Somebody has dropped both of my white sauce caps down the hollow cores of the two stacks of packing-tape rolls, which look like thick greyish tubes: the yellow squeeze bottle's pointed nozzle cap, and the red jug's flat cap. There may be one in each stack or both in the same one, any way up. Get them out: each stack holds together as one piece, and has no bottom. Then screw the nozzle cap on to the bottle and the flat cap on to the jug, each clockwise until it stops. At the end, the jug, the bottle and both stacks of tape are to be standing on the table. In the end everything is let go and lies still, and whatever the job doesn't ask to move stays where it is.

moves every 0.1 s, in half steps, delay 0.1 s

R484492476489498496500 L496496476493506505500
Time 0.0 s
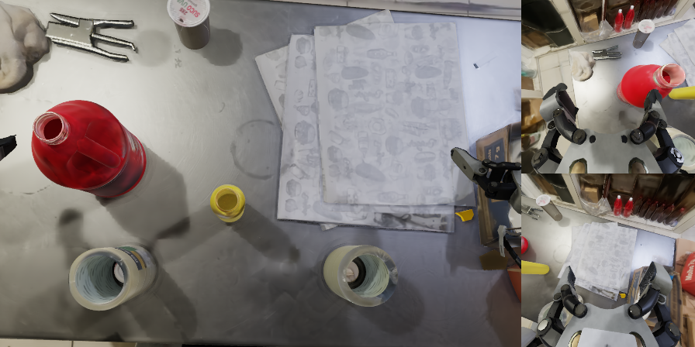C582 R584648285477557579596501527121e616650169 L411647287521559578596502472120e386653174

R468482453480494491500 L494492454486514511500
R459470448480492489500 L490486449484516515500e446440479
R461474446480492489500e550408510 L494492450484514515500e441430475
R460476444478492487500e554386505 L495498448483514517500
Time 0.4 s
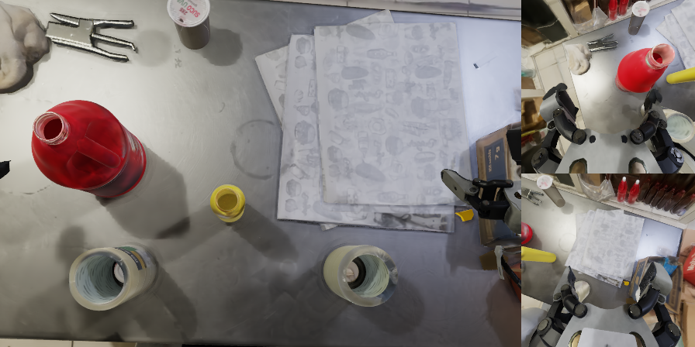C582 R576645275477570568595502530121e622640172 L411646277524569568592506461120e380645171

R467482447477492486500 L502500451482514513500
R465492447477492486500 L515504455482516515500e464438490
R462500443475492486500e527300481 L526510451480518515500e460424488
R472502454480494487500e514284471 L523514458484516515500
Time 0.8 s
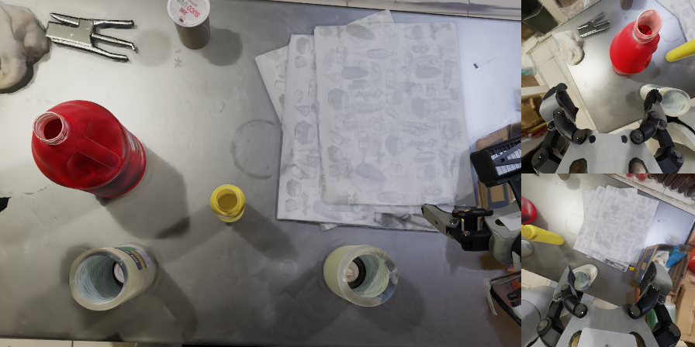C582 R568643264478581555593501536121e628620174 L413646268524579557587509451120e373636170

R491520455477498482500e488324490 L526516461484516515500
R473538450473492484500 L538520457480518515500e471420507
R474538456478492487500 L535516464484514513500e473414507
R475542462480494489500 L528518463484514513500
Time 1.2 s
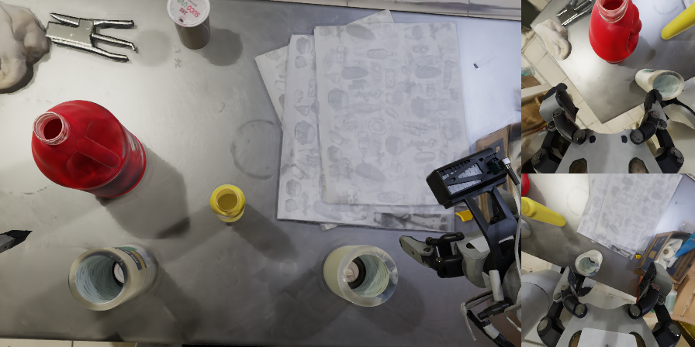C582 R563647255484590541592499539121e627588173 L419649260522587544580510441120e368622170

R473552460476494490500 L532518458482516513500
R475554458476492488500 L532518460482516515500e489406522
R475556458476492488500 L532516462482516515500e494392527
R472558456474492490500 L532520458482516515500
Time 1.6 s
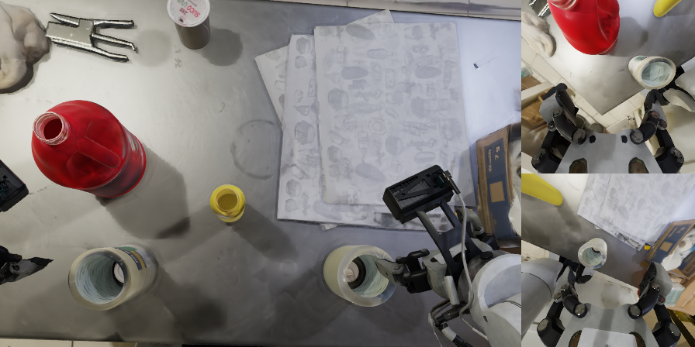C582 R558658246490597523590499544121e621576183 L427653251517594529571509430120e366602175

R475556458476492490500 L532520458482516515500
R475554460476492490500 L532520458482516515500e527382540
R475552462476494490500 L528518461482516515500e535384543
R478546467480494491500 L519514466486512514500
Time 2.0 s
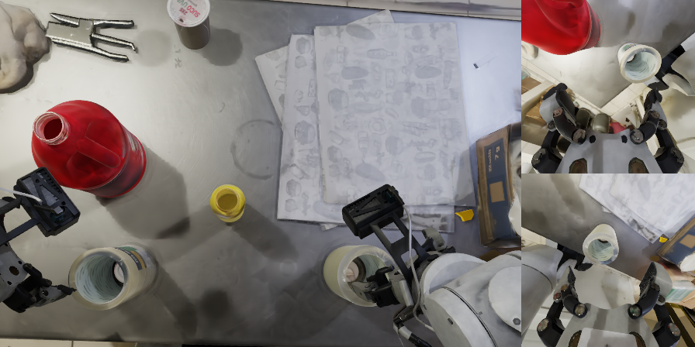C582 R552669238496600506588501548121e614571195 L434657243511598515562506421120e369582182

R484536474485494492500 L518510477489510510500
R491518485491498497500 L516510477489510508500
R497506496 L517510479491508508500
L515508483493508505500
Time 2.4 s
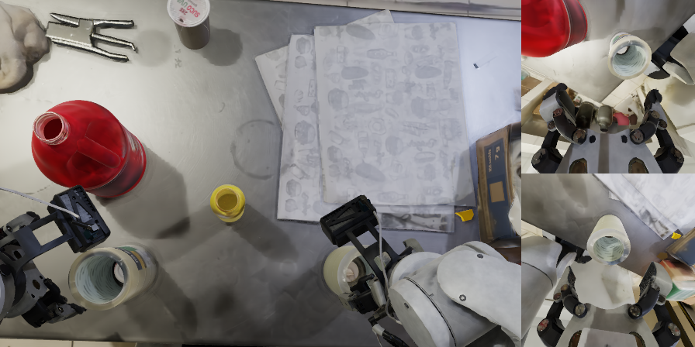C582 R550673234499600499587501550121e610570202 L438659238505600508556503417120e375571189

L514506486493506505500
L510506488495504505500e523472516
L509504490496504503500
L506504489496504503500
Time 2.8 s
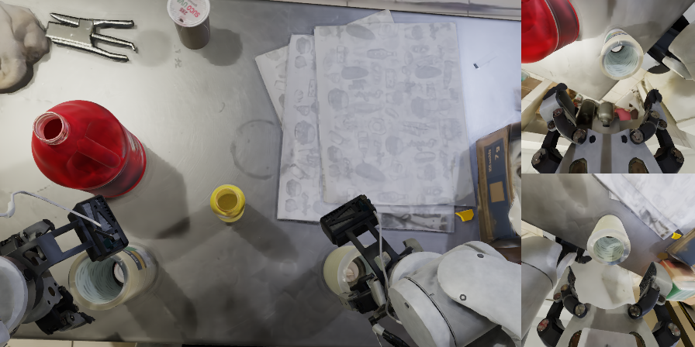C582 R550673234499600499587502549121e610570202 L440660236503600504553502415120e379566193

L507504491494504503500
L509504490494504503500
L507504495
L504502497
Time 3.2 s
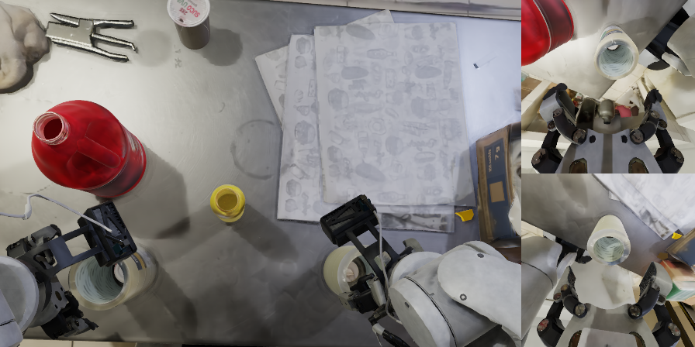C582 R550673234499600499587502549121e610570202 L441660234501600501551500414120e381564195

hold
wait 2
R500518500 L522522496
R500536500 L542542495
R502536498 L537542492
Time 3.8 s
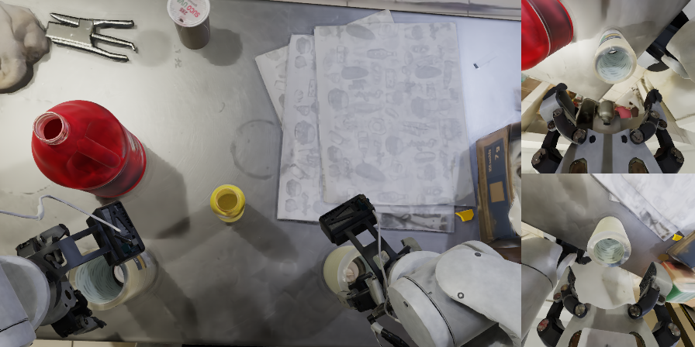C582 R550676235498600500587502549121e610571203 L445663234501600502551501414120e383564198

R501540496 L517548493
R500550498 L506558497
R501558496 L499564496
R501558496 L497566496
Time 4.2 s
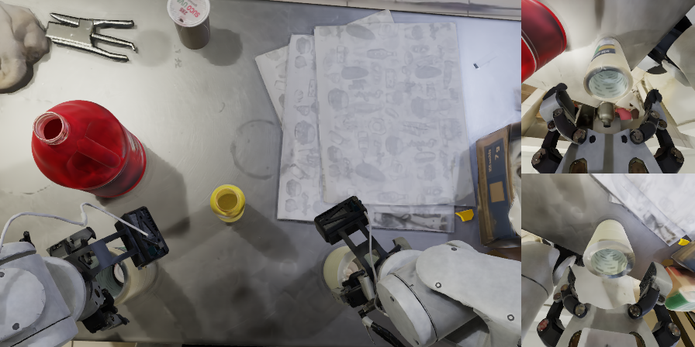C582 R550684235498600500587502549121e609574208 L449673234502600502551501414120e389564208

R503534495500500498469 L497540496498500502463
R503512495500498498469 L495514495498500502463
R500500498500498498480 L498502500500500500475
R500500498500500498485 L500500500500500500484
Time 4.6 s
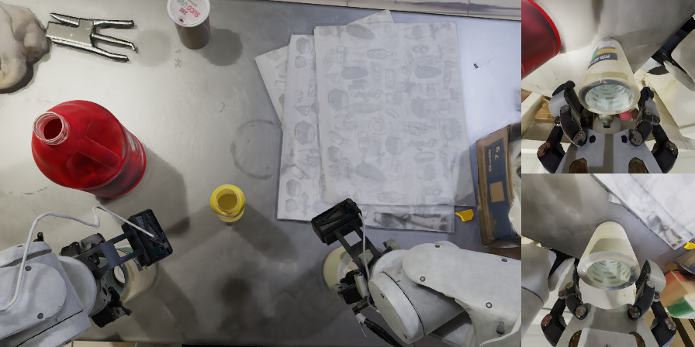C582 R550690235499600500587501550106e607577212 L448680233501600501551500414101e391566212

R502500498500500500485 L500500500500500500483
R502502498500498500485 L500500500500500500483
hold
hold
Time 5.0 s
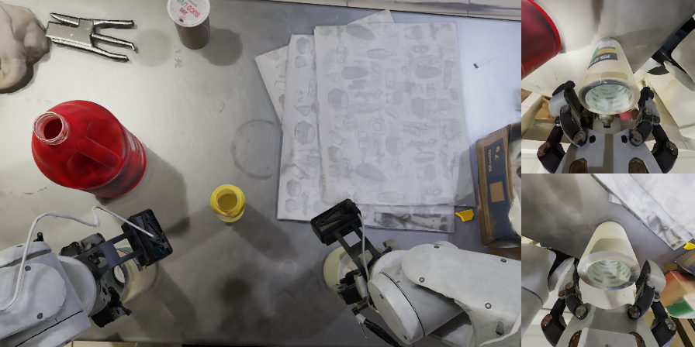C582 R550690235498600500587501550106e607577211 L448680233501600501551500414101e391566212

R502452498 L500458500
R502406498 L500416500
R483394509 L498402511
R469406507 L490408516
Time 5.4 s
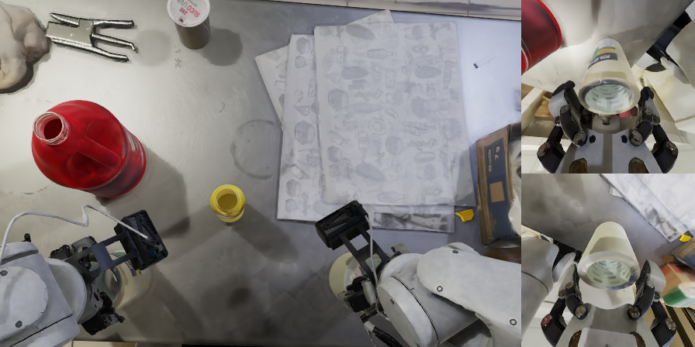C582 R550679233499600498587502550106e608572207 L447670232500600499551499414101e388564206

R449446498 L470442517
R432482495 L455472524
R429500487 L448488519
R429504487 L446496519
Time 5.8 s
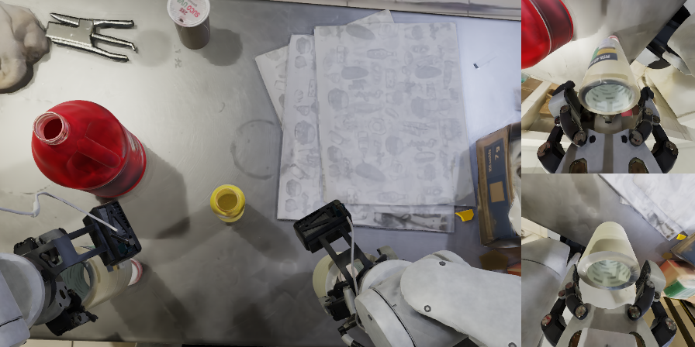C582 R540670232499600500587501549106e603568208 L441660235500600500550500413101e381565196

R427506488 L440502520
R425506486 L438504518
R450504490 L460502515
R458518493 L458504515
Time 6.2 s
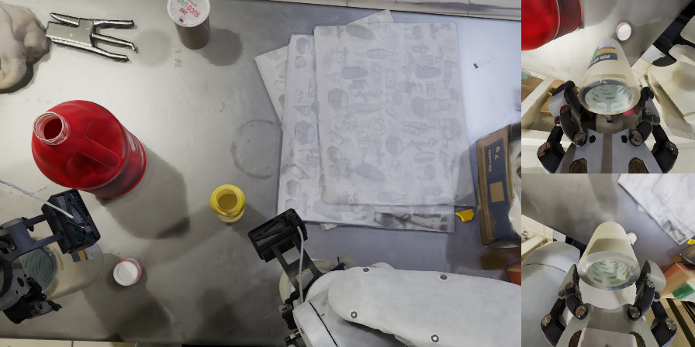C582 R525672229499600500587501550106e591568219 L428661238501600500551500414101e374572188

R454532493e438498532 L440508518e485518470
R456532489e434490527 L442510520e490510473
R479546497 L458520515
R492564501 L469536511
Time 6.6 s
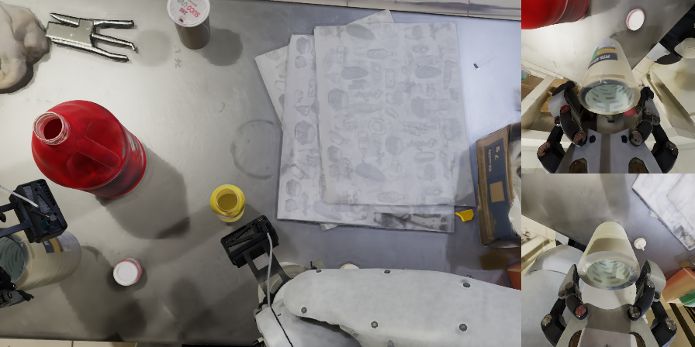C582 R518679228498600501587501550106e582569225 L418664242500600501550501414101e372575184

R499564496 L477538506
R499546496e466504514 L486552502e503500518
R498532498e464490506 L496566501e507498529
R503518506 L495556495
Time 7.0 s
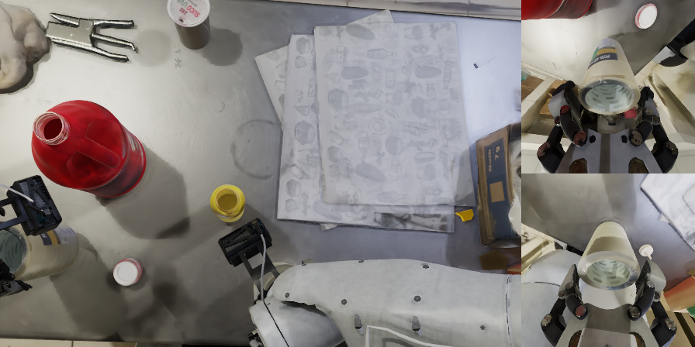C582 R517689227499600499587501550106e577573229 L415674243501600502550501414101e371577186

R501506504500502500515 L499534496
R498500502500500500515 L500522502
R498500502500500500512e485484494 L498512502500500500520
Re485484494 L498504502500500500520
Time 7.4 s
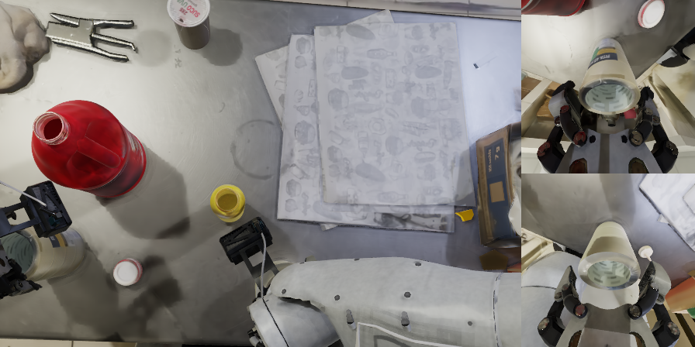C582 R518690227499600499587501550118e575572229 L415680242501600501551500414102e372577189

R501498506 L498500502500500500516
hold
hold
hold
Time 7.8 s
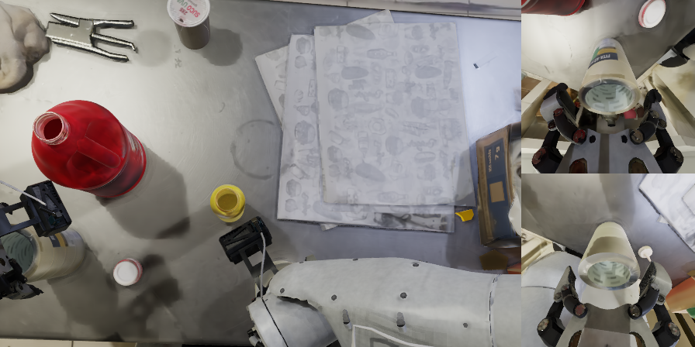C582 R518690228499600500587501550119e574571229 L415680242501600500551500414119e372578189

hold
R500476500
R500450500
R517440505502500502460 L500474500
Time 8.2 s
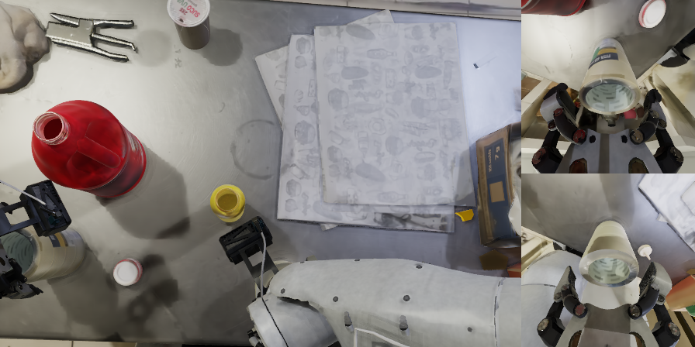C582 R518685228500600499587501550119e575567226 L415680242501600501551500414119e372577188

R536442510502500502460e538446445 L500450500
R557466513500500500468e542460448 L512434502502498500462
R568488517502500500488 L520430499502496500462
R569498513 L522432500504496501474
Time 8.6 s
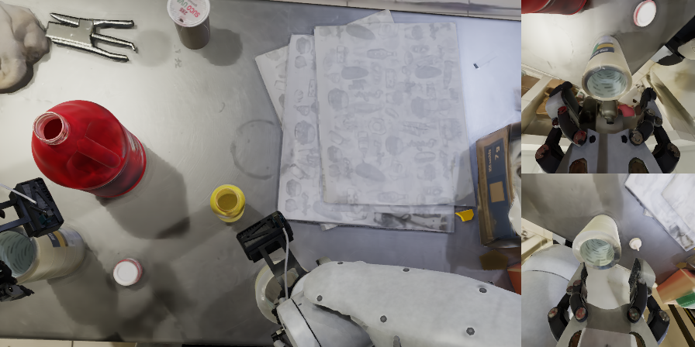C582 R527678230499600500586501550076e583560217 L417668241501600499552499415088e372575186

R569500511 L542452495504496501493
R571502513 L561470488502494500500
R564502510 L560482484500494500500
R554512507 L560494484500496500500e536454533
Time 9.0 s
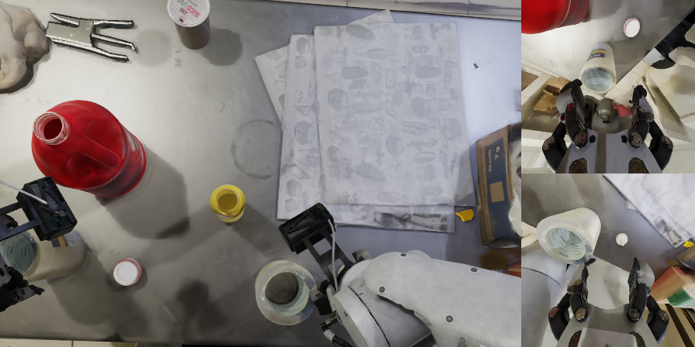C582 R539678233499600500586501551076e591559212 L425661240501600501556500417082e375569187

R546524507 L568504481500494500500e541456542
R539528506 L562508480
R529546503 L554528483500496502500
R518564501e510544537 L548544486500492502500
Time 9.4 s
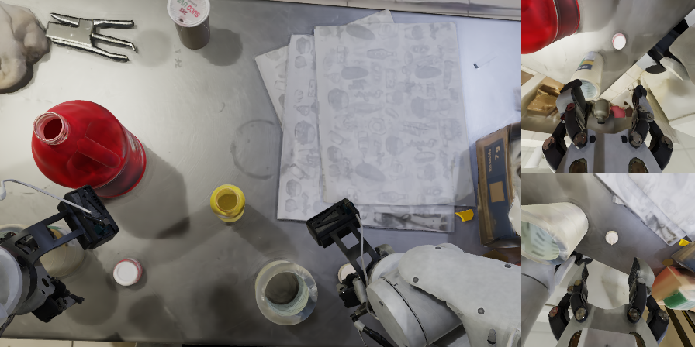C582 R548683235499600500586501550076e595561210 L438662237501600501560501420082e382562194

R511556494e508542533 L534540484496494501500
R505556493 L520548489498496500500
R502566498 L513564494500494500500
R501572494 L511572490498494500500
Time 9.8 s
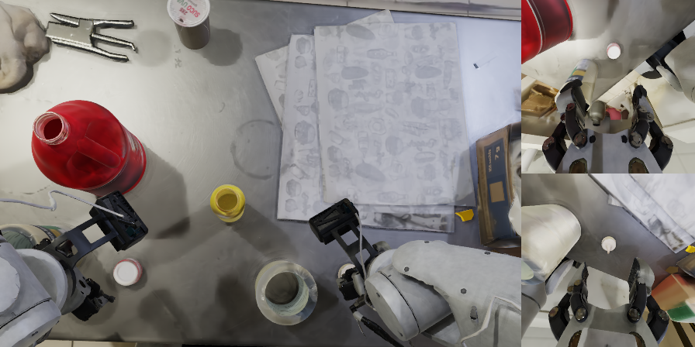C582 R550697235498600501587501550076e596569217 L445673235501600502564501423082e389562206

R501542492 L509572490496492501500
R501514494 L509574492498492500500
L507568493498494500500
L503546493
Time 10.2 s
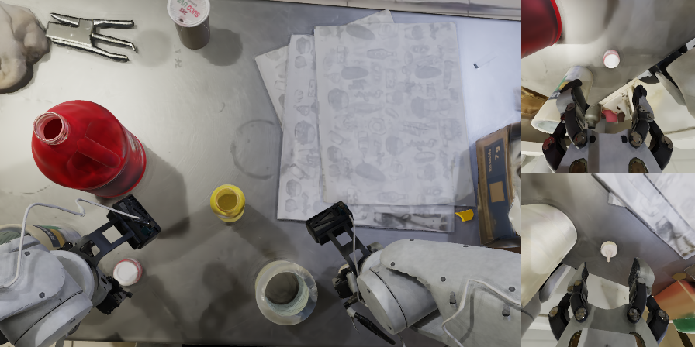C582 R550702234498600500587501550076e594574221 L447685235501600501568500426082e393567215

L504538497500496500500e504530524
L504536499e504532524
L503534495498496500500
L504528499
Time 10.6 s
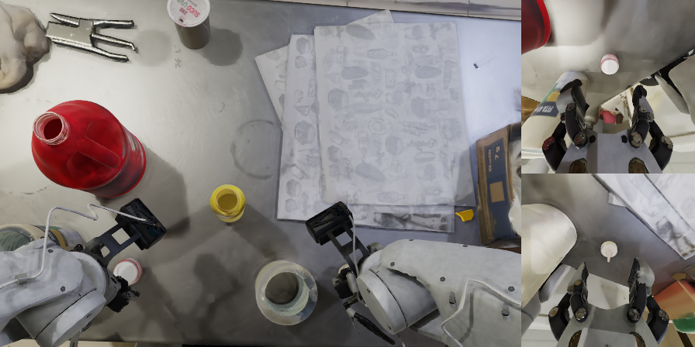C582 R550702234499600500587501550076e594574221 L447693234501600501569500428082e394573220

L504522499
L502518498
L500516500502498500500
L500514502
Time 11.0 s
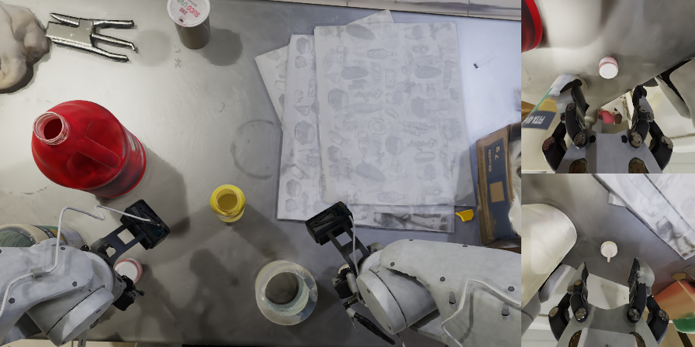C582 R550702234499600500587501550076e594574221 L448698234501600501570500429082e396576223

L500514500
L500512500500498502500
L500512500
L502506500
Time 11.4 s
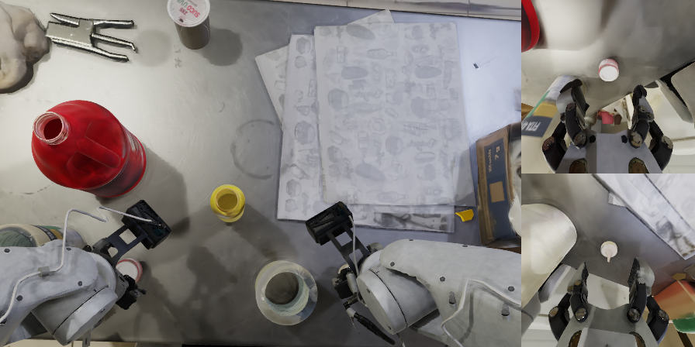C582 R550702234499600500587501550076e594574221 L448700234500600501571500429082e397578225

hold
hold
hold
R503522495 L498520500
R505542493 L498542500
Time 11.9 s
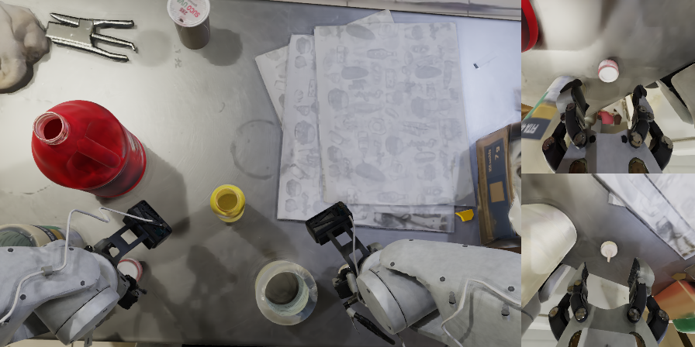C582 R550703235498600500587501550076e594576222 L449702234501600501571501429082e398580226

R506552487 L495552497
R506552487 L493554495
R506552487 L493554495
R506552487 L493552495
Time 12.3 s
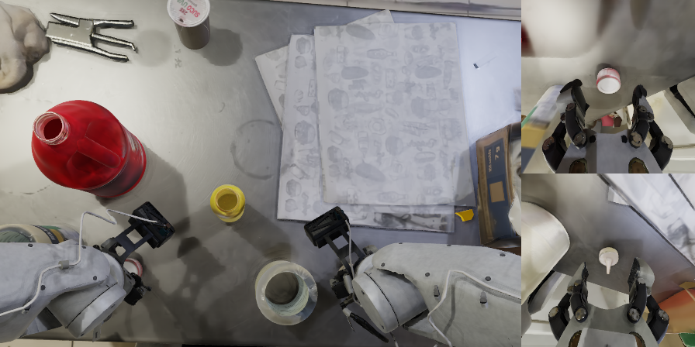C582 R551712233498600500587501550076e593581226 L448711234501600501571501429082e400585229

R503532491498500498460 L495532495498500500460
R501512494498500498460 L495512497498500500460
R500500500500502500465e508506497 L498502500500500500465
R500500500500502500484e510504496 L498500500500500500484
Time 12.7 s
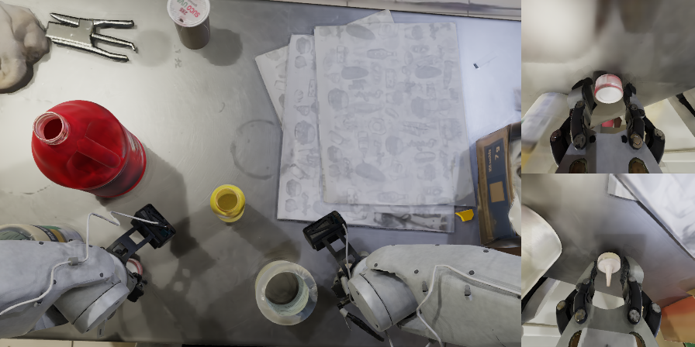C582 R552718232499600499587501550043e592586228 L448716233501600501571500430051e401589231

R500500498500500502487 L498500500500500500484
R498500498500500500487 L498500500500500500484
R500500498500500500487
hold
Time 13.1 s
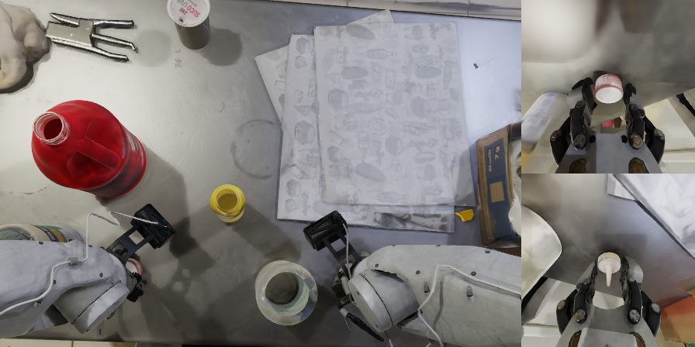C582 R551718232499600500587501550042e593587228 L448716233501600501571500430050e401589231

hold
hold
hold
R497454507500504500490 L500454502500490500490
R494410513500508500490 L498406502500482500490
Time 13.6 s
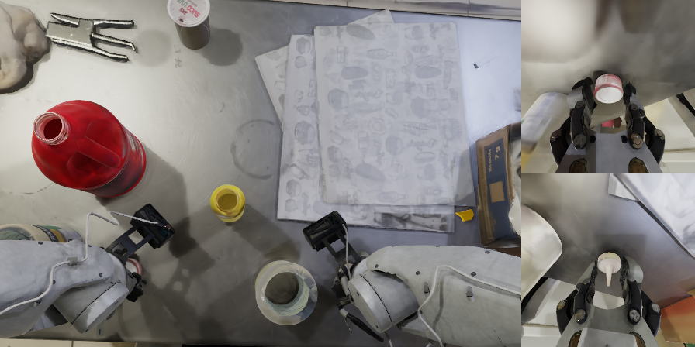C582 R551716231499600499587501549042e594585227 L447715233500600500572500431050e400588230

R484392537504510501490 L504382513504472499490
R480394548504514501490 L505382515504464499490
R477394555504514501490 L505384517504462497490
R475394555504514501490 L503384518504462497490e454464433
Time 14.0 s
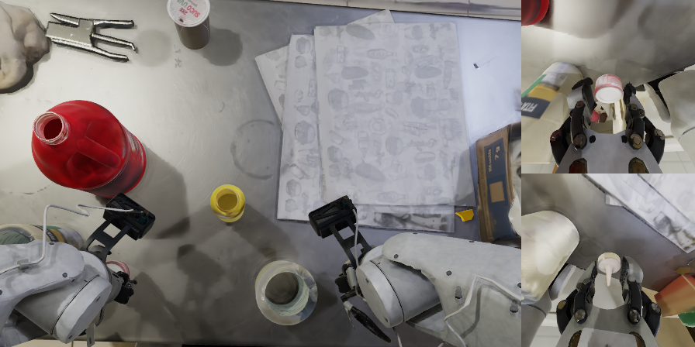C582 R548694237499600498591502541042e596572218 L447690234500600499588500452050e390576218

R475394557504514501490e508462464 L503384518504462499490
R477394555504514499490e505468467 L503384518504460499490
R474396553504516501490 L503382518504460499490
R472398553504516501490 L501382518504462499490
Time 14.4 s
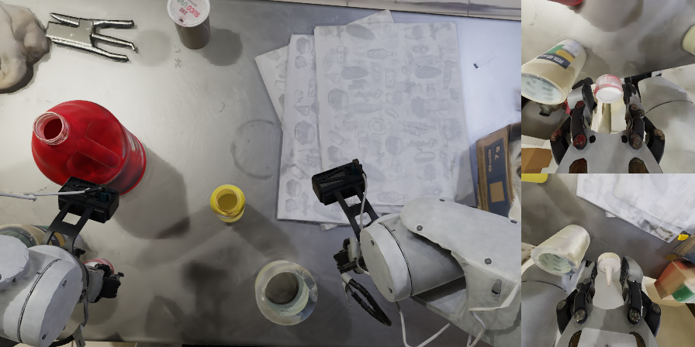C582 R544673246499600498595502530042e596564212 L446667236499600499598501480050e384569206

R461410549504514499490 L501382520504462499490
R451422545504514499490 L501384520504460499490e510446448
R445448533502512502490 L501400520504466499490e520440452
R444466528502510502490 L495416521506472501490
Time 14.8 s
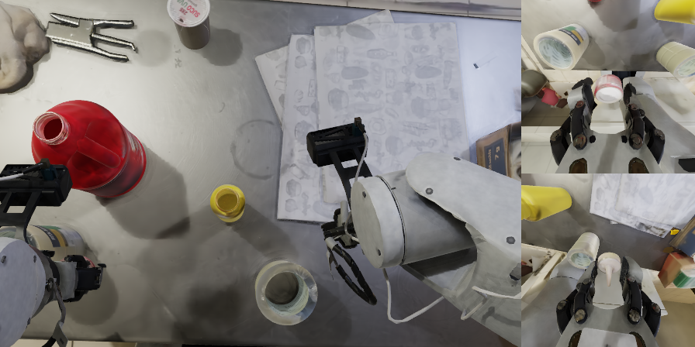C582 R535658255499600500598502520042e590559212 L447645238500600499600500506050e385560196

R444476519500510500490 L496424515504474501490
R438484516502510500490 L494434523502472502490e546438460
R430492516502508500490 L489444532502472502490
R425498514500508500490e429492522 L488448536502472502490
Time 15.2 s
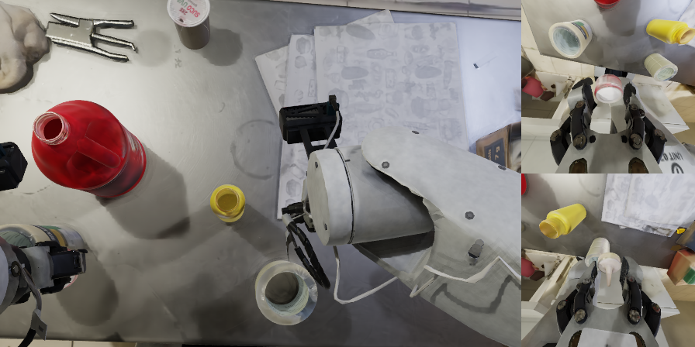C582 R525655257499600500599501513042e582558215 L446633241500600500597500523050e391550189

R425500514500508500490e422490517 L490460540500472500490e551458488
R430500516502508498490 L488470551502472502490e553464499
R427500514502510500490 L485474555502472502490
R451500508 L491484534500484502490
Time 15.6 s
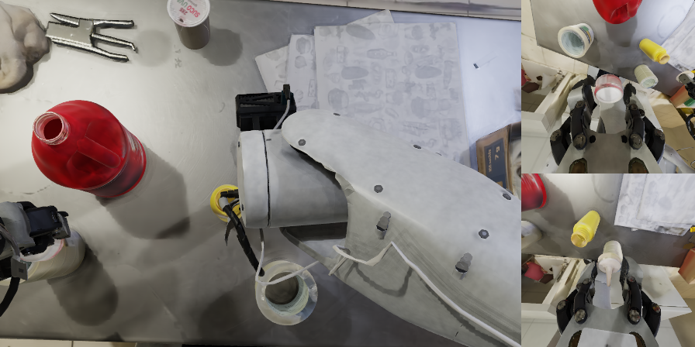C582 R508654260499600500600501505042e567557219 L444625251500600501590500543050e401542188

R453500508500504500490e436488494 L490496540498484500490e543482517
R439500510500508500490e416488492 L489500557498476500490e556480529
R430498520504508497490 L480498574501472504490
R458498513502506498490 L487500545500484502490
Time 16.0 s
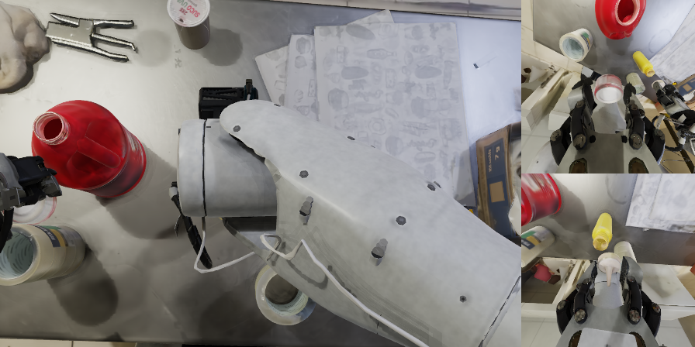C582 R497654262499600500600501500042e556557220 L442624262499600501583500556050e409540192

R482500503 L489504544500484500490
Re472484480 L489504559500476500490e555496538
Re470482477 L487506567500474500490e566496544
R505498505 L484504547501484504490
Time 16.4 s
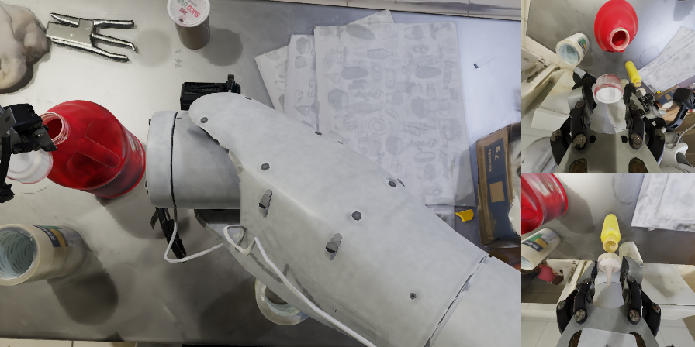C582 R494655262498600499600502500042e550557219 L441624270501600501575499566050e415540198

L489516532498486502490
L494522527498486500490e537504526
Re479490485 L494524525498488500490e544502523
Re479488483 L491518522500490502490
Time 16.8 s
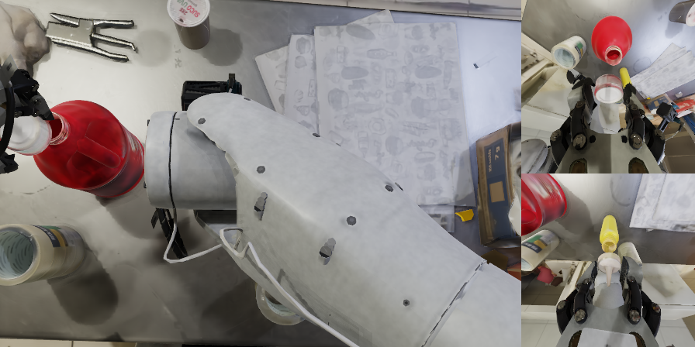C582 R495655262499600500600501500042e549556218 L439627278500600500568500573050e422541204

L493516517500492502490
L496512513500492502490e536502512
L498510511498494500490e546498511
L493510509498496502490
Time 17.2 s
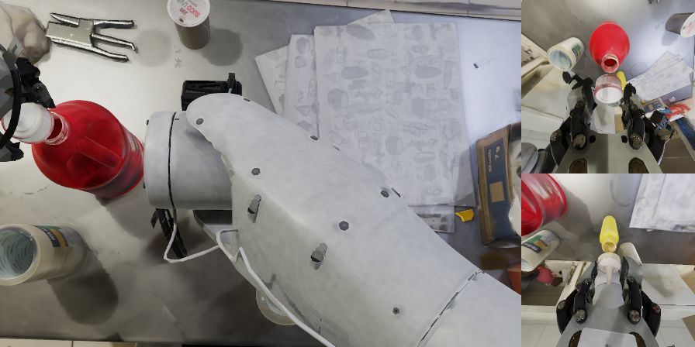C582 R495654263499600500600501500042e547555216 L438630281500600500564500577050e428541207

L496510511500494502490
L500510510e536504510
L499508508500496500490e546502509
Re491496493 L494504503
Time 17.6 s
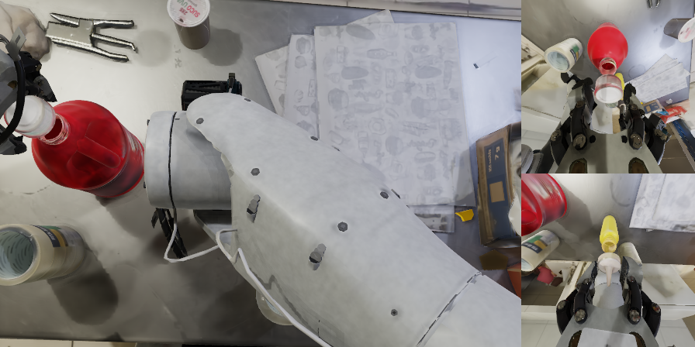C582 R495654263499600500600501500042e546554216 L438631283500600501562500579050e434541209

Re491496493 L496502501
hold
hold
hold
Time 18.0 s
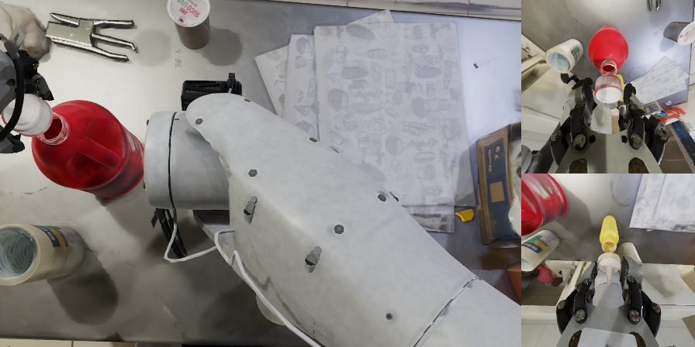C582 R495655263499600500600501500042e545554216 L437631283499600501561500579050e436542209

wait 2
R498518498 L500530500
R498538498 L500560500
R501536496 L501554492
R501534496 L501536494e526508512
R500536498 L502528500e532508511
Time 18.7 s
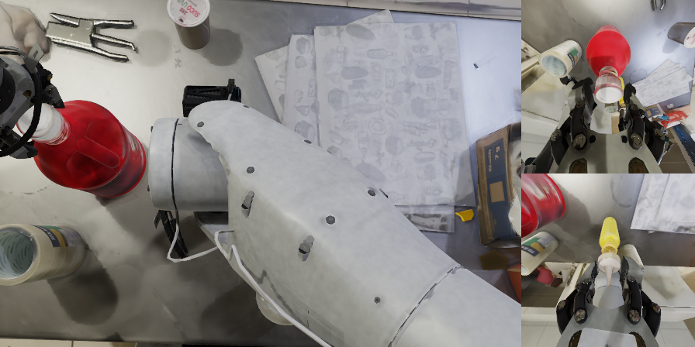C582 R495660263499600501600501499042e545556217 L438640283500600501561499579050e436543212

R501534496 L495526497498516502490
R501526496 L497518496498534500490
R502522498 L502514500500538498490
R501522496 L502516500500538500490
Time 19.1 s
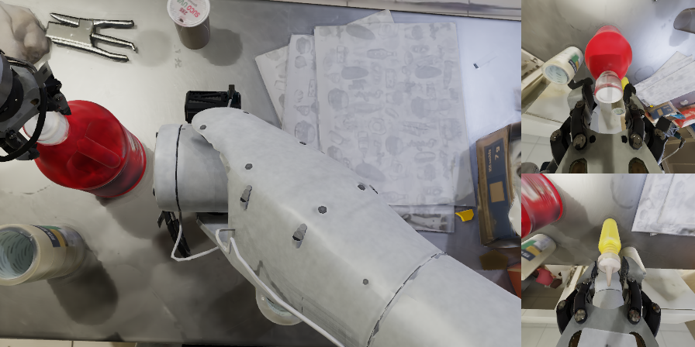C582 R495665263499600501600501499042e544558219 L437644283499600501573500568050e439545213

R499514496500500500536 L502510498500566500490
R500506498500500500536 L503508495498594500490
R500504498498500500527 L507508493496600499490
R500502498498500500508 L507508493496600499490e458506505
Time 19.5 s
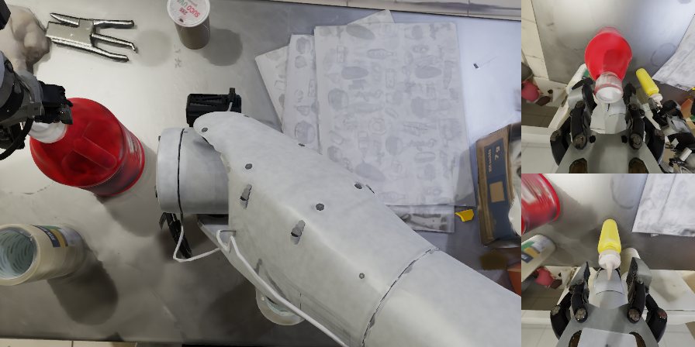C582 R495667263499600500600501499076e544559220 L437644284499600502599501511050e435545214

R500472498 L505508493496594499490e456506503
R500442500 L507508493498586498490
R499442504 L505508493498562498490
R499440506 L505506493498562498490
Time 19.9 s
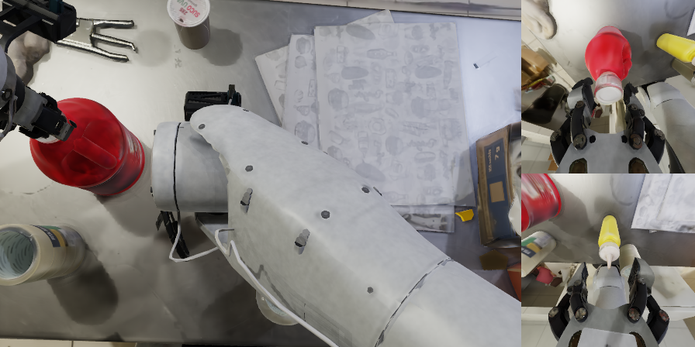C582 R495659262499600500600501499077e545556217 L437645284500600502588501452050e429546214

R500432502 L503504495498578498490
R499438504 L505502495498560498490e468506501
R511452504493512509516 L504502497500568498490e454512502
R523456504482522515516 L504502499500592498490
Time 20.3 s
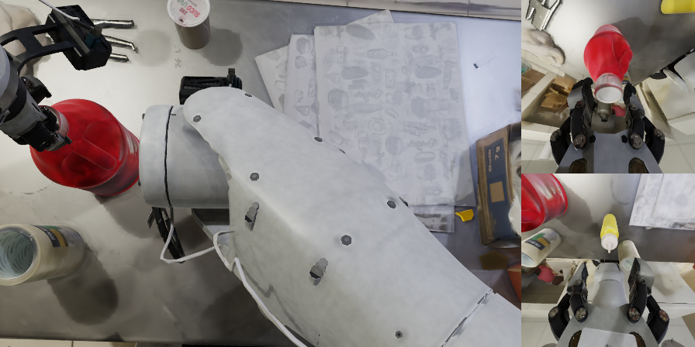C582 R495649262498600498600502498080e547553214 L437645284500600501557501418050e426547214

R530460511479528518510 L507502495498556498525
R528470510479530520500 L508498499500512498525e468512501
R523492504479530520500 L504498501502502498519e470512501
R519508503479528518500e520508511 L504502501
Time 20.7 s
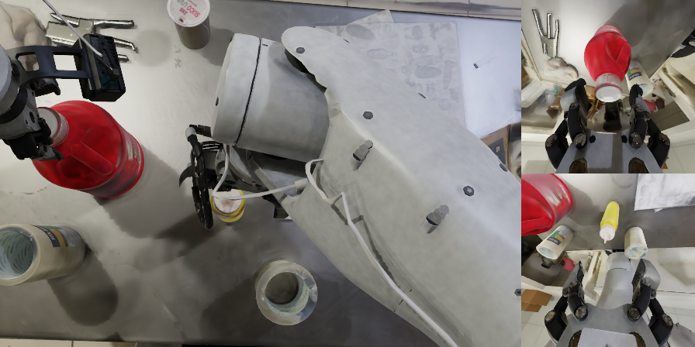C582 R500642263481597485596514475093e556553216 L437645284500600500528500404074e420549215

R514532502477528518500e511516518 L504502499500452500500
R515546504476528516500 L504500499500404500500
R512554502476528516500 L490496502501392504500e512494498
R510556500477528518500 L490498502500390502500e494502499
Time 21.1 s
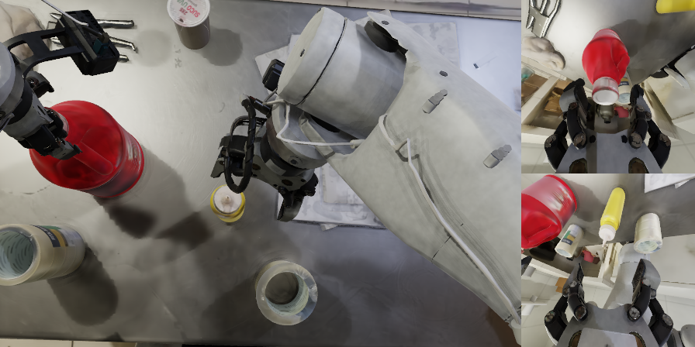C582 R502648263467591476588520457093e560556219 L438646283501600501568500426074e422548215

R510556498477528518500 L500500498500390498500
R510556498475528518500e523538529 L497500496498392500500
R508556499475528518500e521540527 L497498496498390500500
R510558500476528516500 L498498498500390500500e486504500
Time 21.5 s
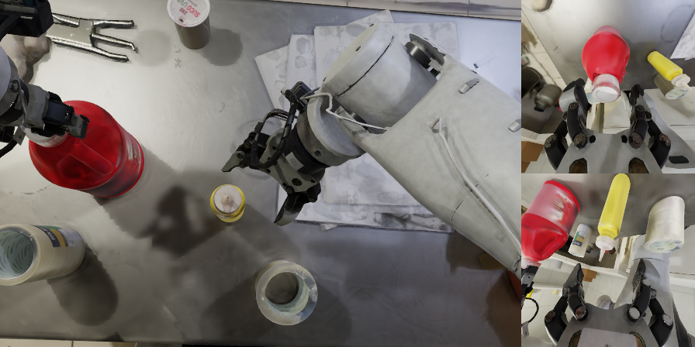C582 R503659263449581470574523437093e566564226 L438646283500600501600500501074e423547215

R510558500476530516500 L498498498498390500500e480506499
R510558498477530518500 L504500497498392498500
R510558498477528518500 L504500497500440500500
R510556498475528518500 L501500496500486500500
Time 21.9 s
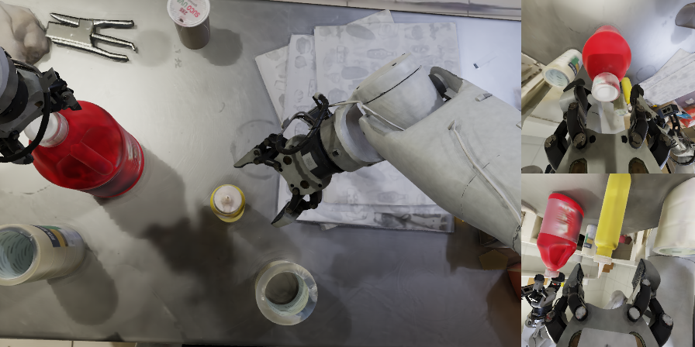C582 R504671263432567470554519418093e573576231 L437646284498600501570501572074e423547214

R508556501475528518500 L505498495e534490496
R508556501477528518500 L504498497e544488497
R508552499478526516500 L496498499
R508544499482522513500
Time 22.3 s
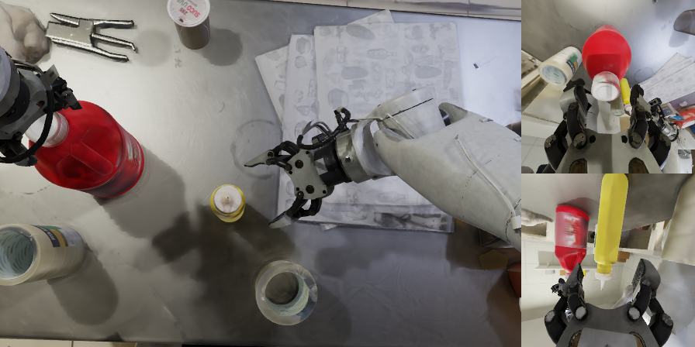C582 R505681264419553475535510407093e579587234 L437646283498600501569500572074e427546214

R506536499486518512500 L504500499e533494501
R506522499491510508500 Le544492499
R504518499493508505500 L494498501
R502516502493510505500
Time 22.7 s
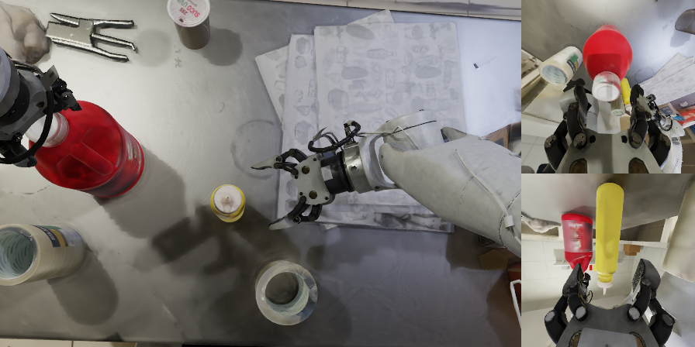C582 R506686264414546479526505404093e582595235 L437646283498600501569501572074e430546214

R502518500493510505500
R502514502493508505500 Le535496500
R502512502495508505500 Le536496500
R502512502495506505500
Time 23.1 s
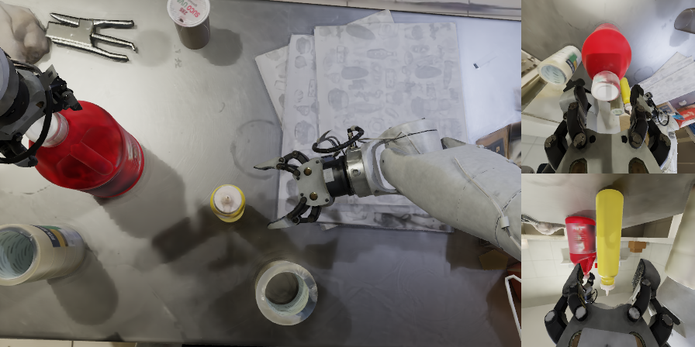C582 R506689264411542482520501402093e583598235 L437646283499600501570500572074e432545214

R502512500495506505500
R502510500495506505500
R502506500
Re492498503 Le520500501
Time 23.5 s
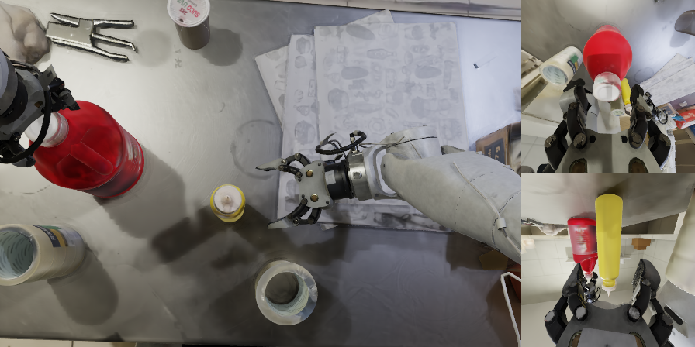C582 R506691264410540484517499402093e583601236 L437646283499600501569500572074e434545214

Re490496504 Le516500501
hold
hold
hold
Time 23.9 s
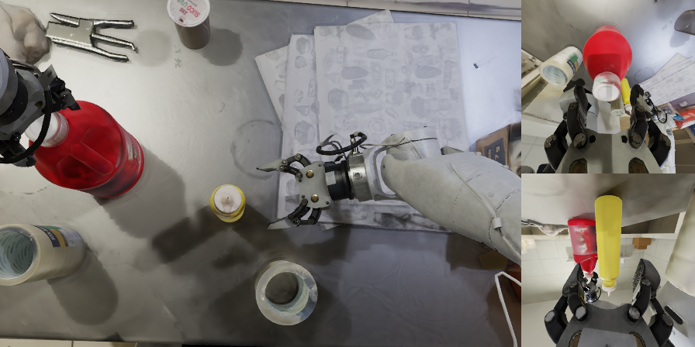C582 R506691264409539484517499401093e582601236 L437646283499600501569500572074e436545214

hold
R469498497 L498502498500500500469
R440498492 L496504499500500498469
R437496486 L496506499500500498479
R443500485 L498504498500500500492
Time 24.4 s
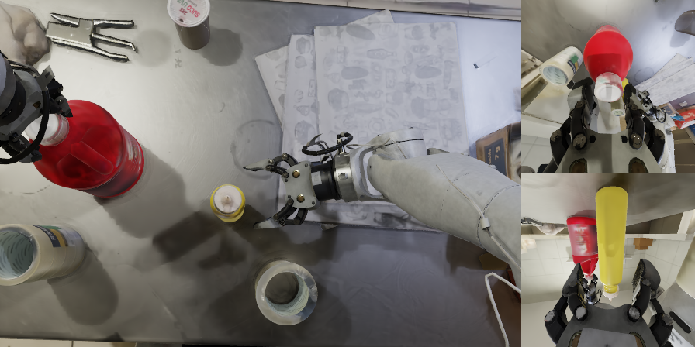C582 R498690263409539484517499401093e579600237 L437646283499600501569500572051e436545214

R441502483 L500504498498502500492e514502502
R461502484498498500460 L500504498498544500493e501502504
R487502492500498500460 L498504500500584500490
R500502498500500500460 L502504500500594498490
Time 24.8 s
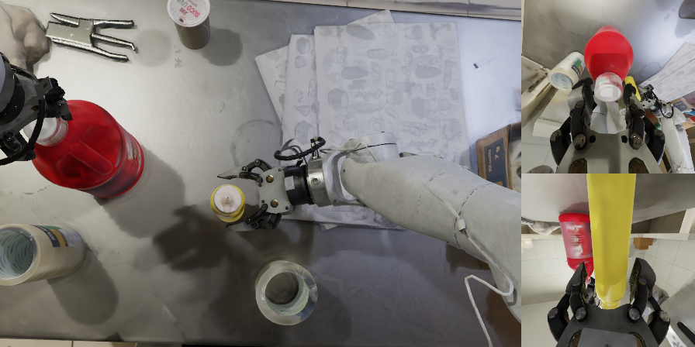C582 R490690262409539484517499401071e575600238 L437646283499600501584500554051e436545214

R500502498500500498478 L502504498500596500490
R500502498500500498481 L502504498498596500490
R500502498500500500481 L502504498498596500490e460508505
R502502498500500500481 L502504500500596498490e454508504
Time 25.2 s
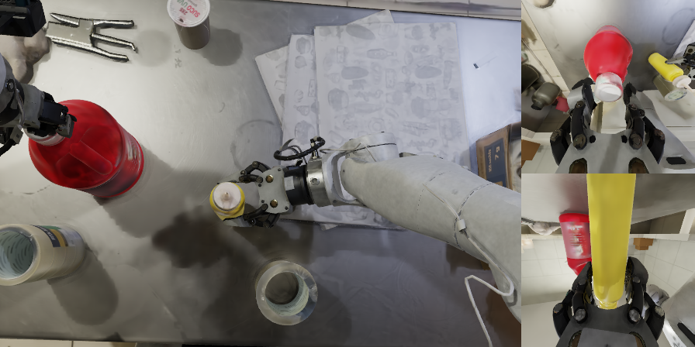C582 R490690262409539484517499401059e575600238 L436646284498600501597502476050e431546214

L510504498497596496490
L508504497498570498490
L506506497500544498490
L504506497500536498490
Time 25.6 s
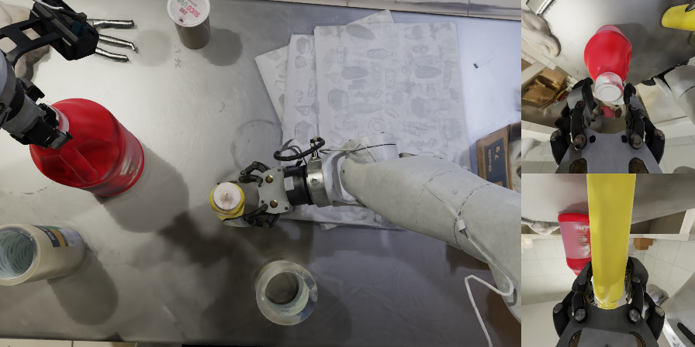C582 R490690262409539484517499401059e575600238 L436646284500600502571501430050e426547214

L503508495498534498490e478508504
L503508493498534500490e474510504
L503508495498536500490
L505510493498536498490
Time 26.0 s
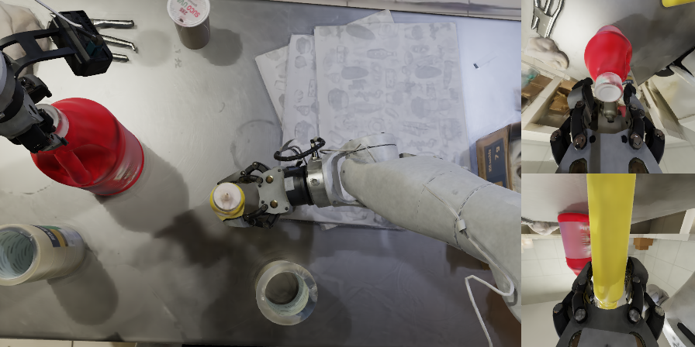C582 R490690262409539484517499401059e575600238 L437646284500600502551502414050e422548214

L501510494498534498490
L501512494496534501490
L503512493496536501490e457524509
Re508506499 L503512493498520498533e463520506
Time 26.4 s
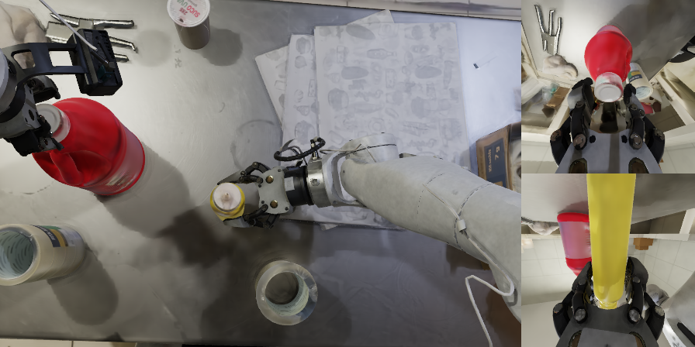C582 R490690261409539484517499401059e576600238 L436646284500600502527502404050e419549215

Re508506499 L503512491497504496533
L501506494498500500524
L500502500498500500506
hold
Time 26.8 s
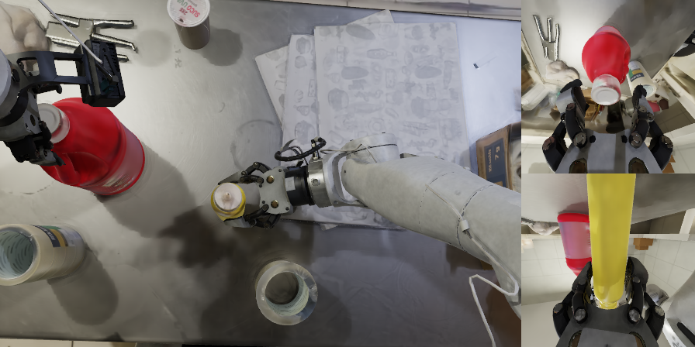C582 R491690261409539484517499401059e576601238 L437647283501600501525500403082e415551215

hold
hold
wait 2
L502470498500492500495
L504440497500486500495
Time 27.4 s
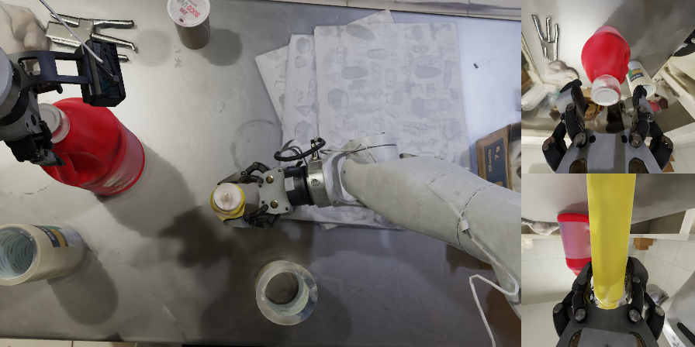C582 R490690261409539484517499401059e576601238 L437646282501600499527498404081e416550215

L505428505504486501500
L528454495504476501500e501488484
L550476486502466502500e507490491
L571492474500466498500
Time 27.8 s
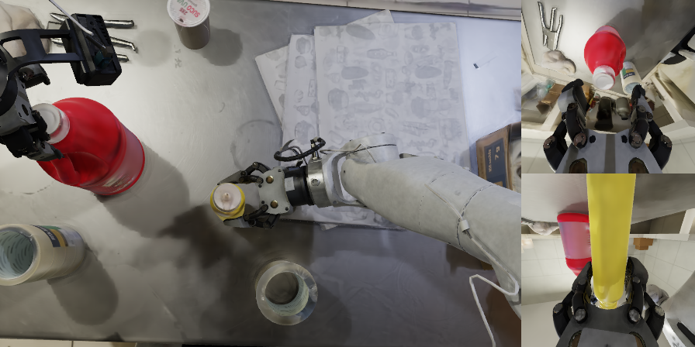C582 R490690261409539484517499401059e576601238 L441637282500600501542500409078e418546212

L571496476500466500500
L546498482500480502500
L544502483500480502500
L557506478500468500500
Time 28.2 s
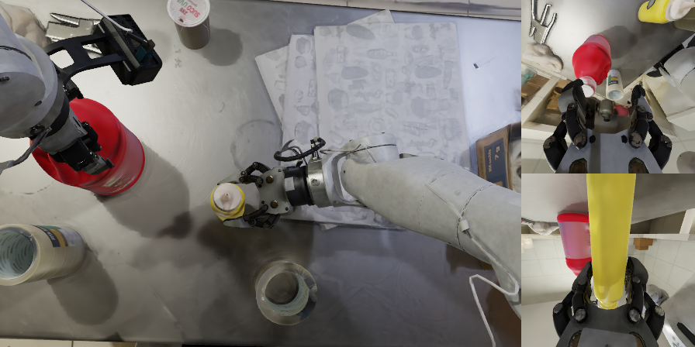C582 R490690261409539484517499401059e576601238 L453637277501600501563500422078e425544211

L546504482500480500500
L544506485500480502500
L558510480500468500500
L546508482500480500500e516500501
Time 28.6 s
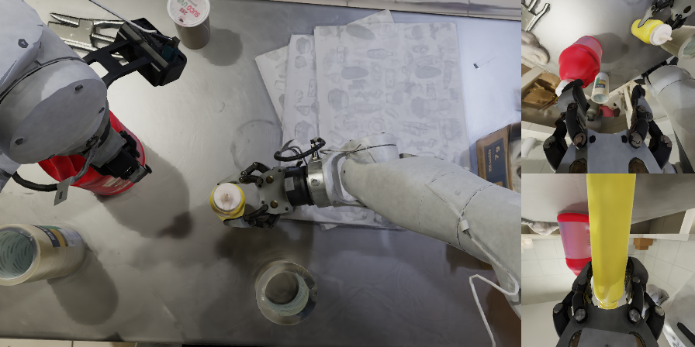C582 R490690261409539484517499401059e576601238 L463638274501600500576500434078e430543210

L542512485502480502500e513502504
L556520481500468500500
L545516480498480500500
L542518483500480500500
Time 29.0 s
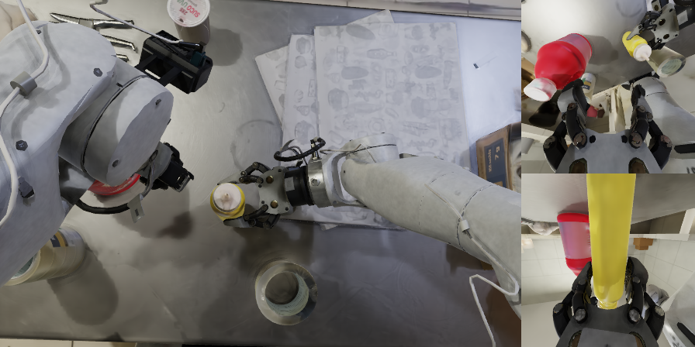C582 R490690261409539484517499401059e577601238 L472641270500600501586500450078e435543211

L556524481502468500500
L544520483500480500500
L538516484500482500500
L542518485500474500500
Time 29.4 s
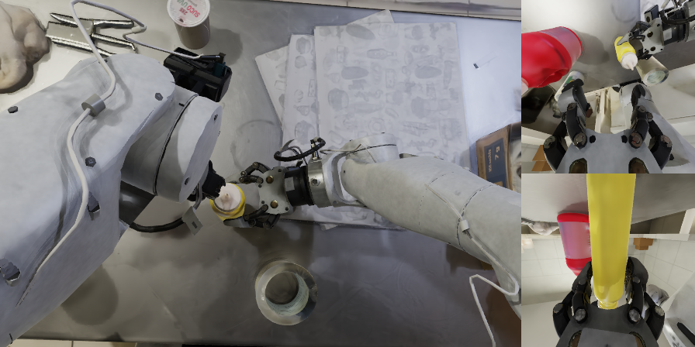C582 R490690261409539484517499401059e577601238 L482645267501600501595500468078e441544212

L544520483498478502500
L525512492500490502500
L521508494502492500500
L523508492500488500500e503506508
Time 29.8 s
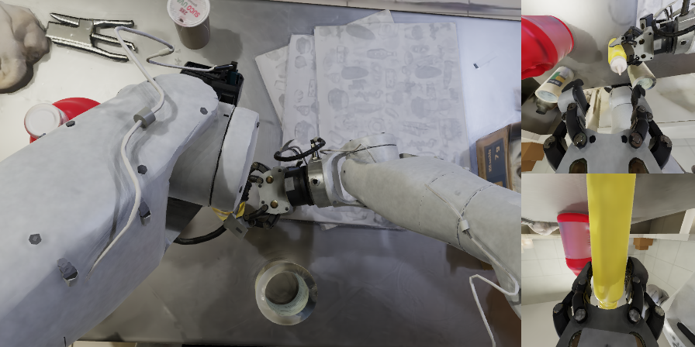C582 R490690261409539484517499401059e577601238 L488648265500600501598500480078e445545213

L523510490498490500500e504508510
L521508492500492498500
L515504495502492500500
L513504494500494500500
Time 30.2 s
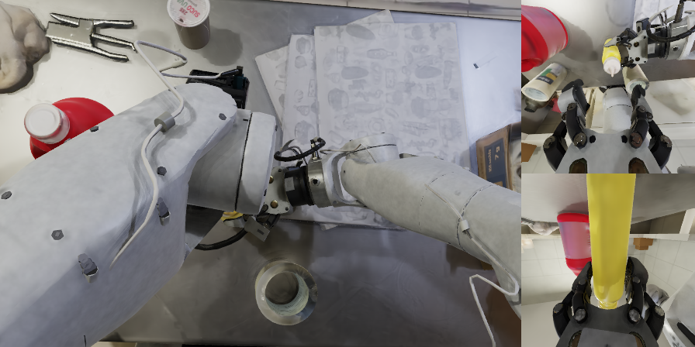C582 R490690261409539484517499401059e577601238 L492649263500600501599500486078e446546214

L513504494500494500500
L512504496500494500500
L512504498500494500500
L510504498
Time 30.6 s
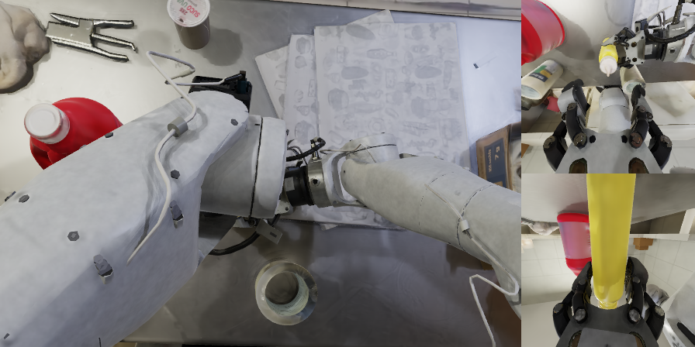C582 R490690261409539484517499401059e577601238 L494650262500600501600500492078e447546214

L506502499
hold
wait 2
L500524502500484500500
L499548504500466500500
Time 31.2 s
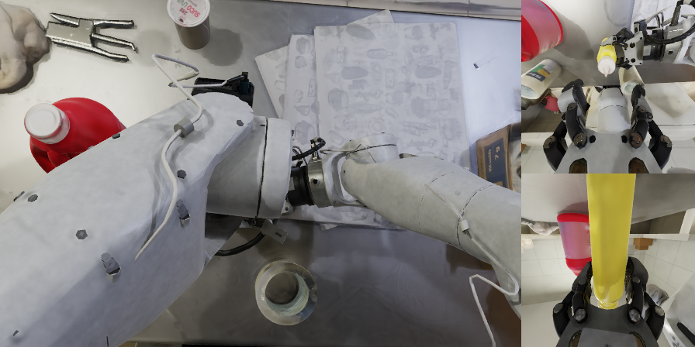C582 R490690261409539484517499401059e577601238 L495651263500600501600500494078e447547215

L494558501498464500500
L492552499498470502500
L494540499498476502500
L496532499500482500500
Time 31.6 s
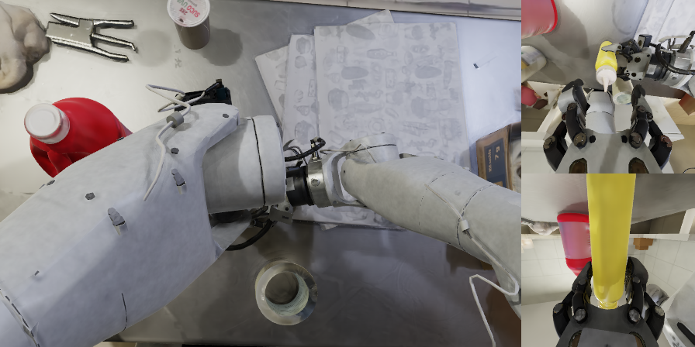C582 R490690261409539484517499401059e577601238 L495661263500600501598500518078e449551219

L494526501500484500500e520504499
L494524499498486502500e526502496
L492518503500490502500
L497512505502492500500
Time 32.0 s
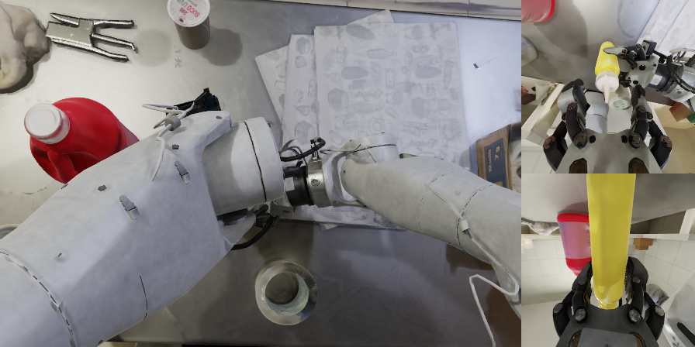C582 R490690261409539484517499401059e577601238 L494666263500600500596500529078e452552220

L496512503500492500500
L498514500500492500500
L498510500
L498504498500498502460
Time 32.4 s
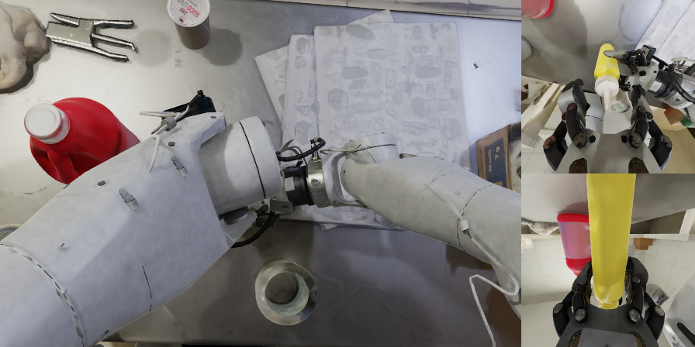C582 R490690261409539484517499401059e577601238 L494669263500600501594500534078e452553221

L498502498500500502460
L498500500500500500472
L498500502500500500491
L500500502500500500494
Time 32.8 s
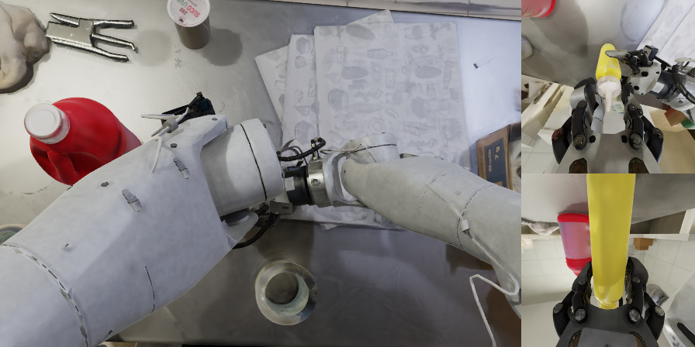C582 R490690261409539484517499401059e577601238 L494669263499600501594500535044e453553221

L500500502500500500494
L500500502500500500494
L500500502500500500504
hold
L500500502500516500500
L500502500500534500500
L500504500500538498500
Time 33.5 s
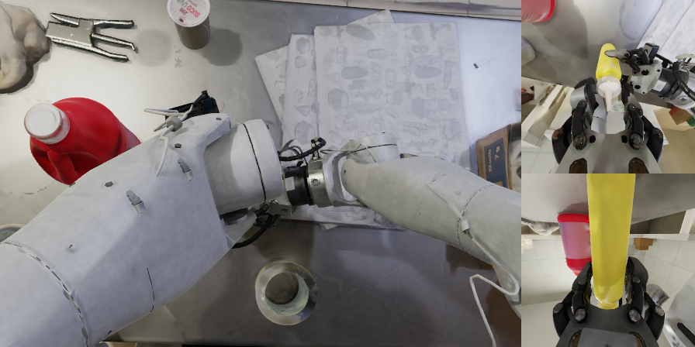C582 R491690262409539484517499401059e577601238 L494669263499600501597501523044e452554221

L500506500500538498500
L500506500500570500500
L498504500500600500500
R498498498 L498504498500608500500e486508511
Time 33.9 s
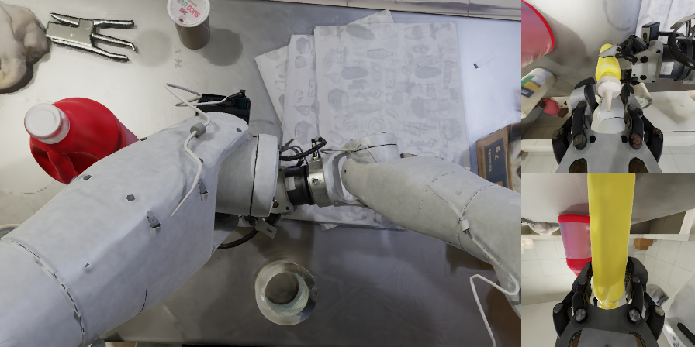C582 R491690262409540485517499401059e577601238 L494669264500600501598500481044e452554222

R496498499 L498504498500608502500e482510513
R498500498 L500504498500608500500
L500504498500608500500
L500504498498608500500
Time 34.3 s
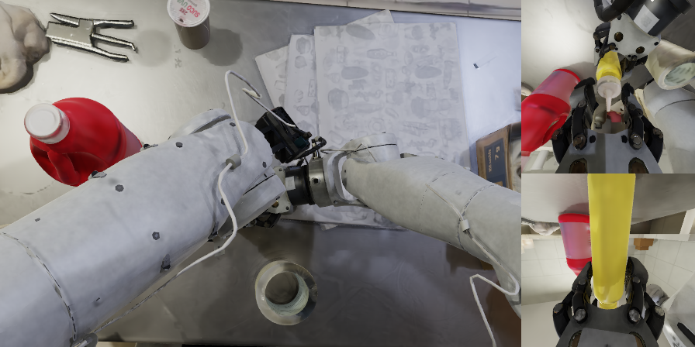C582 R491690262409539485516499401059e577601238 L495669264501600501543501410044e449555223

L495504495498610502490e480510513
L495506497500608502490e469516519
L493506497500606502490
L492506499500560502526
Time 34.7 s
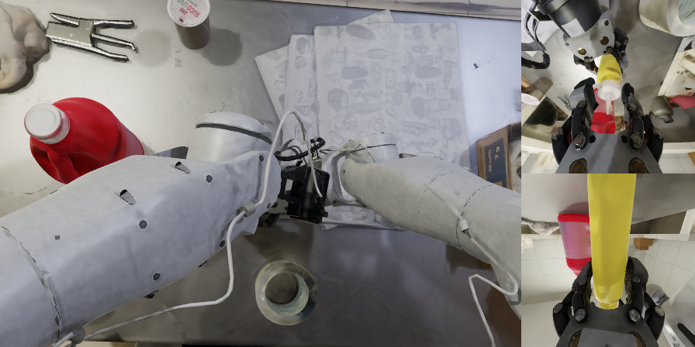C582 R490690262409539485516500401059e576601238 L495669264501600500462501407044e446557225

L492506501498514500526
L498502498498500500518
hold
hold
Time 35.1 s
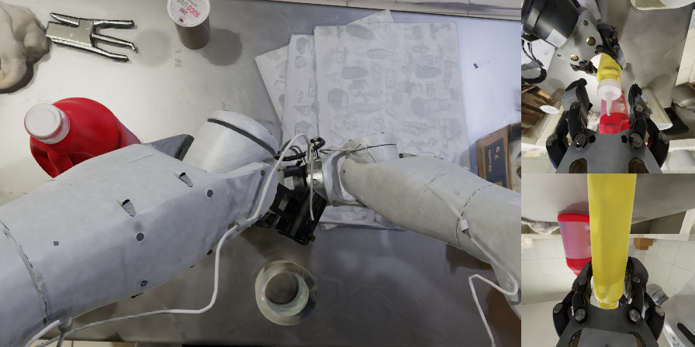C582 R490690262409539485517500401059e576601238 L494670264501600499456500410068e444558226

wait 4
L500500500500452500500
L500500500500404500500
L493500507503392504500
L491500508503392504500e498500500
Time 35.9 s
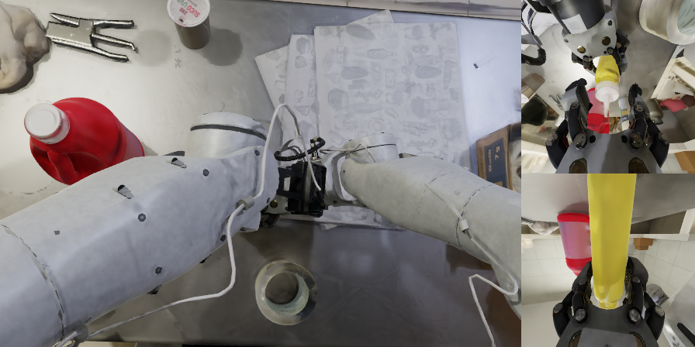C582 R490690262409539484517499401059e576601238 L495670263502600500512499401068e447556225

L494500503500392502500e485506509
L501500496498392498500
L502500498500392500500
L500500500500392500500
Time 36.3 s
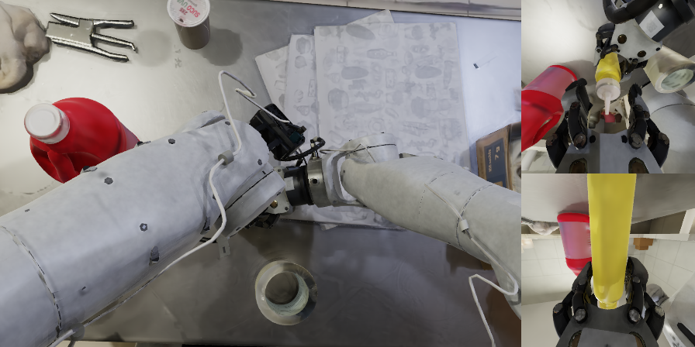C582 R490690262409539484517499401059e576601238 L494670264500600501581501442068e446557225

L500502500500440500500e480512511
L500502500500488500500e486510511
L506502497
hold
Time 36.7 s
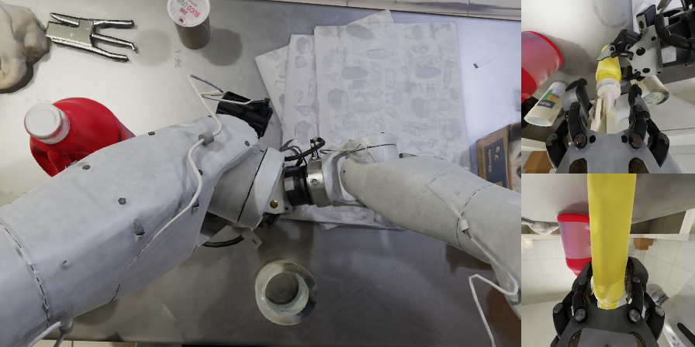C582 R490690262409539484517499401059e576601238 L494670264500600501594501465068e444558226

hold
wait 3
L500498502500500500467
L498496502500500500467
L498498502500500500478
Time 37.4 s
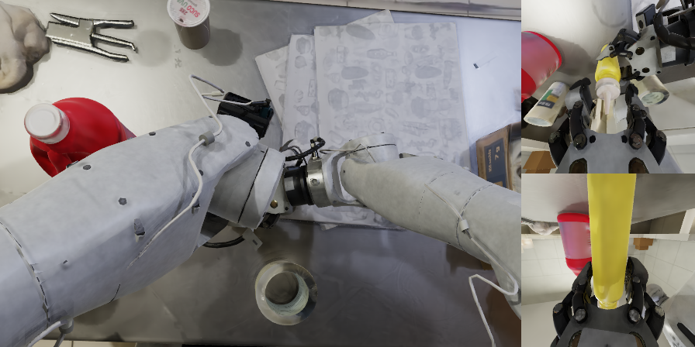C582 R490690262409539484517499401059e576601238 L494670264500600501593501464045e444558226

L500498502500500500490
L500498502500536500490
L500498502500572500491
L500498500500586500490
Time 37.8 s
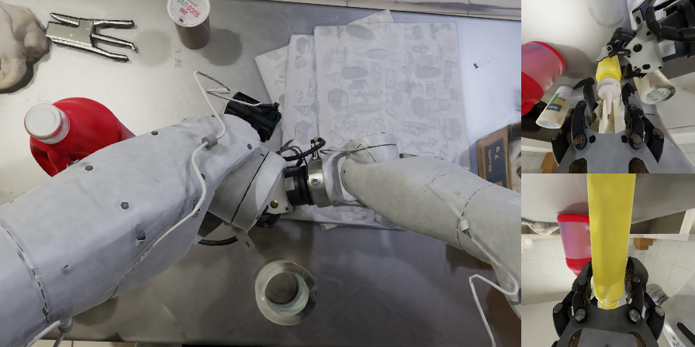C582 R490690261409539484517499401059e576601238 L494669264500600501585500448046e444558226

L498500500500586500490
L498502498498584502490
L496502499500584502490e489508508
L496502499500584502490e484510511
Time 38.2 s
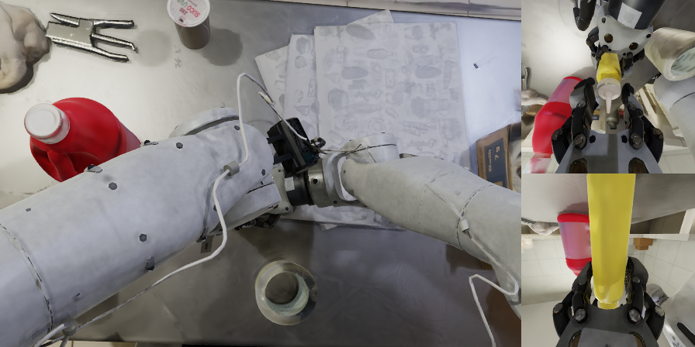C582 R490690261409539484517499401059e576601238 L495669264501600501536500407044e445557226

L494504499498582502490
L492504501500584502490
L494504501500584502490
R500498500500500500540 L492504503500548502534
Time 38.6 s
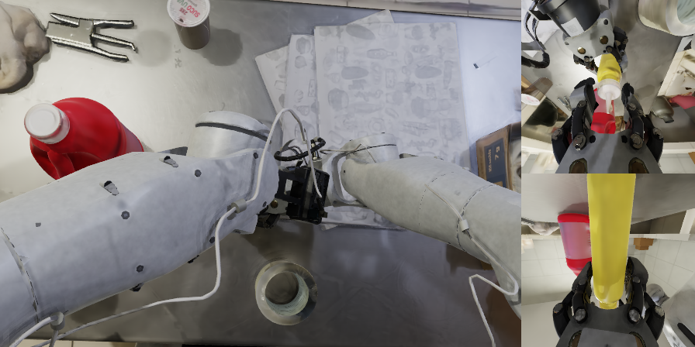C582 R490690262409539485516499401059e576601238 L495669264501600500466500406044e442559228

R500498498500500500540 L492504503500510502534
R496494503500500502533 L496502503500498500525
R495492507500500502513 L498500502500500500507
R497494505
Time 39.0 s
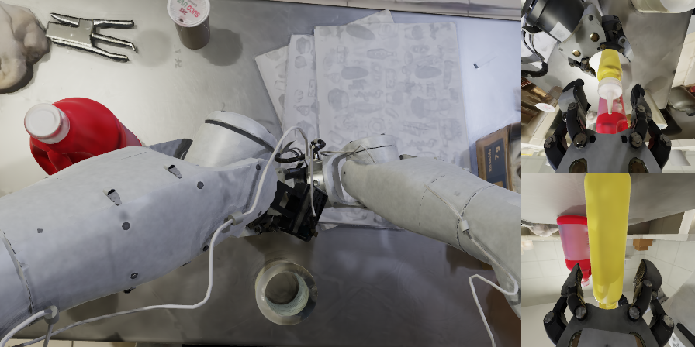C582 R491691261410540484517499401098e576601238 L494669264501600500461500408076e440560228

R496496501
R496496501
hold
hold
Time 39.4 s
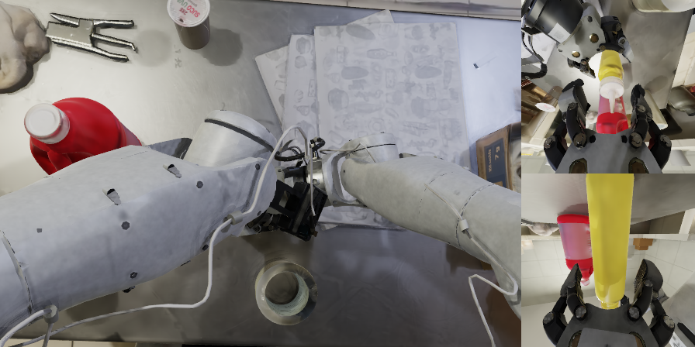C582 R490691261410540484517499401099e577601238 L494669264501600500461500408077e440560228

hold
R527488506 L500474498500488500500
R555478511 L498448498500478500500
R572476517 L498432502502476500500e488466474
R546484511 L498456502502486502500e488482486
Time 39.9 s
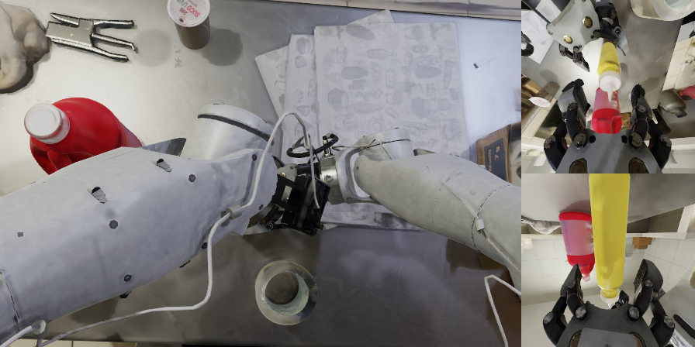C582 R498687263410539483518499402099e580598236 L493661263501600499473499404077e440556225

R546484511 L497462492502486500500
R556478509 L493456483502480500500
R561478514 L489452486502480500500
R547484513 L492464489502486500500
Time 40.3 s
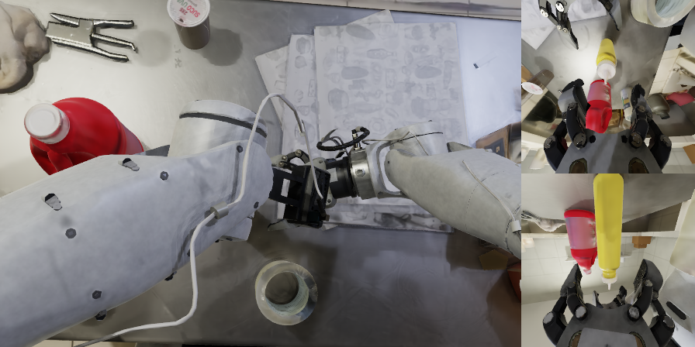C582 R508683264410539483518498402099e585595234 L492653261501600499485499401077e437551221

R526494508 L492468489502486500500
R511500504 L492472489502488502500
R504500501 L492474491502490502500
R504502501 L492480491500490500500
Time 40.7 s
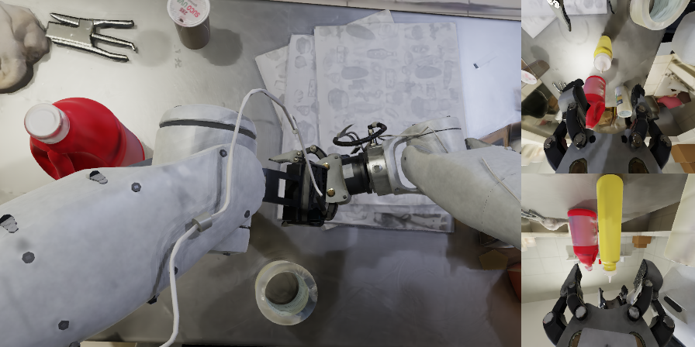C582 R511682265409539484517499402099e587594233 L491648259501600500493500400077e436548217

L495482493500492500500
L495486495500494502500
L495488495502494500500
L497488494502494500500
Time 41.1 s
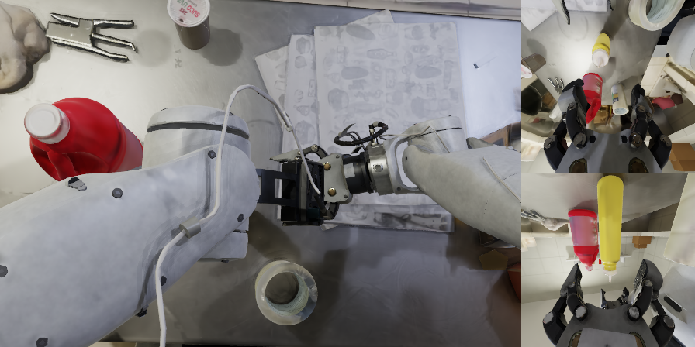C582 R511682265410539484517499401099e587594233 L490645257501600500499500400077e435546215

L497488494
L497490496500496502500
L497494496
hold
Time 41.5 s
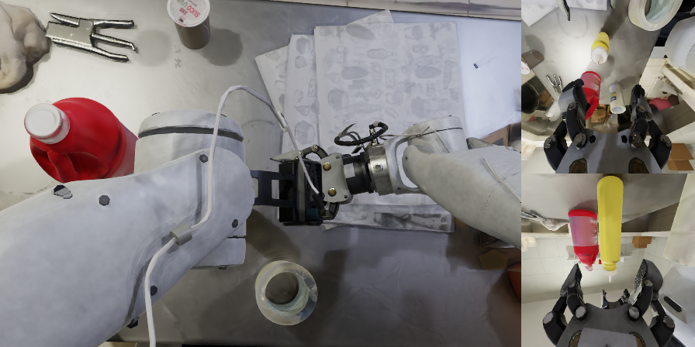C582 R511682265410540484517499401099e587594233 L489643257501600500502500400077e434545213

hold
hold
hold
hold
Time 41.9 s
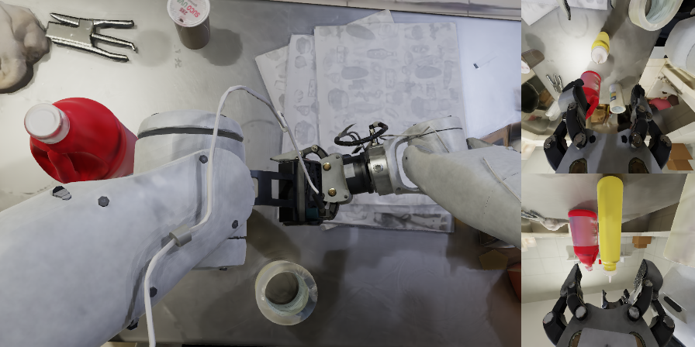C582 R511682265410540484517499401099e587594233 L489643257500600500502500400077e434545213

hold
hold
hold
hold
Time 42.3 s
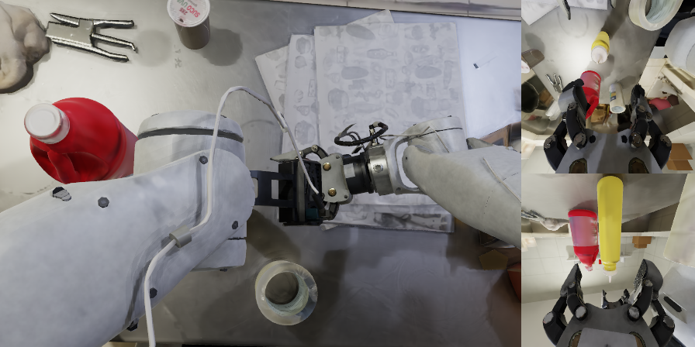C582 R511682265410540484517499401099e587594233 L489643257500600500502500400077e434545213

hold
hold
hold
hold
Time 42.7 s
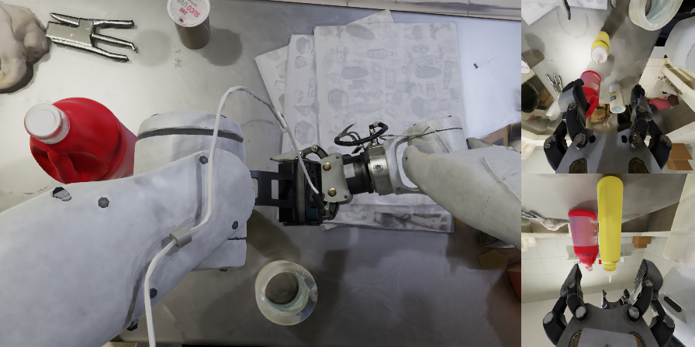C582 R511682265410540484517499401099e587594233 L489643257500600500502500400077e434545213

done
